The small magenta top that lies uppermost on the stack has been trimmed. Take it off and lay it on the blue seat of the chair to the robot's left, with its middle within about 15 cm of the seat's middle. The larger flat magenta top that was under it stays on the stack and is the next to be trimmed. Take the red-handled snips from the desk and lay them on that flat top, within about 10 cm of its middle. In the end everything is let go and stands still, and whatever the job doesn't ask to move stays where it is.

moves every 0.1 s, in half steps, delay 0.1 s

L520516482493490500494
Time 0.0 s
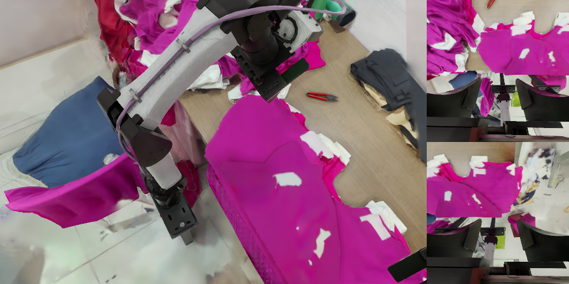C565 R582647249543588520548497412087 L526648352540589520546499411087

L538532467487480502494
L547540459482474502495
L555544459479466502492
L558546464478460500492
L556544465481460500495
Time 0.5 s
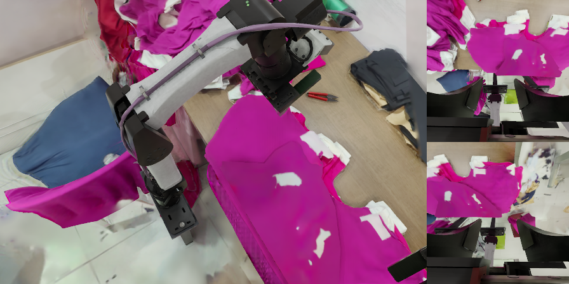C565 R582647249543588520548497412087 L532653345538591516551493414079

L557544463481458500493
L559544459478458500493
L556542461481460500495
L556546458479460502493
L557548455479458502493
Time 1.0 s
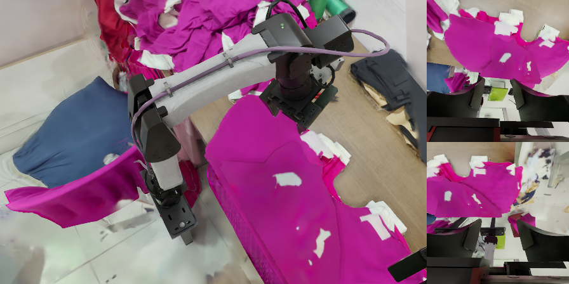C565 R582647249543588520548497412087 L543662335533594510569483429067

L555546456479460502495
L556546454482458505494
L556546451483458507494
L554546450487458509500
L552548449488458510494
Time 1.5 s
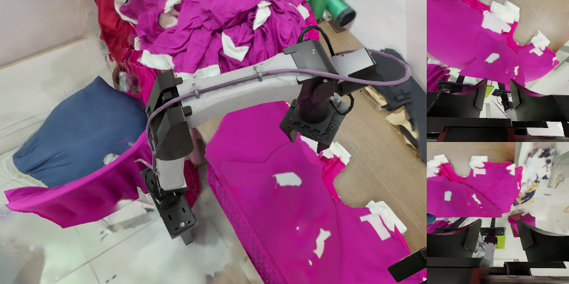C565 R582647249543588520548497412087 L554671325528596505582479447056

L552546449488456510495
L552542451488458510500
L554538450488458510494
L556532451489458509494
L554528450490460507500
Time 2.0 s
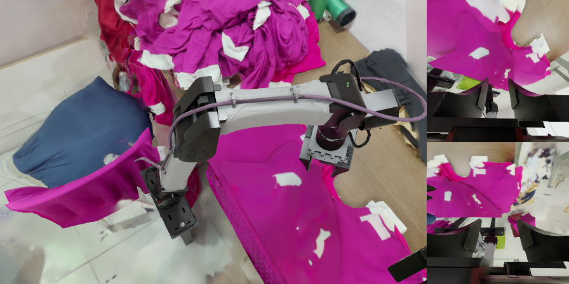C565 R582647249543588520548497412087 L563682314518598502593483467048

L536520464493468504500
L529516471494470506495
L530512476494474506495
L528512474494478506500
L520516475496482508500
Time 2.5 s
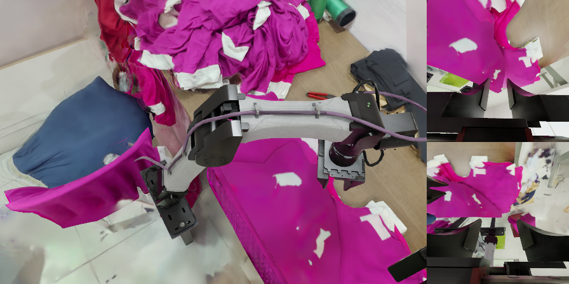C565 R582647249543588520548497412087 L570686307516599501597485483041

L512512478494484506500
L512506482496486505500
L512506482496488505500
L512506482496488505500
L510508482494490506500
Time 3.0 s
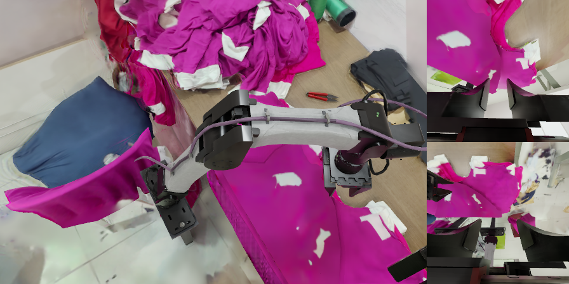C565 R582647249543588520548497412087 L574689304514599500599486491041

L508506483494490506500
L503504486496492505500
L500500488496494505500
L496500491496496505500
L497500492
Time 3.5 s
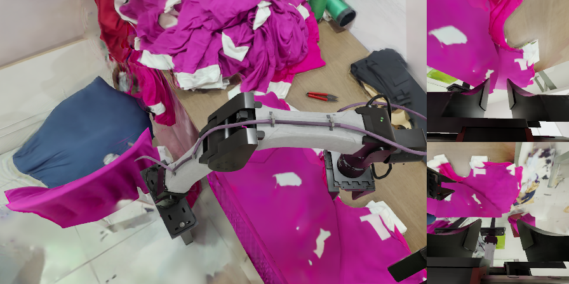C565 R582647249543588520548497412087 L575690302513599500599487496041

L496500493
L496500493
L494500492
L493500493
L489500495
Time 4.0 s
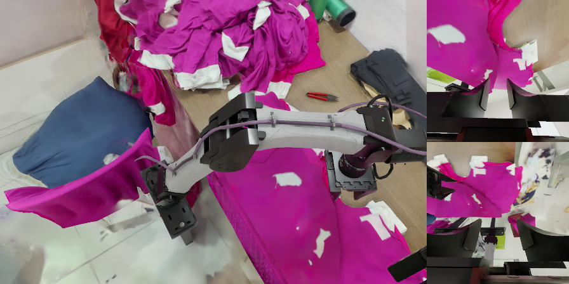C565 R582647249543588520548497412087 L576690302514599499599486497041

L489500498
L492500498
L496500501
hold
hold
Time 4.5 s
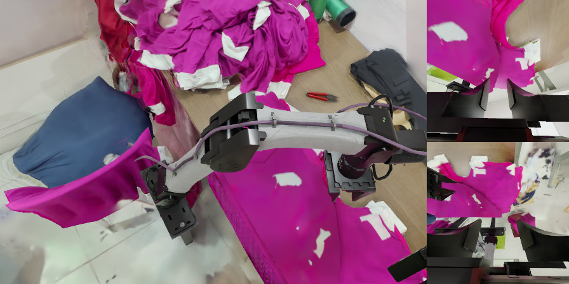C565 R582647249543588520548497412087 L575690301511599498599489497041

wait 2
L503528491503502505500
L507556481502502511500
L507564478503502512500
L511568481505502511500
L514558486506500508500
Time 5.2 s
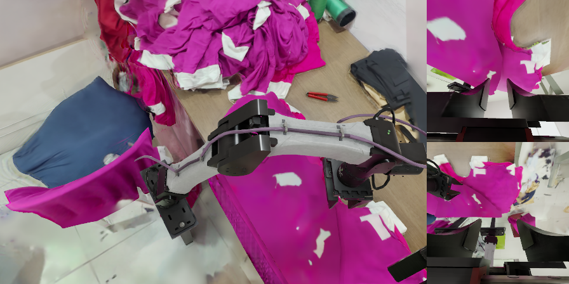C565 R582647249543588520548497412087 L575698298504600498600496495041

L517550489505498504500
L519544490506498501500
L518528495
L519524500504500495500
L518522505506500494500
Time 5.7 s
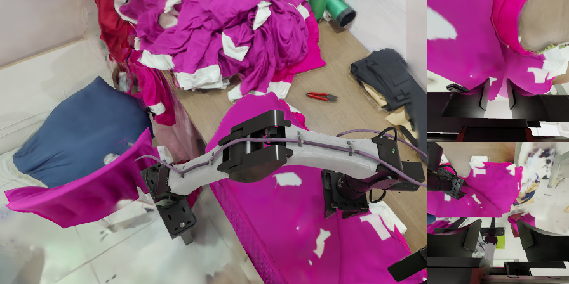C565 R582647249543588520548497412087 L575706294496600499600504495041

L515526509504500495500
L513528508504500495500
L510530508504500495500
L506534508
L501536509
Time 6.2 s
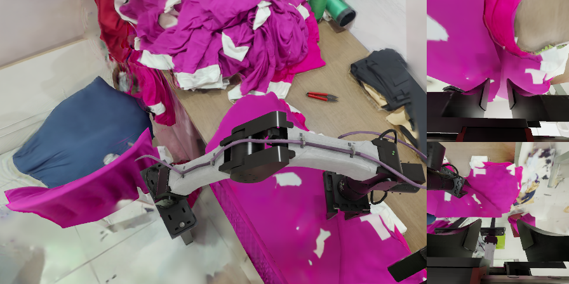C565 R582647249543588520548497412087 L576708294498600498600502495041

L503530508
L503524508
L503520508
L501520509
L498520508
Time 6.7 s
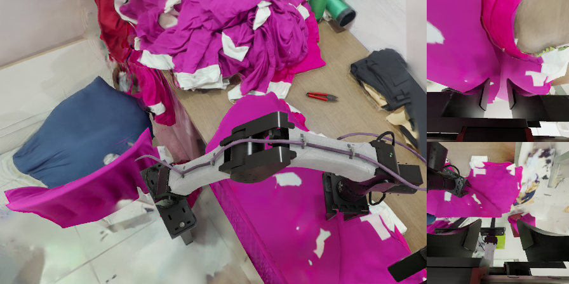C565 R582647249543588520548497412087 L577710294499600498600501495041

L498520508
L500516507
L503508508
L504504507
L502502506
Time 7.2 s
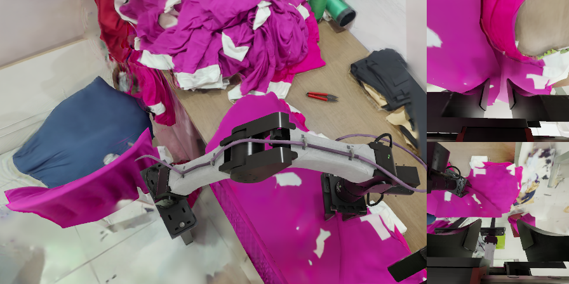C565 R582647249543588520548497412087 L576712294499600499600501495041

hold
hold
L498502501503500501460
L498500501501500502460
L501500502502500499478
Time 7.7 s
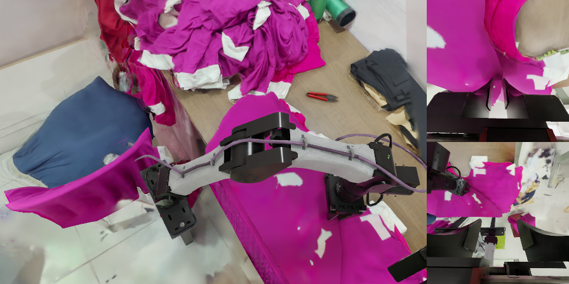C565 R582647249543588520548497412087 L577712295499600500600501495016

L497502502501500502492
L497502502501500502492
L497502502501500502492
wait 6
L494476502
L491454501499500498492
L482408505498500489492
L475364509497500481492
L467320512496500469492
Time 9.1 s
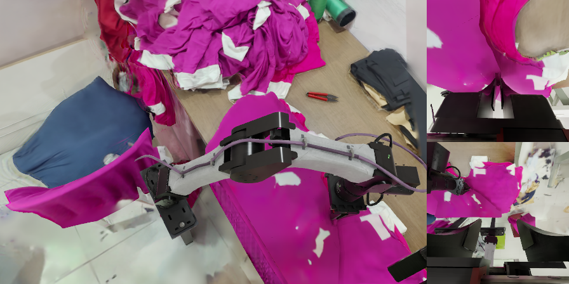C565 R582647249543588520548497412087 L576711295499600501600501495009

L471342510496500472492
L467344515495500470492
L462354518492500469492
L454342518491502465492
L462364511492502469492
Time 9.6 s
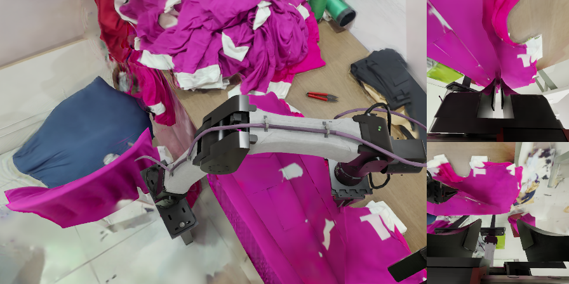C565 R582647249543588520548497412087 L572687299515599501599485496009

L461352509492502462492
L458350509490502459492
L451332520491500453492
L461358514491502461492
L458352516491502458492
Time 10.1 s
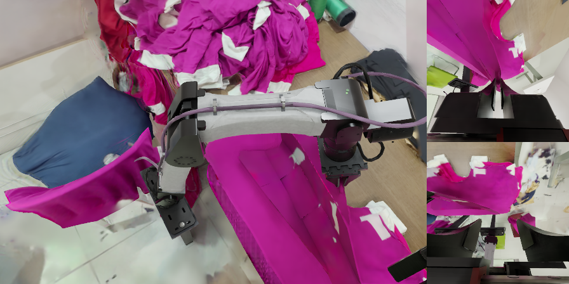C565 R582647249543588520548497412087 L565666305531595503595469499009

L461358535493498457492
L454348561495492453492
L463366546496494457492
L465378538501496461492
L467396534501496466492
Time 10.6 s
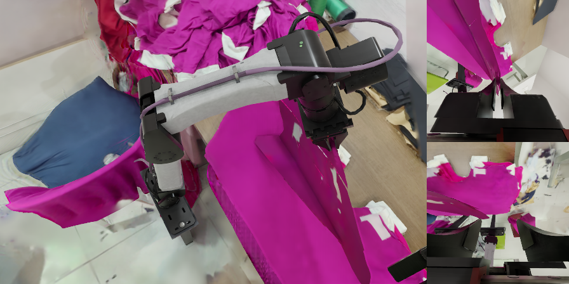C565 R582647249543588520548497412087 L558650318543590508590456508009

L466400544501494466492
L469404537501494466492
L465400535504496466492
L463398534506496465492
L458398549507492464492
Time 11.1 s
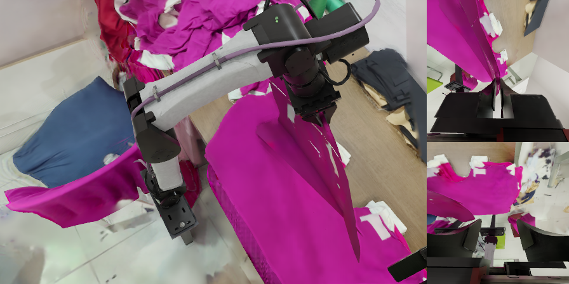C565 R582647249543588520548497412087 L554644329546588514587453515009

L464406536508494466492
L462408533510494467492
L462408533512494468492
L454408547514490467492
L462412533512492468492
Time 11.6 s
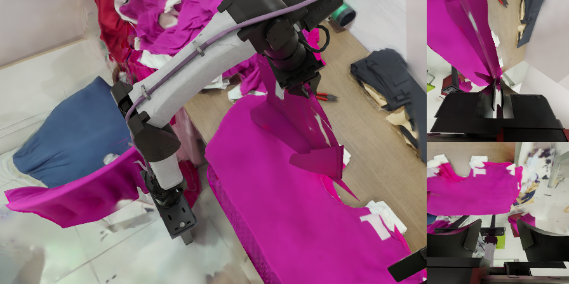C565 R582647249543588520548497412087 L547639343546586523583449524009

L459416529513494470492
L458418530515492471492
L448420544517488472492
L458422530518492473492
L457424526520492475492
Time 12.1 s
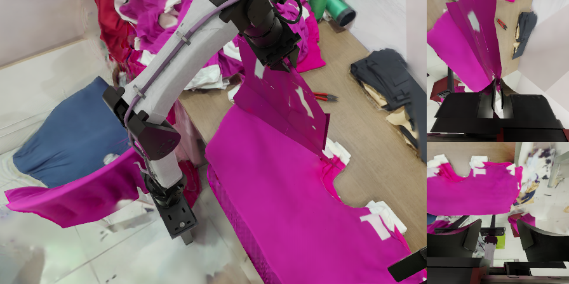C565 R582647249543588520548497412087 L537637357543585532578448534009

L455426527521492474492
L444426539522486476492
L455428527522490476492
L458432523522492478492
L455434527522490478492
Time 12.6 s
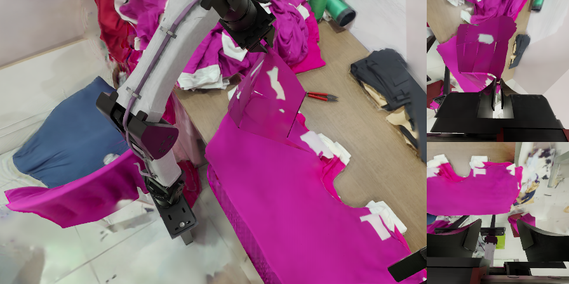C565 R582647249543588520548497412087 L527636367537584540573447543009

L442434539523484480492
L456434524523490480492
L459432518524492482492
L453432519526490481492
L439432528527484482492
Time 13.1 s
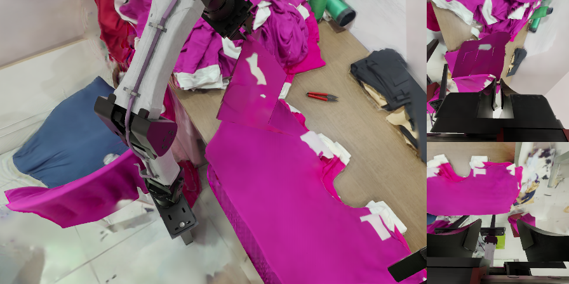C565 R582647249543588520548497412087 L515636377529584546567448552009

L454432518527490482492
L457432511528490484492
L451432513529490486492
L436432519530484487492
L453432512530490487492
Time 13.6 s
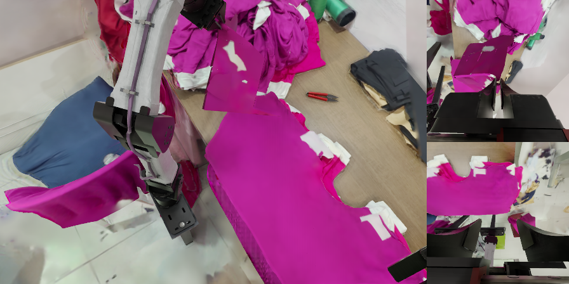C565 R582647249543588520548497412087 L500636384520583551559448562009

L455432508528490488492
L449432510529490490492
L432432514531484492492
L452432508531490492492
L457434507530492495492
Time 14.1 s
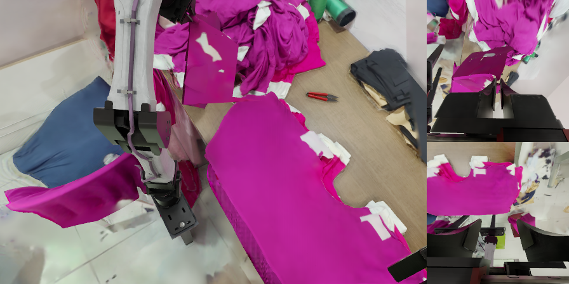C565 R582647249543588520548497412087 L485636389509583555549449570009

L451434509530490495492
L432436514529484497492
L450438511529490497492
L454444514528492498492
L450452519526490500492
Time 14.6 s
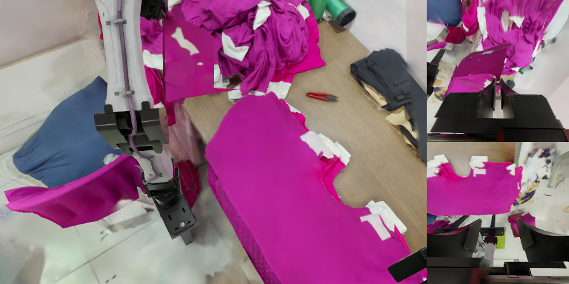C565 R582647249543588520548497412087 L471635390499582557540448576009

L433454525524486501492
L450454526526490502492
L448454527526492502492
L442452524528490506492
L424454526528484506492
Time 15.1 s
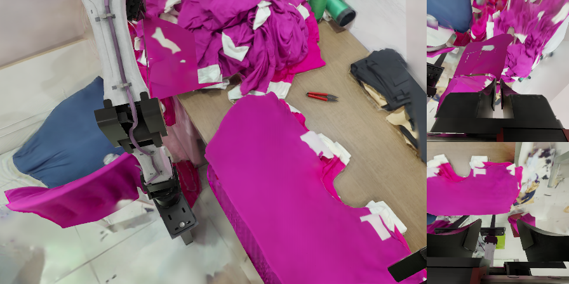C565 R582647249543588520548497412087 L459637391492584554532451581009

L442450529529490507492
L440452530530492509492
L433452530528490510492
L416454529529486512492
L435452529528490510492
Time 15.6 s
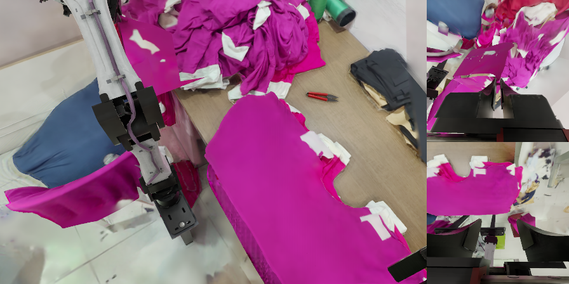C565 R582647249543588520548497412087 L443640391483585550520454586009

L434454527528492513492
L429454523526490514492
L413456521526488514492
L429454523527490516492
L430456517525492517492
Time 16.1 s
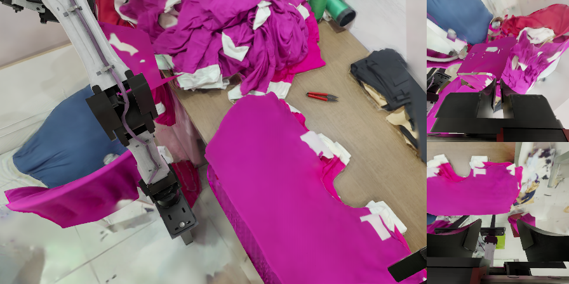C565 R582647249543588520548497412087 L428644391477586545510456589009

L428460514525492517492
L413468510522488515492
L427470512522492515492
L431478512519494514492
L429480509517494515492
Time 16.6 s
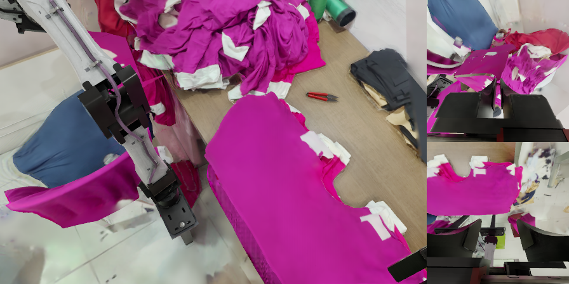C565 R582647249543588520548497412087 L416647389472587541502458591009

L420492502516490513492
L431492507516492513492
L435500507513494513492
L433502508513496513492
L425510502512494511492
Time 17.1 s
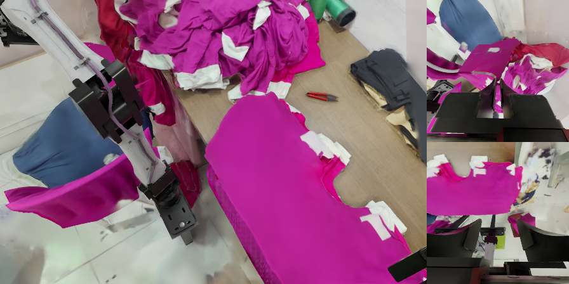C565 R582647249543588520548497412087 L404654385468588535494461592009

L434502505513494513492
L437508506512496511492
L440510506512496511492
L433518504512496511492
L438512505512496511492
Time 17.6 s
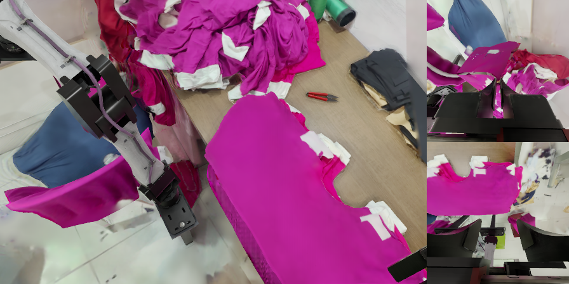C565 R582647249543588520548497412087 L395662381468590529487466593009

L443508509512498511492
L451498513513500513492
L454496514513500513492
L458496513513500513492
L461492514513500513492
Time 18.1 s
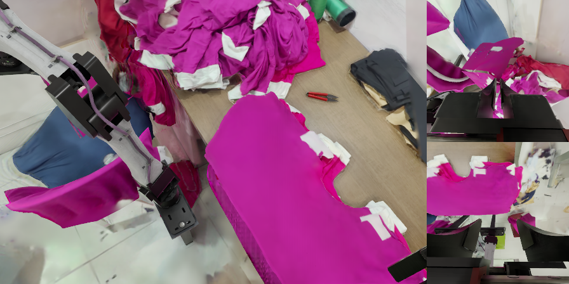C565 R582647249543588520548497412087 L388672378470592524482470594009

L466486513513502513492
L467482515515502512492
L467482515515502512492
L468484514515500512492
L469484515515502512492
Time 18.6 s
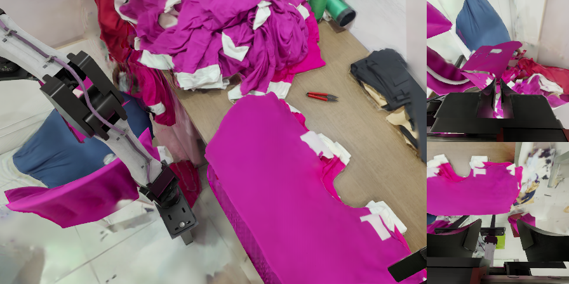C565 R582647249543588520548497412087 L385676377470593522480472594009

L473480518515502512492
L474474519515502512492
L477472520515502512492
L479468519516502513492
L479466519516502513492
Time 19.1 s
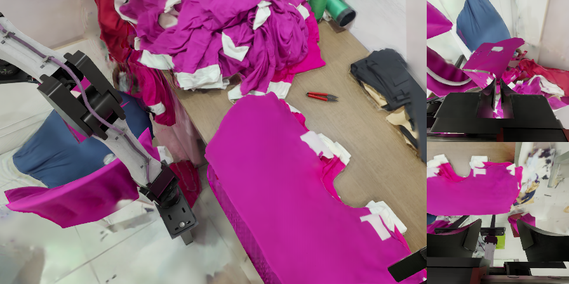C565 R582647249543588520548497412087 L384678376471593521480472594009

L479466519516502513492
L482468517515502512492
L487470513512504511492
L496472512510504508492
L501476509508504504492
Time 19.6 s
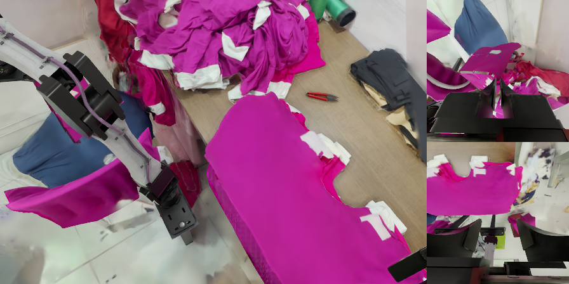C565 R582647249543588520548497412087 L381677378467591524481469593009

L504478507507502503492
L505480504
L504480502
L503484501
L500490500
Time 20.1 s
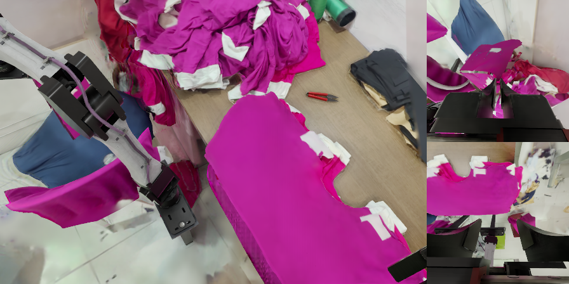C565 R582647249543588520548497412087 L381675379466590527482466592009

hold
hold
hold
hold
L497532499496500498492
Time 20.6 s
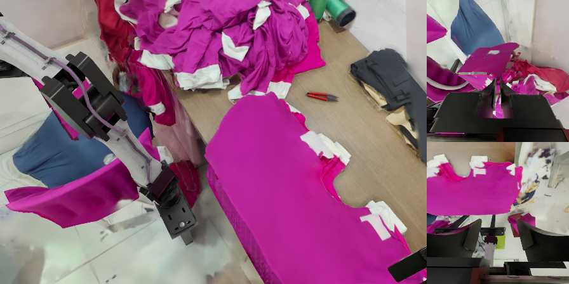C565 R582647249543588520548497412087 L381674379466590528483465592009

L496564498493500493492
L496590498492500491492
L498614497488500489492
L493624497488500489492
L488622500489500491492
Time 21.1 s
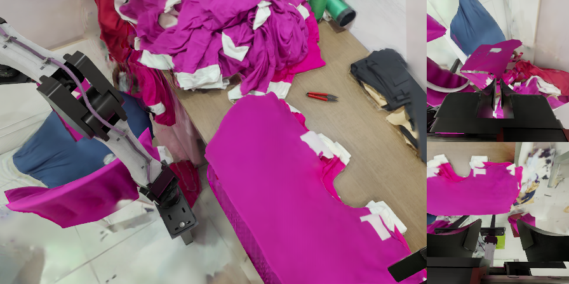C565 R582647249543588520548497412087 L381681379467591526482466592009

L483630504489500491492
L483640504489500491492
L487642502489500491492
L487648502488500489492
L491656501486498486492
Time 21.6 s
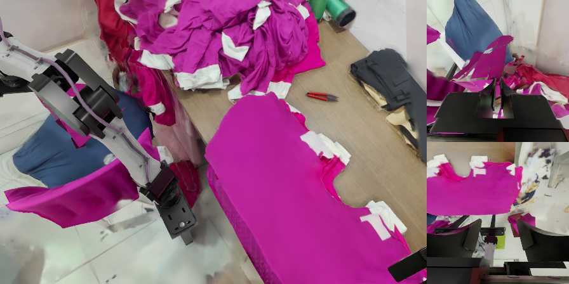C565 R582647249543588520548497412087 L376695382466590528483465592009

L493660500486498486492
L496666498483498482492
L498666497482498480492
L499658498483498482492
L494646502486498486492
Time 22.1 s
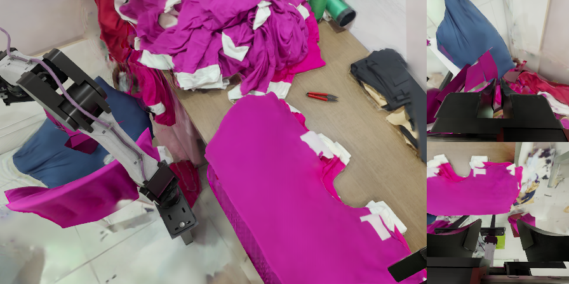C565 R582647249543588520548497412087 L370712386465590528483465592009

L493646504486498486492
L500656500483498482492
L495650503486498486492
L473620518493498497492
L462590525
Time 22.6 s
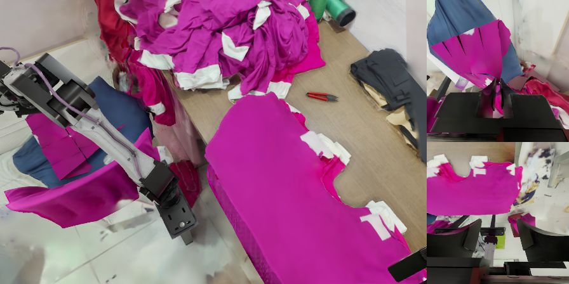C565 R582647249543588520548497412087 L367733388471593524480470593009

L462590525499498506492
L472596519498498504492
L483602511
L492594503494498499492
L496586501493498497492
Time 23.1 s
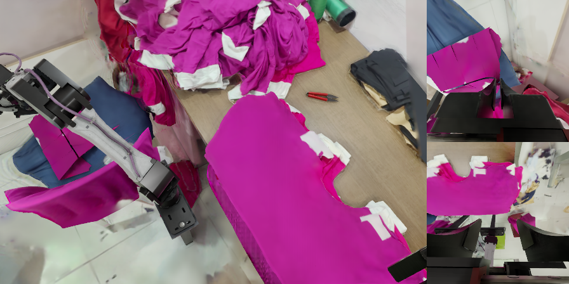C565 R582647249543588520548497412087 L358742394466590527482465592009

L498580501494498499492
L498576501
L503576498493498497492
L505574497493498497492
L507572496495498496492
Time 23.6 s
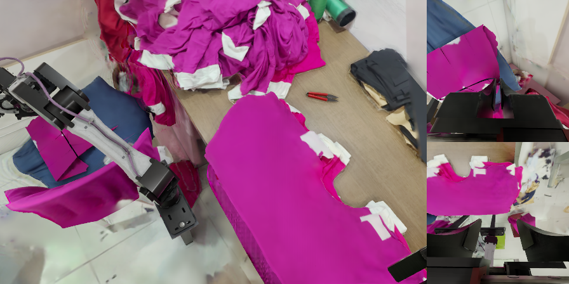C565 R582647249543588520548497412087 L355747396465589528483464592009

L507572496495498496492
L507572496495498496492
L508566494493498497492
L512562492493498497492
L512556492494498494492
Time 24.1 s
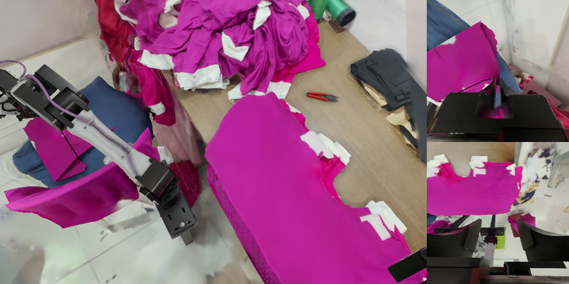C565 R582647249543588520548497412087 L354750396464589529483463592009

L513556491494498494492
L513556491494498494492
L515558490492498496492
L515552490492498496492
L515538490494498494492
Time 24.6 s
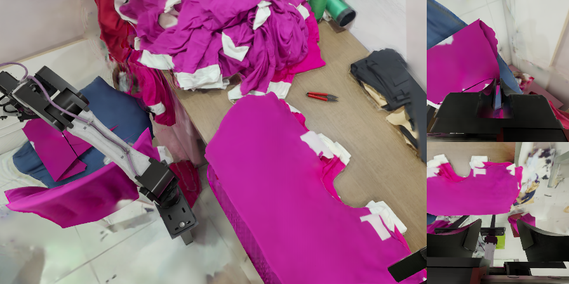C565 R582647249543588520548497412087 L354753397463588529483463591009

L515522490494498494492
L513512491495498496492
L512510492495498496492
L512510492495500496492
L512510492497500495492
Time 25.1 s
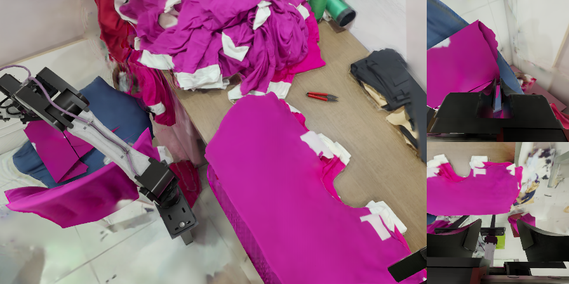C565 R582647249543588520548497412087 L354756397463589528483464592009

L512510492497500495492
L512510492
L512508492
L510508493
L510508493
L508508494
L508508494
L507506496
L505504497
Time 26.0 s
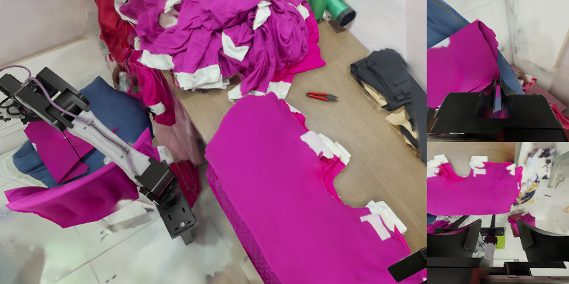C565 R582647249543588520548497412087 L355756396464589527483465592009

L505504497
L503504498
L503504498
hold
hold
hold
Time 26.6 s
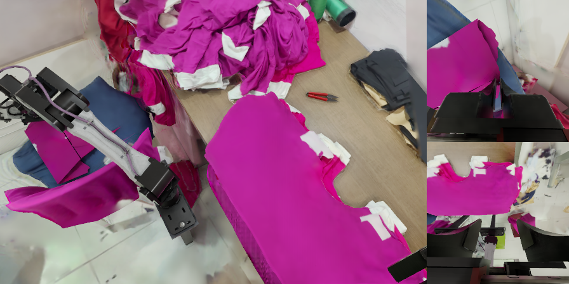C565 R582647249543588520548497412087 L355757396465590527482465592009

hold
hold
L500500500500500500540
L498500501500500500540
L498498501500500500533
L494496502
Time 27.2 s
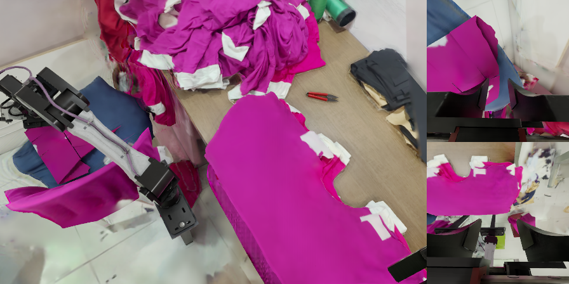C565 R582647249543588520548497412087 L356757396466590526482466592048

L494496502
L492496503
L492496503
L499446498499506503500
L504398495497512507500
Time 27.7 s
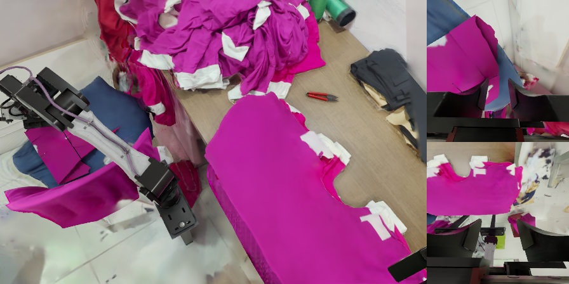C565 R582647249543588520548497412087 L356758396466590526482466592049

L513352491494522509500
L510358493495520511500
L503330501497524517500
L512320504497532521500
L517354503497528517500
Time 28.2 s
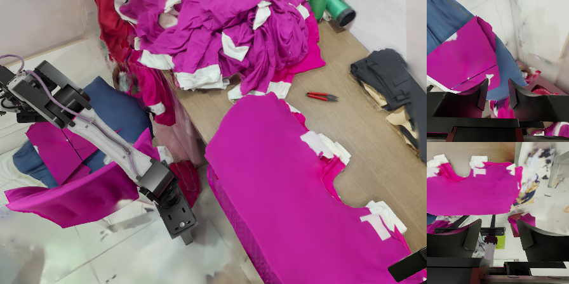C565 R582647249543588520548497412087 L360744393469592524490472595049

L527344504496534519500
L538344506493542522500
L554336502491550523500
L537360505494540520500
L539364505495540522500
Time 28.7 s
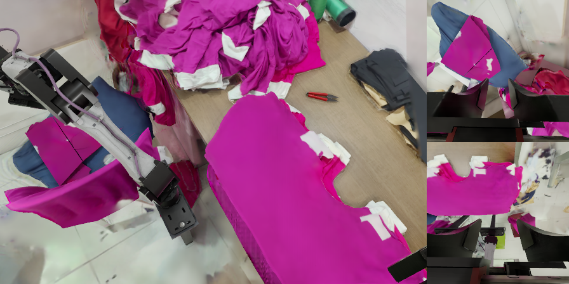C565 R582647249543588520548497412087 L368724393470592525513478597049

L545370499494544523500
L558366498492550524500
L564356499492554527500
L543380500497540524500
L519414497500526519500
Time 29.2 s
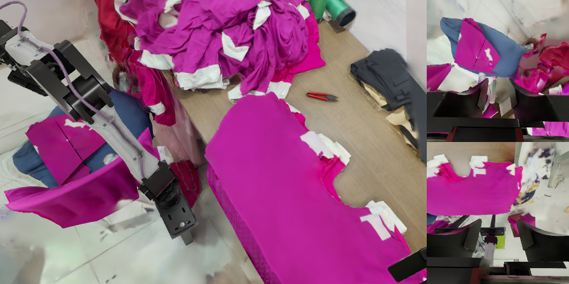C565 R582647249543588520548497412087 L379707394471592528541485590049

L503444491502512513500
L496458491502506511500
L496456493505504511500
L493454497506502513500
L492454498506500513500
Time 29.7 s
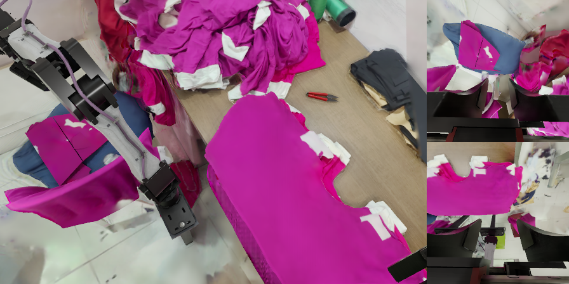C565 R582647249543588520548497412087 L382704394472592528549488587049

L489456502508500512500
L491470504506500508500
L492488503
L493502504
L493504504
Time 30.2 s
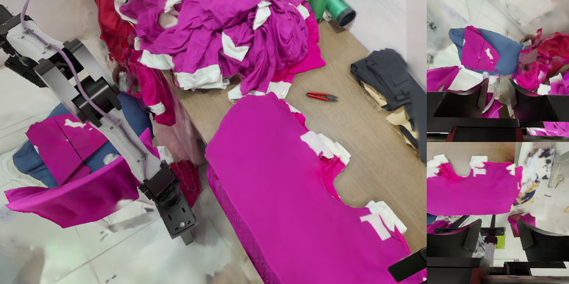C565 R582647249543588520548497412087 L382698393468590531550488586049

L493504504
L493502504
L493502504
L493502504
L496502505
L496502505
L496502505
L498504504
L498504504
L498504501
L498504501
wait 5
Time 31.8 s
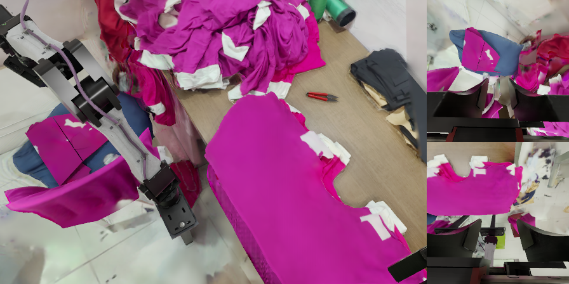C565 R582647249543588520548497412087 L381698394467589531550488586049

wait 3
L527486504500506500500
L554472505500514500500
L579460508498520501500
L578460502498518501500
L588448499499522503500
L593444492498522501500
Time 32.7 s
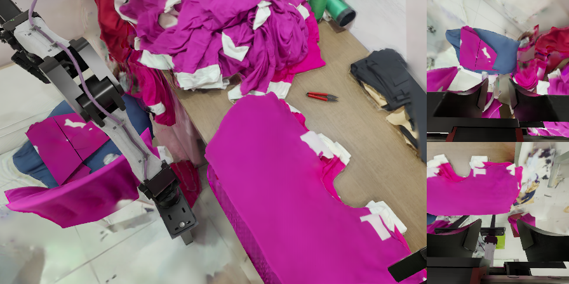C565 R582647249543588520548497412087 L387696397468589533555488583049

L604448487496526501500
L589458487494522499500
L594462483492524498500
L598466478491524497500
L611464475491528497500
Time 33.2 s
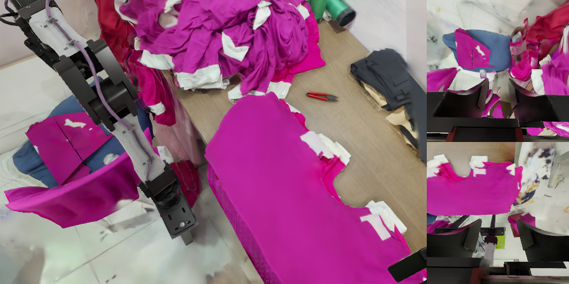C565 R582647249543588520548497412087 L398688399470587538564489576049

L595468473492524498500
L593466474492526498500
L597470472490528499500
L608472472490532499500
L593476470490526499500
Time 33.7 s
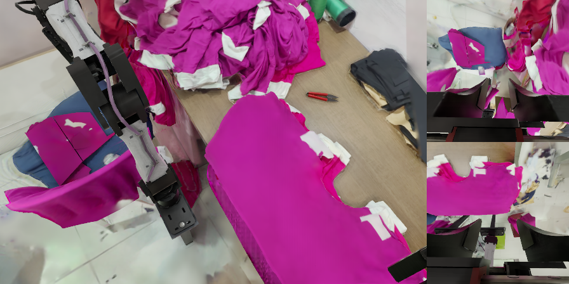C565 R582647249543588520548497412087 L412682400474587541575491566049

L592476468490528499500
L593478470490530499500
L603478471490534499500
L613480471491538501500
L614482470491540501500
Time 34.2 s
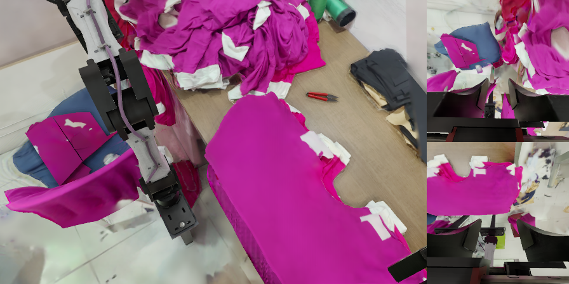C565 R582647249543588520548497412087 L429677402481588545587494549049

L603486468491538501500
L602490469491538501506
L601494467491538501506
L595496466491538501500
L598496464493538500500
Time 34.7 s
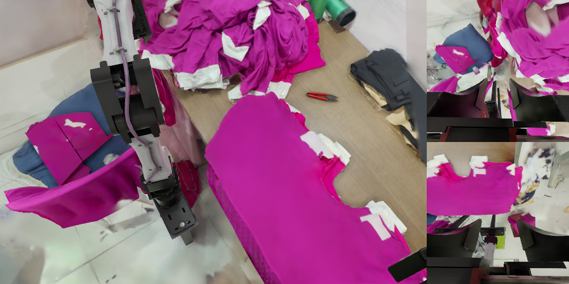C565 R582647249543588520548497412087 L448674404490588547596496527055

L599494461493538500500
L593494460492538498500
L596494456493540497500
L596494453492540496500
L592492454494538494500
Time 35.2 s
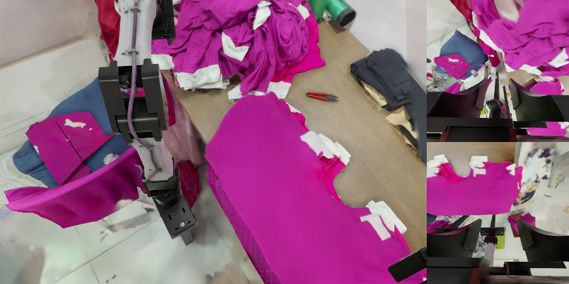C565 R582647249543588520548497412087 L464674404499588548600498506055

L596494449494542494500
L595494444494544494500
L585494444494540494500
L589496439493542493500
L589496434493544493500
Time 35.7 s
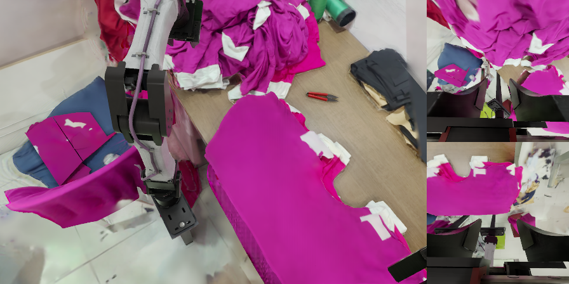C565 R582647249543588520548497412087 L481672403510588547598498482055

L576498438491540494500
L579498434492544496500
L579496431492546496500
L564496437494540494500
L567496432494544494500
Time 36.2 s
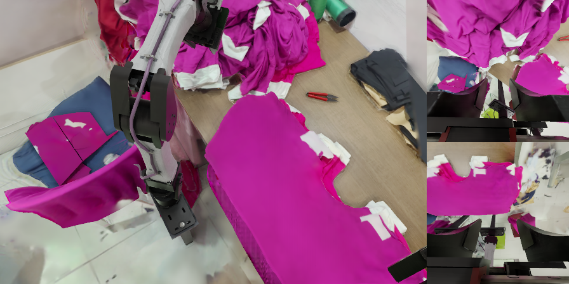C565 R582647249543588520548497412087 L497672398522588543591497459055

L568496429495548496500
L575498429495554496500
L582502429495560496500
L579508441497560495500
L576514452497560495500
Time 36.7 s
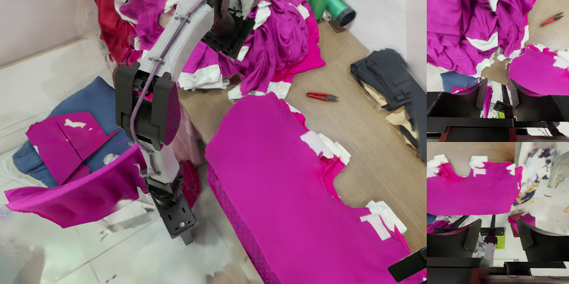C565 R582647249543588520548497412087 L509672393533587537578497438055

L582522465497562495500
L590528477497562495500
L598526488500562493500
L601520493505560489500
L579506493504546488500
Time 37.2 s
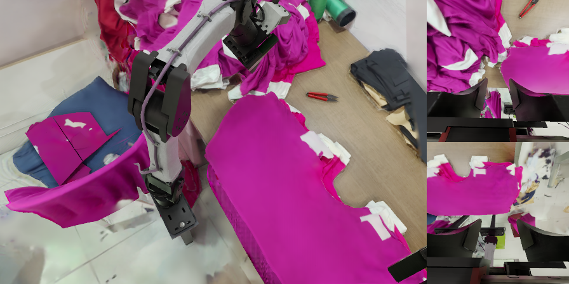C565 R582647249543588520548497412087 L525678390543588521550497413055

L579508493506544487500
L583510495503546486500
L579510493503542486500
L586518489501544487500
L588520488501544487500
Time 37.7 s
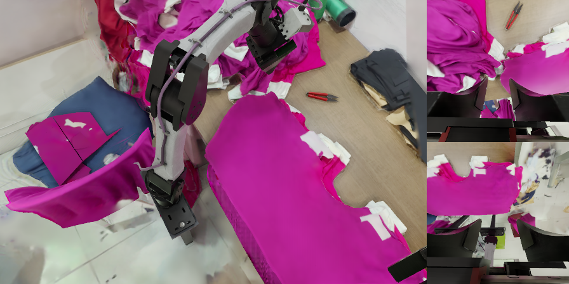C565 R582647249543588520548497412087 L539682392550586513528498404055

L590518488503544486500
L592526487500542486500
L590530484498540487500
L594532486498540487500
L573522483498532487500
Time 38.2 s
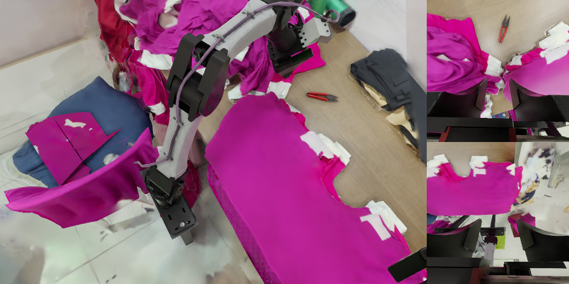C565 R582647249543588520548497412087 L554689394555584503507499400055

L572526482497530488500
L572530482497530488500
L582536487497530488500
L568534479496528491500
L559530478494524492500
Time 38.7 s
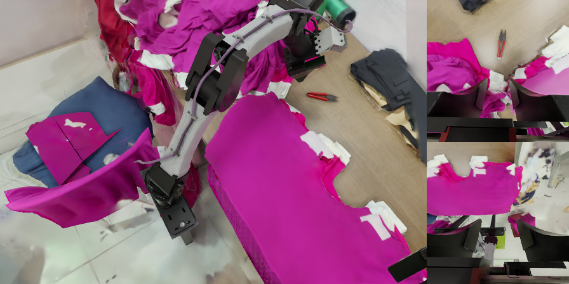C565 R582647249543588520548497412087 L566697396558582496492501400055

L549522480494520492500
L547518484493516490500
L541520478493516493500
L537518476491514494500
L534514475491514494500
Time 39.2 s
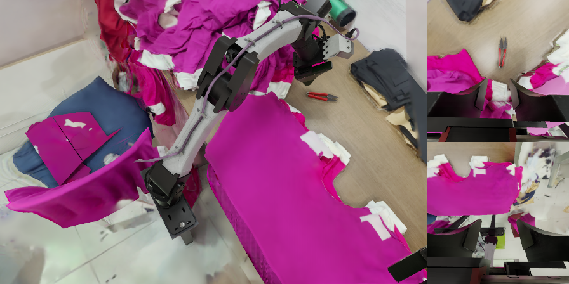C565 R582647249543588520548497412087 L573703397559581493486502401055

L530510473491514494500
L525512472492514496500
L523514470491512497500
L523514470491512497500
L521512470491512497500
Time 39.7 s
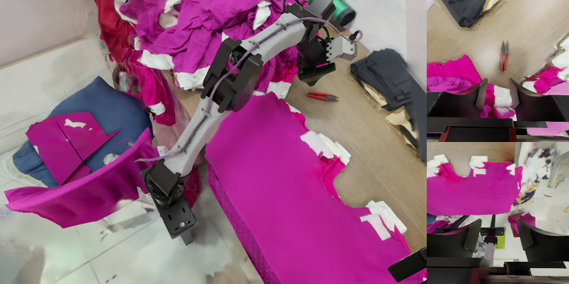C565 R582647249543588520548497412087 L577705398560580492483503401055

L515508468489512498500
L512504468489510498500
L510502467489510498500
L506504462487510499500
L506504462487510499500
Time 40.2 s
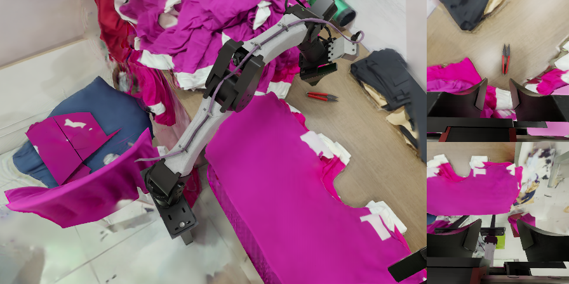C565 R582647249543588520548497412087 L579706399561579492482504402055

L503504465488508500500
L500506474491506501500
L497506485494502502500
L494506494
L494506499
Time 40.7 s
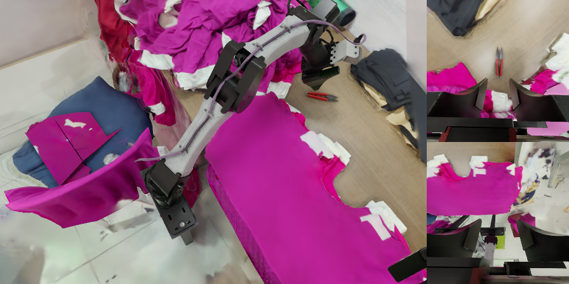C565 R582647249543588520548497412087 L580706394561578486478500402055

L494506499
L496506501
L496506501
L496504501
L496504501
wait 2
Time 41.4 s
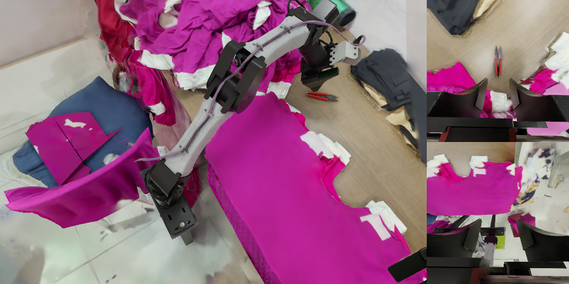C565 R582647249543588520548497412087 L580707394560578485478498402055

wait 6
L518518498
L533540495503502501500
L529540497
L537552497503502501492
L538548504504500499492
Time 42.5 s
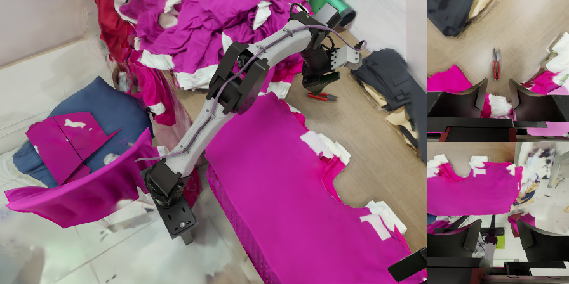C565 R582647249543588520548497412087 L581710392560579484477497403055

L537544509506498498494
L535530513507498496500
L531520518508498494500
L526514521510498493500
L524514522510498493500
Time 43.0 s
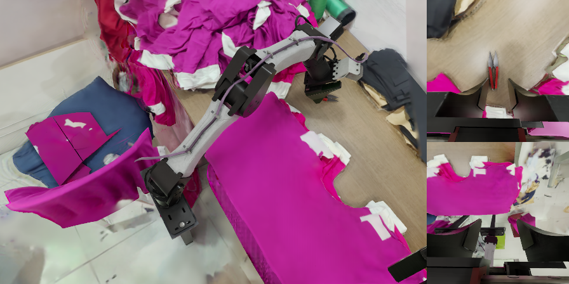C565 R582647249543588520548497412087 L584719390557580481475495403047

L523516521508498494500
L518520517507498496500
L514524514506498498500
L514524514506498498500
L512524511506498498500
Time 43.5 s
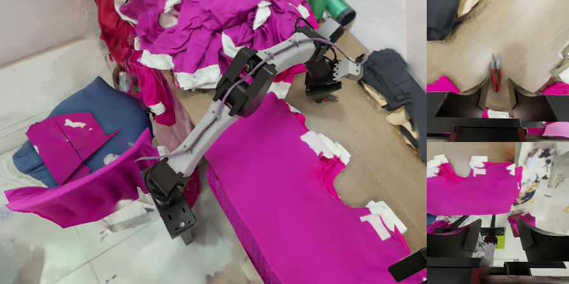C565 R582647249543588520548497412087 L586720391559579483475497403047

L511524509
L510520508
L511514509
L511512509
L508512509
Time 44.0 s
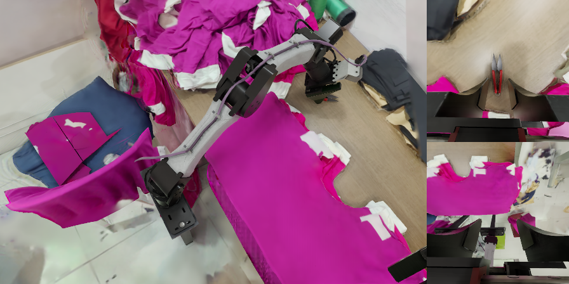C565 R582647249543588520548497412087 L587722392560579483475498403047

L507512507
L506508506
L502508503
L501508502
L501508502
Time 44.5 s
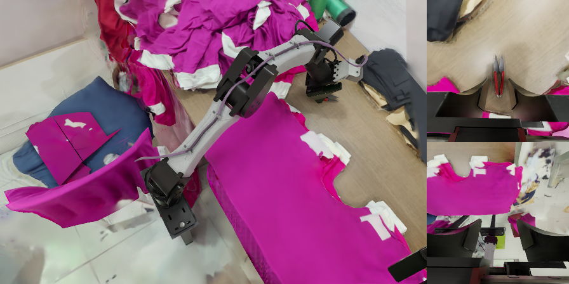C565 R582647249543588520548497412087 L587722393560578485476500403047

L501508502
L501508502
L501508502
L501508502
L500508500
L500506500
L500508500
L500508500
L500504500
L500500500
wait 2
L495500496498500501495
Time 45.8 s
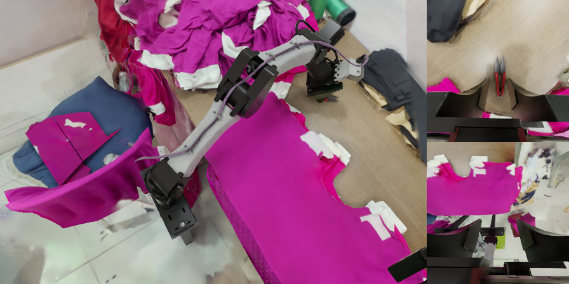C565 R582647249543588520548497412087 L588722393561578486477500403047

L495500496498500501495
L495500496498500501493
L494500499498500501493
L494500499498500501493
L494500499499500503493
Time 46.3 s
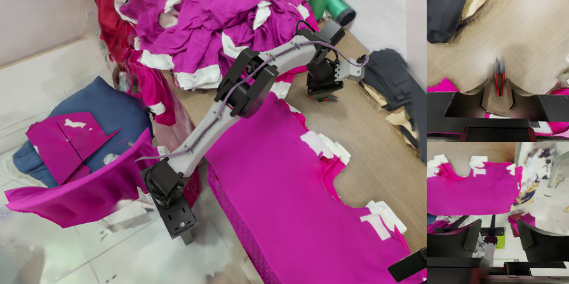C565 R582647249543588520548497412087 L588722393561578485477500403038

L493500500499500503493
L494500502501500502493
L494500502501500502493
L494500502501500502493
L492500503501500502493
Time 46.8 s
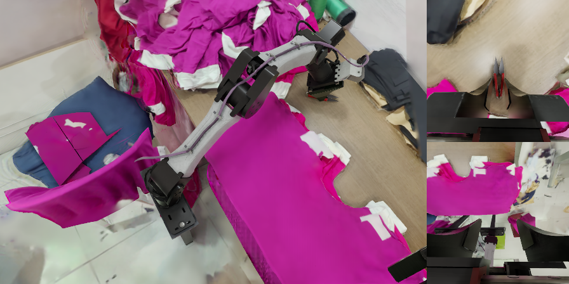C565 R582647249543588520548497412087 L589722392561578485476499403027

L492500503501500502493
L492500503501498502493
L492500503501498502493
L492500503499498503493
L492500503501498502493
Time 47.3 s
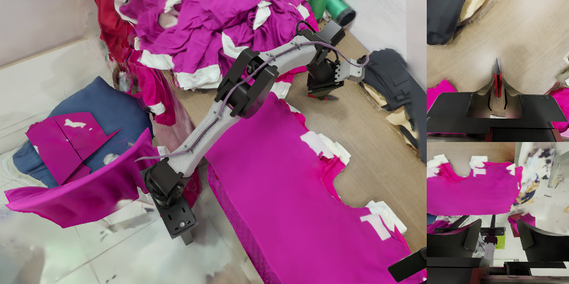C565 R582647249543588520548497412087 L589722392561578484476499403018

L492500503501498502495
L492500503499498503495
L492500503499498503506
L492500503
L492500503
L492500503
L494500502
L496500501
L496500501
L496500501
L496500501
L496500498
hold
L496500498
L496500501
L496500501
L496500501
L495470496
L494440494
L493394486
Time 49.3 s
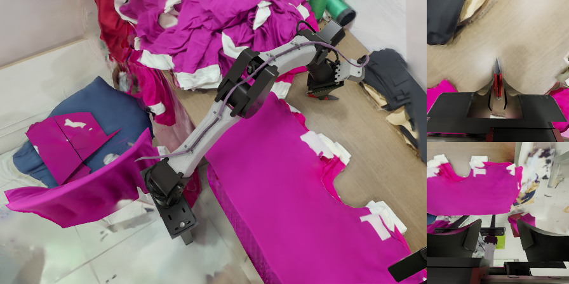C565 R582647249543588520548497412087 L588722392560579485476500403018

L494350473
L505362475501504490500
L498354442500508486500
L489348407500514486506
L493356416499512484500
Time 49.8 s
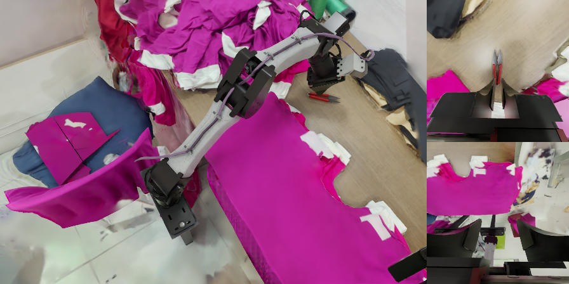C565 R582647249543588520548497412087 L584714389553583485477497403013

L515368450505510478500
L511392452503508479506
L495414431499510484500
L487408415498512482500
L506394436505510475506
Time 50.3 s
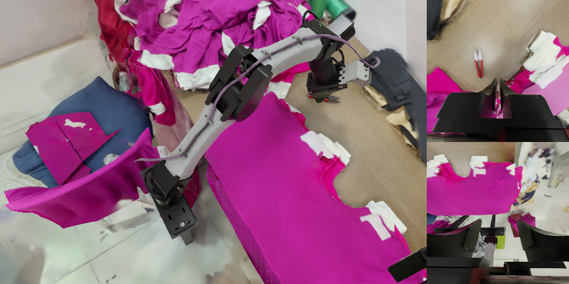C565 R582647249543588520548497412087 L580706378550584481473494404007

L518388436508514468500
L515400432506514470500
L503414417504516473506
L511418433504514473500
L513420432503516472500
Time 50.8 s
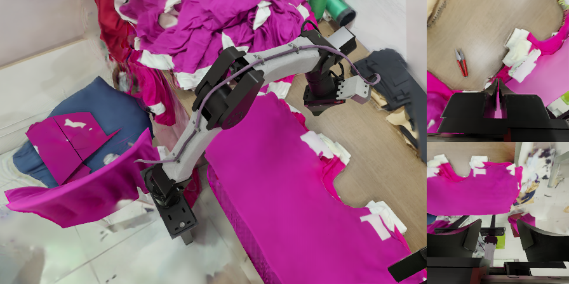C565 R582647249543588520548497412087 L574702364548585477467493406003

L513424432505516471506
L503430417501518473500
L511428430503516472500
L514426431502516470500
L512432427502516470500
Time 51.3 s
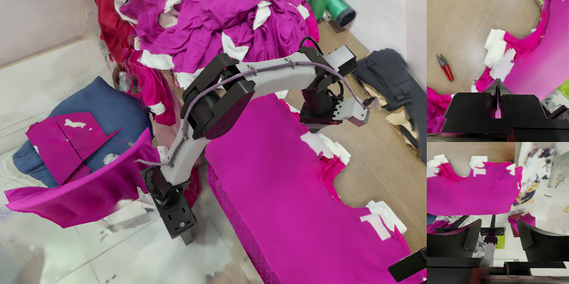C565 R582647249543588520548497412087 L570701348545585473458493410000

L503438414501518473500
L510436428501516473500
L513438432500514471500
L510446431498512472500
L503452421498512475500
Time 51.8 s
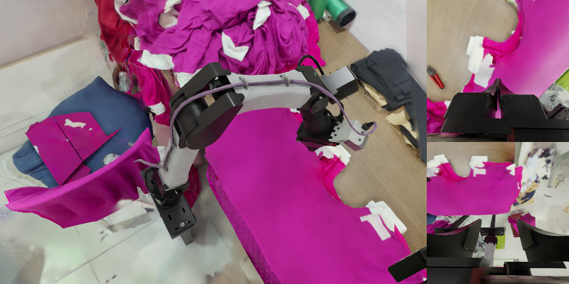C565 R582647249543588520548497412087 L566702335543585469449495414000

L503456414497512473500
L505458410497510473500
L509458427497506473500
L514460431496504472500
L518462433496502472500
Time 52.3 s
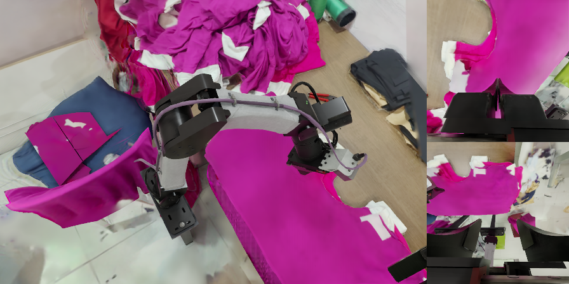C565 R582647249543588520548497412087 L560705320540585466443494418000

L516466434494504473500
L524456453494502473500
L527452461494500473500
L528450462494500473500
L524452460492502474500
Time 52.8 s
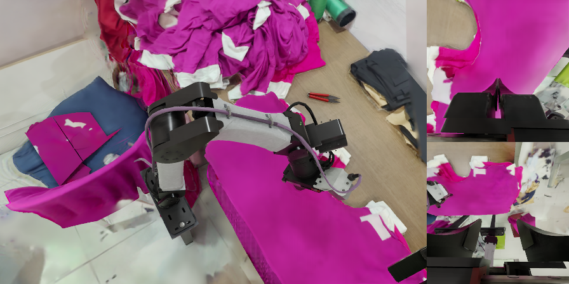C565 R582647249543588520548497412087 L557710311540585466441496419000

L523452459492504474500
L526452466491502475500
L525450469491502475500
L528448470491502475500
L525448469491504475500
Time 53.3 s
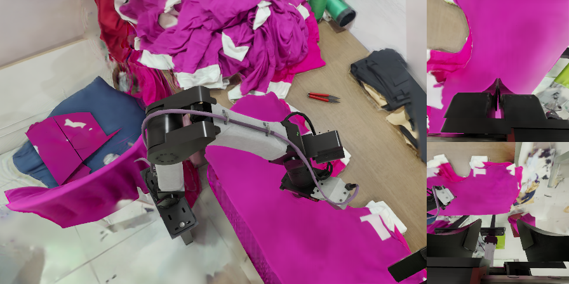C565 R582647249543588520548497412087 L556712306540585466440496420000

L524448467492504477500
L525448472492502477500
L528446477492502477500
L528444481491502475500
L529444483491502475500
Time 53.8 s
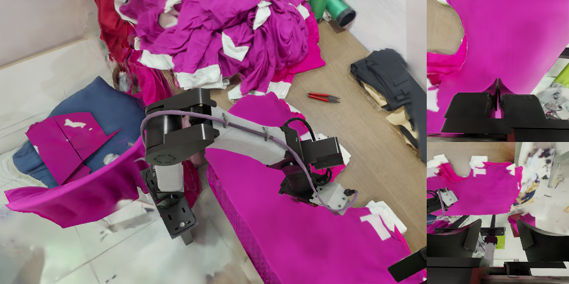C565 R582647249543588520548497412087 L555712304540585466440497420000

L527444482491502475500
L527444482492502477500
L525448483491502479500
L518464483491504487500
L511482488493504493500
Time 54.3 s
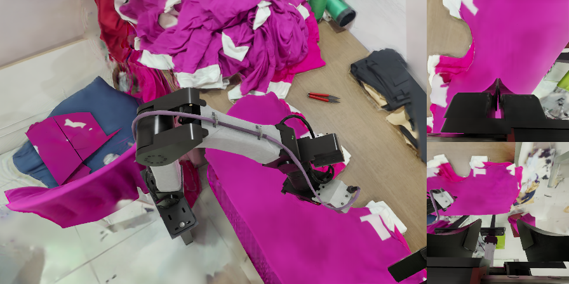C565 R582647249543588520548497412087 L558707303547581466440501420000

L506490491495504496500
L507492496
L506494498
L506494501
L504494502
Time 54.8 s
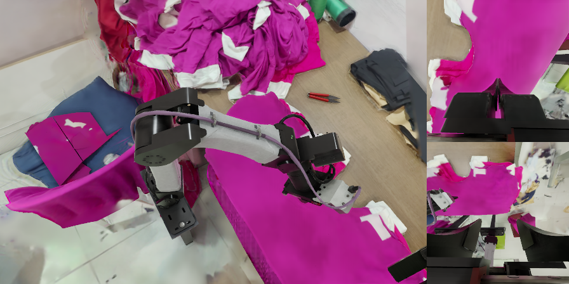C565 R582647249543588520548497412087 L558706302548579462439499421000

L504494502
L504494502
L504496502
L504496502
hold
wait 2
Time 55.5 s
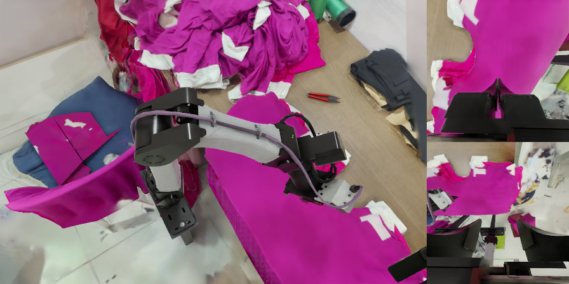C565 R582647249543588520548497412087 L559705302549579462439500421000

L497504502
L497502502
L498502501
L497502499
hold
L497502502
L503496529501498502514
L510488558501500502514
L514482579501500502510
L507494565
L497510557496506512514
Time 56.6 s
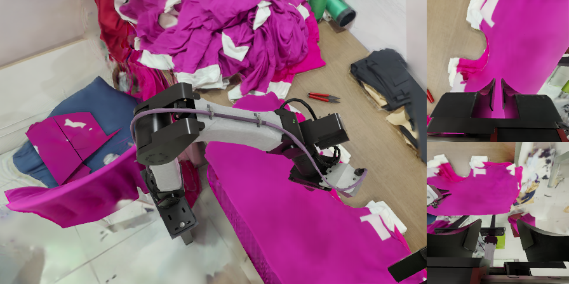C565 R582647249543588520548497412087 L564699311554576466442505419014

L490520554494508516514
L495512568493508514509
L493512555494506513500
L493512550494508513514
L493516550493508514514
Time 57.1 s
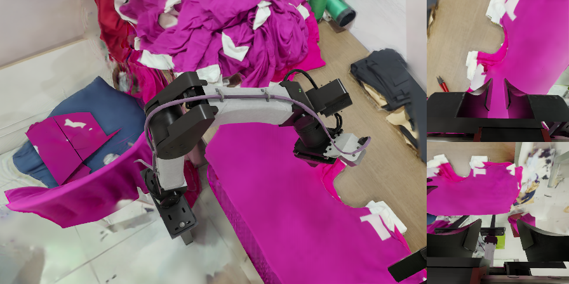C565 R582647249543588520548497412087 L567696326555577467442506419030

L497514564493506514509
L490520554492504513500
L490524550490506514514
L493528550488508515514
L498528566488506515509
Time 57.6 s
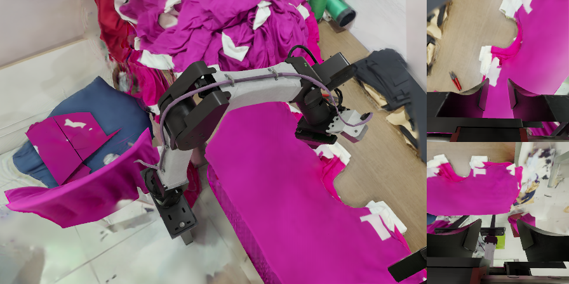C565 R582647249543588520548497412087 L570693340554577467441507420050

L493530550490504514500
L488534547488498515500
L490538547486492514500
L499540563484484513500
L495542554486484512500
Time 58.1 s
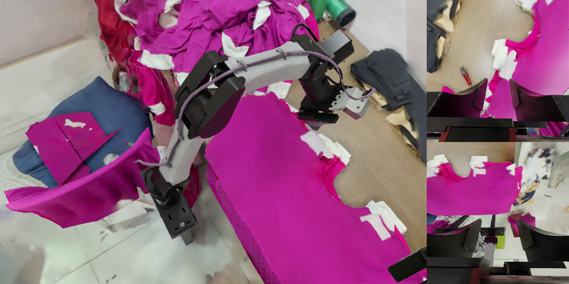C565 R582647249543588520548497412087 L573693354555577469443508418055

L495548554487484513500
L499550553484482513500
L506554568484478513500
L498554554484480513500
L496558555484478513500
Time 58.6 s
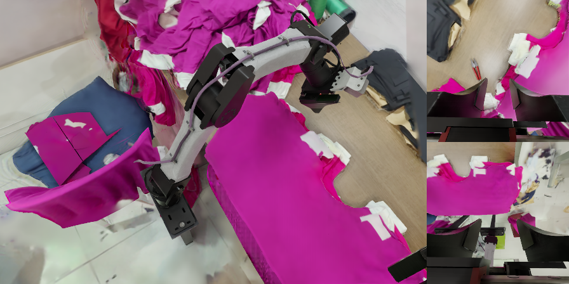C565 R582647249543588520548497412087 L576695369559577475452508412055

L499558556484478513500
L505558569486476512500
L497560557487478513500
L491562549486478514500
L490560540487480516500
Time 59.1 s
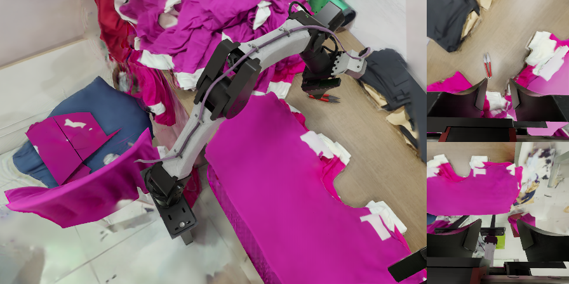C565 R582647249543588520548497412087 L579698382562576481463507407055

L494556538488482515500
L488558532487484516500
L482560524485486517500
L480560520487486516500
L479560516487488516500
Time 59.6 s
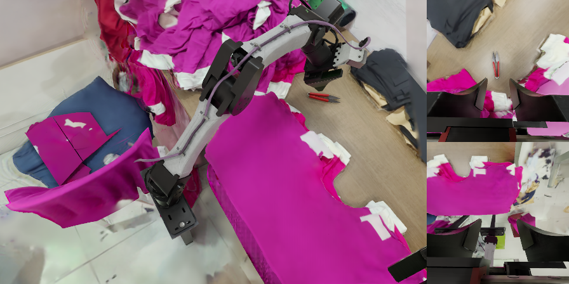C565 R582647249543588520548497412087 L581700390564575485469507405055

L481560515487488516500
L484558515487488516500
L482560517487488516500
L481558510487490516500
L479558504487492516500
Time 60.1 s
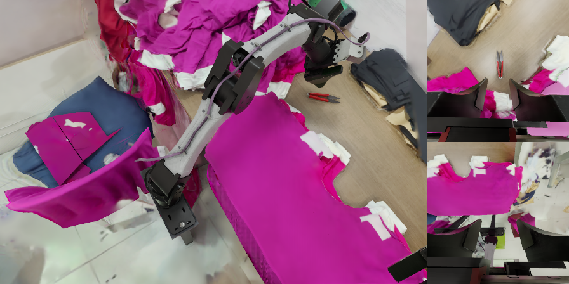C565 R582647249543588520548497412087 L582700393564575486472506404055

L478556500487492516500
L477556498487492516500
L477556498488492515500
L479556497488494515500
L480550499490494514500
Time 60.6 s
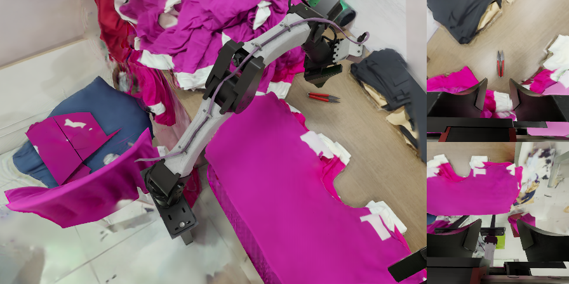C565 R582647249543588520548497412087 L582702394563576486474504404055

L483540497491496511500
L489520495494498506500
L496502498
L501494497
L501494497
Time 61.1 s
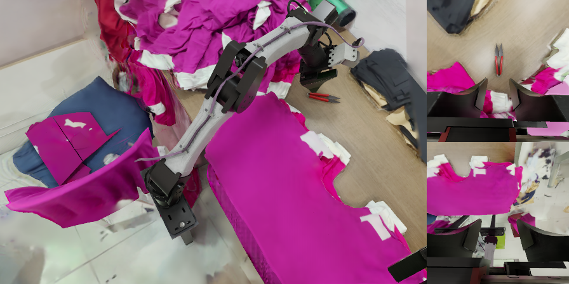C565 R582647249543588520548497412087 L579708394559579484476499403055

L502494499
L502496499
L502494499
L502496499
L502496499
L502496499
L501496497
L519516492502502499495
L536536486502502499495
L548550482502502499493
L557562484502502499493
L553568486502502499494
L541548497
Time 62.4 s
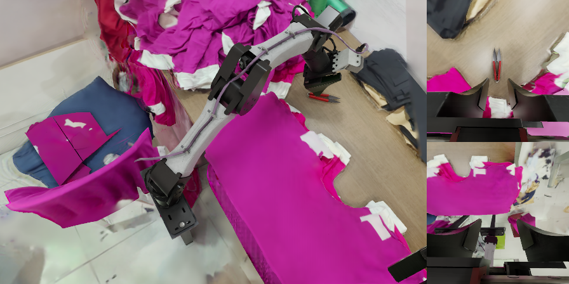C565 R582647249543588520548497412087 L583713391559579483475497403045

L531532511506498494500
L527524516507498493500
L525530517507500493500
L520536513505500497500
L517542508
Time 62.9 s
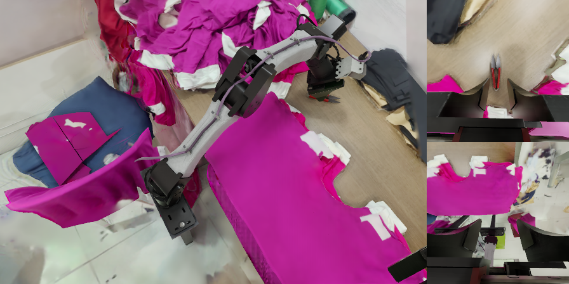C565 R582647249543588520548497412087 L587717390559579483475498403044

L514542507
L514536507
L514536507
L512538504
L511534505
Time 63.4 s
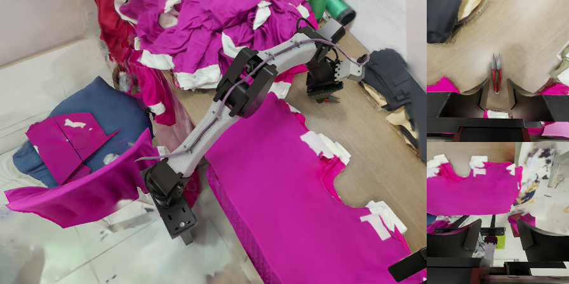C565 R582647249543588520548497412087 L587720391559579483475498403044

L511532505
L511528505
L511528505
L511528505
L509528503
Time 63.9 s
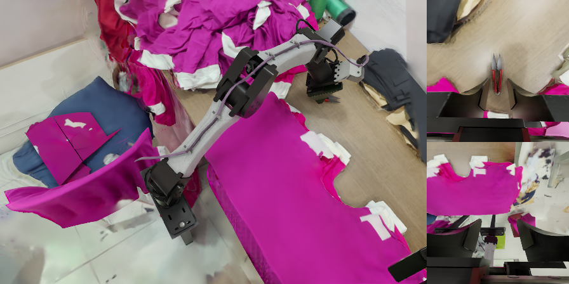C565 R582647249543588520548497412087 L587721391560578483475498403044

L507524503
L504516502
L502516499
L501516497
L499514498
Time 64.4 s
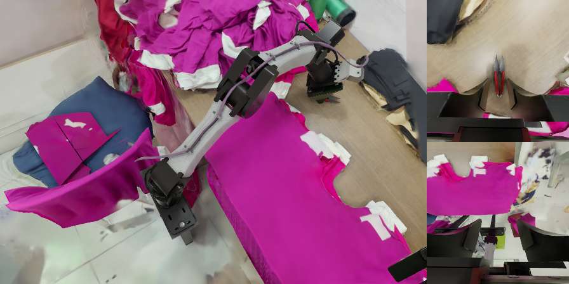C565 R582647249543588520548497412087 L588722392561578485476500403044

L498514497
L498514497
L498514497
L498514497
L498514497
L498514497
L498508497
L498502497
L498502497
L498502497
L498502497499500503495
L498502497499500503495
L498502497499500503490
L498502497499502503490
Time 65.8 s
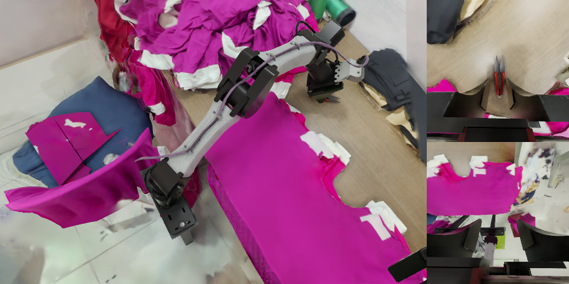C565 R582647249543588520548497412087 L589722392561578485476500403039

L496502498499502503490
L496502498499502503490
L496502498499502503490
L494502499499500503490
L496502501501500502490
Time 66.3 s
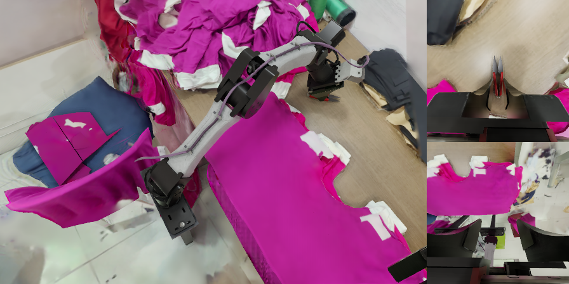C565 R582647249543588520548497412087 L589722392561578484476499403022

L496502501501500502490
L496502501501500502491
L496502501501500502495
L496502501501500502495
L496502501501500502495
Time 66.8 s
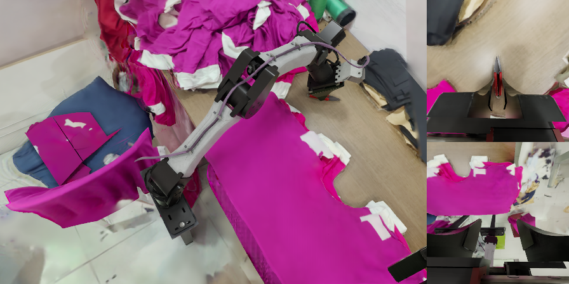C565 R582647249543588520548497412087 L589722391561578484476499403017

L496502501501500502505
L496502501
L496502501
L496502501
L496502501
L496502501
L496502501
L496502501
L496502501
L496502501
L496502501
L496502501
L496498501
L496494501
L496488501
L496484501
L498476501
L498470501
L498470501
L498470501
L500472500
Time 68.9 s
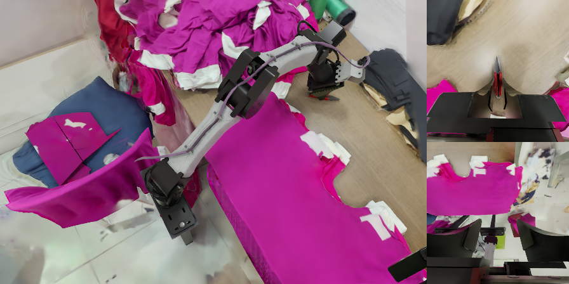C565 R582647249543588520548497412087 L589722392560579485475500403017

L500472500
L500472500
L500472500
L500472500
L503472501
L506472501
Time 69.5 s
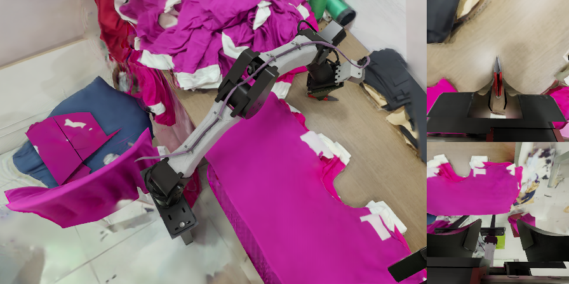C565 R582647249543588520548497412087 L588722392559580485475499403017

L508474502
L509474503501500494500
L511476505502500492500
L511478505503500493500
L508486502
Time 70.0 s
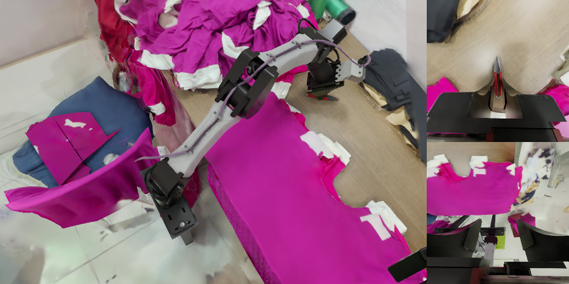C565 R582647249543588520548497412087 L587721391558580484476498403017

L507486500
L507486503
L507488503
L507488503
L507488500
L506488501
L506490501
L503494501
hold
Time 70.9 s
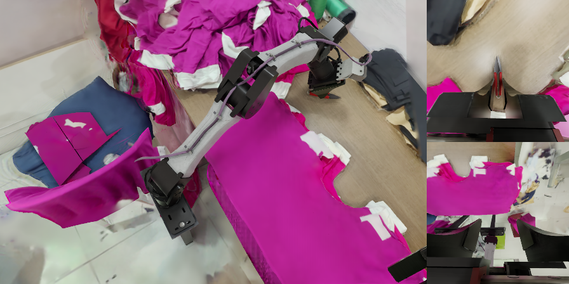C565 R582647249543588520548497412087 L588719392559579485475500403017

hold
hold
L497504499
hold
hold
hold
L499504498
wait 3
L499486498
L499468498
L497438492
L494408487
L487390470
L480386451498504501500
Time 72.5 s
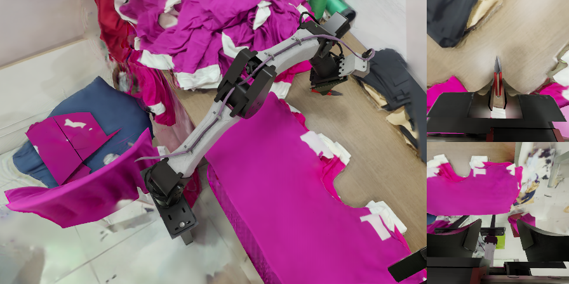C565 R582647249543588520548497412087 L588713392560578485476500403017

L473406427495506503500
L468436411493508507500
L464474413491508511500
L467490414492510510500
L467494417494510509500
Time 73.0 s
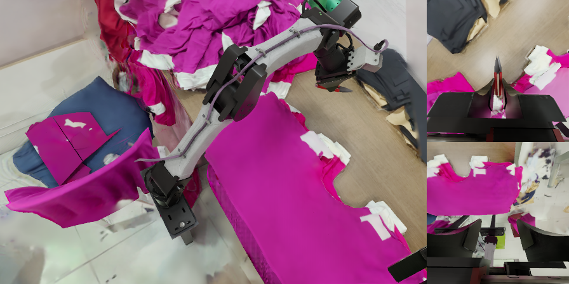C565 R582647249543588520548497412087 L585694379561577483472502404017

L471490423496508505500
L480484427500510500500
L485484426502512496500
L482492421501516497500
L491496446501512497500
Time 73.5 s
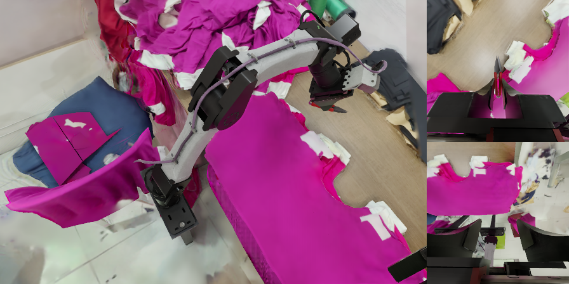C565 R582647249543588520548497412087 L578692362556579477465497406017

L491500446501512497500
L489506440503514498500
L478508423502516499500
L489502440503514498500
L491500443502512496500
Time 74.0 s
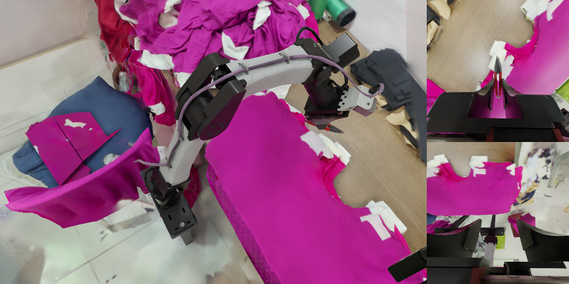C565 R582647249543588520548497412087 L573693350554579472458496409017

L490506442502512496500
L479514425502516499500
L487508444502512499500
L490508442502512499500
L489514443503508498500
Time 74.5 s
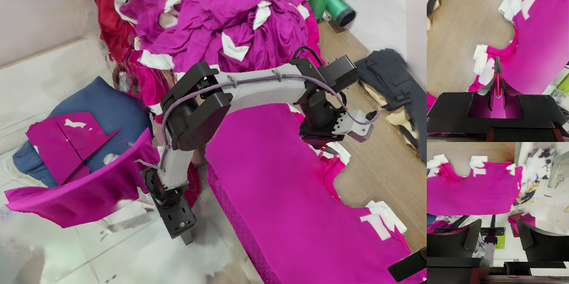C565 R582647249543588520548497412087 L569693334552578466448497414017

L481522436503508501500
L482524428503508501500
L486526432504506499500
L490524452
L491530453504500499500
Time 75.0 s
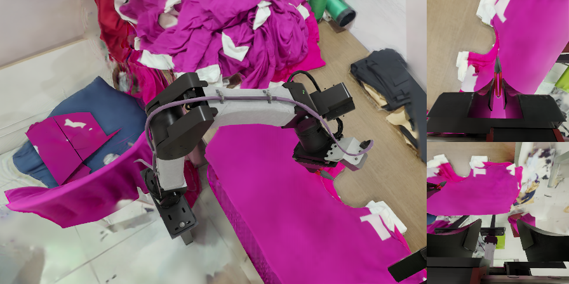C565 R582647249543588520548497412087 L564696318549578461442496419017

L494530458506498498500
L491532458506498498500
L499522477507498500500
L505516485508496497500
L508516490508496497500
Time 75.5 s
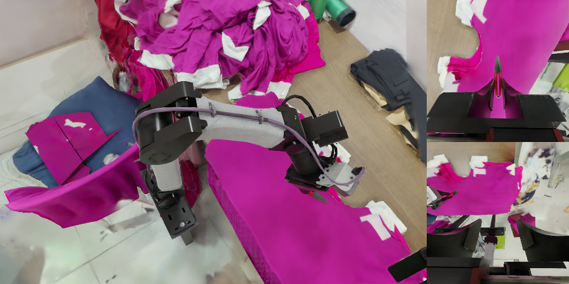C565 R582647249543588520548497412087 L560701308548578459439496421017

L501520487507496500500
L500518486507498500500
L502514492507496500500
L502514496507496500500
L505512497507496500500
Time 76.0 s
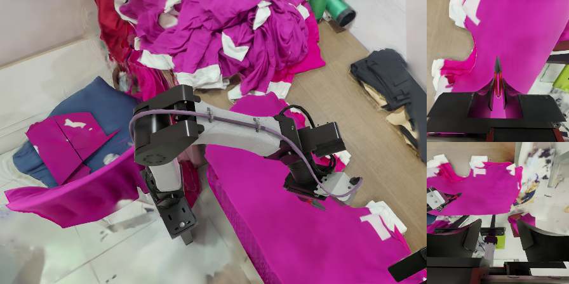C565 R582647249543588520548497412087 L558703303548577459438496421017

L504514495507496500500
L502516496507498500500
L503512501507496500500
L504510507507496500500
L507508510507496500500
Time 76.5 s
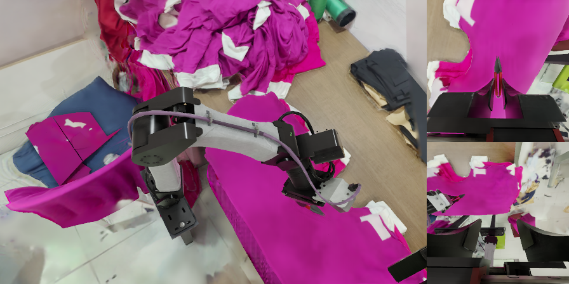C565 R582647249543588520548497412087 L558704301548577458438496422017

L507508510507496500500
L507508510507496500500
L507508510507496500500
L506508508506498501500
L503508505
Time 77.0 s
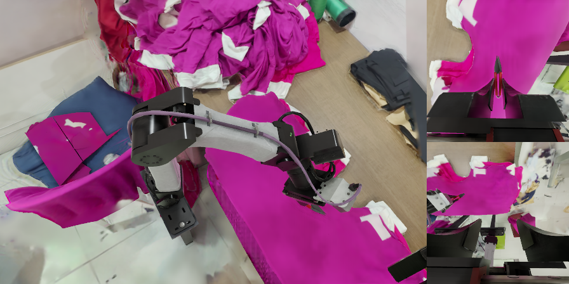C565 R582647249543588520548497412087 L558704301549578460439498421017

L502506503
L501506502
L502506499
L502506499
L502504499
L502504499
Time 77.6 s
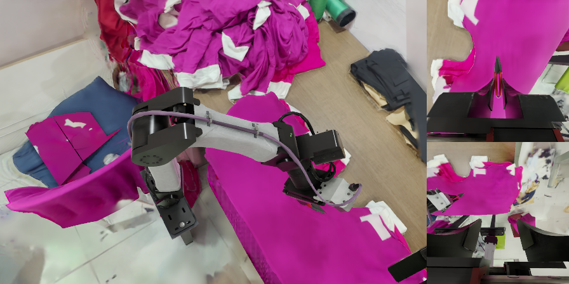C565 R582647249543588520548497412087 L558704302549578462439499421017

hold
hold
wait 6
L503510501
L503522501
L502530499
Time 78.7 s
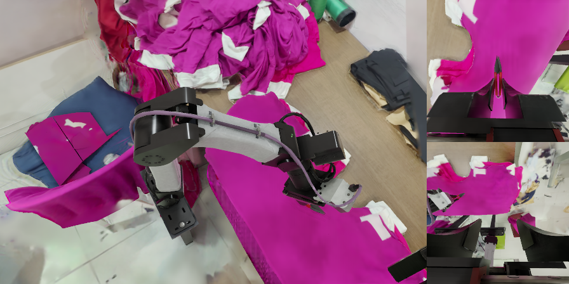C565 R582647249543588520548497412087 L558705302548579462439498421017

L497536499
L492538498
L490536499
L490526499501500502529
L490520499500500500529
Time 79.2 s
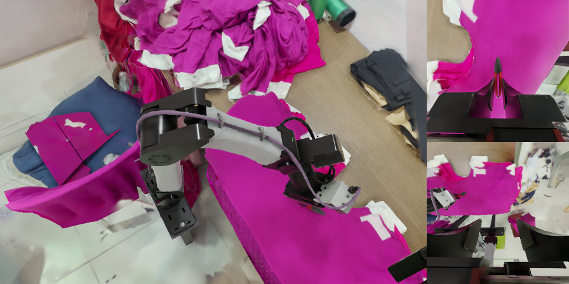C565 R582647249543588520548497412087 L560709302549578462439499421017

L487516499499500503521
L484518498
L483516499
L483516499
L484492501
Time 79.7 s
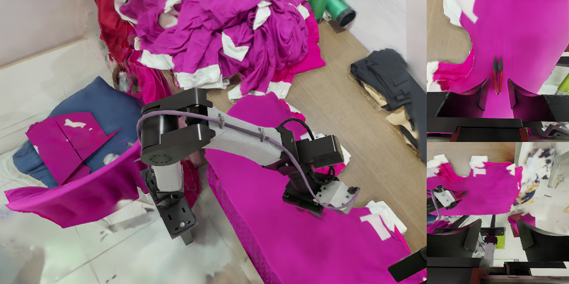C565 R582647249543588520548497412087 L560710302549578462439500421046

L487466502
L484432508500500500507
L482400512500500500507
L480368518499500496513
L473360520501500497509
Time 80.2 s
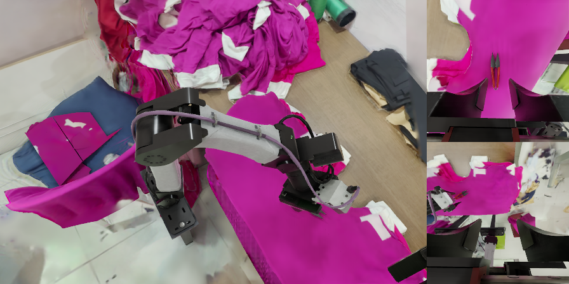C565 R582647249543588520548497412087 L558704302548579462439499421054

L458366523499500503515
L448374520497502507510
L452414510496504508506
L456450503496504508500
L461478495496504508500
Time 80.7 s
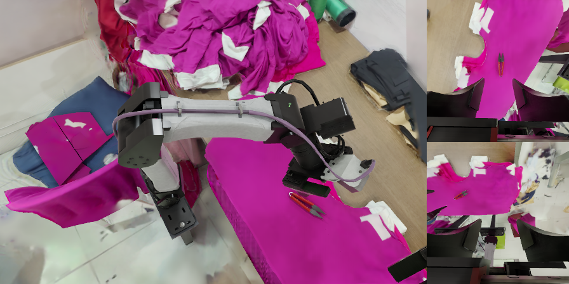C565 R582647249543588520548497412087 L557683307551578463440502420070

L471482495496504505500
L479478497
L483476497
L487476499
L494478499
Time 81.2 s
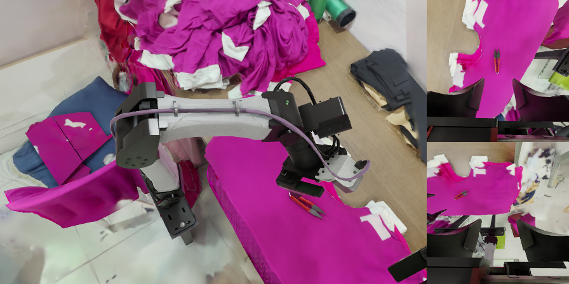C565 R582647249543588520548497412087 L553683306547579462439498421070

L500486500
L500496500
L501500502
hold
hold
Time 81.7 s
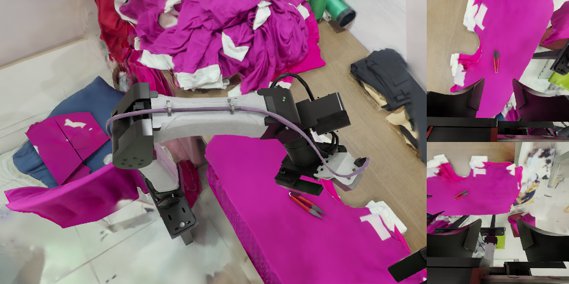C565 R582647249543588520548497412087 L552680306548578461438498421070

hold
hold
hold
hold
hold
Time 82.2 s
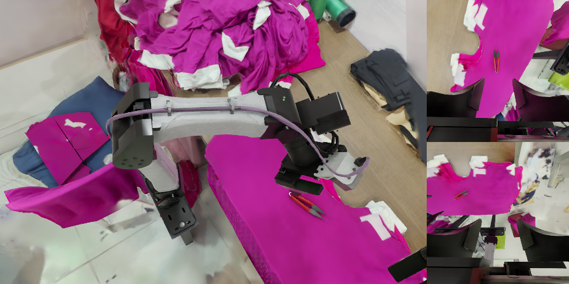C565 R582647249543588520548497412087 L552680306548578461439498421070

hold
hold
hold
hold
hold
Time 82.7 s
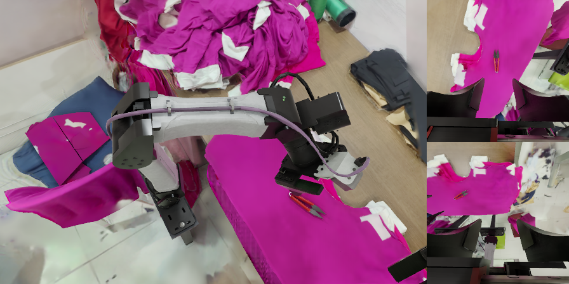C565 R582647249543588520548497412087 L553680306548578461439498421070

done
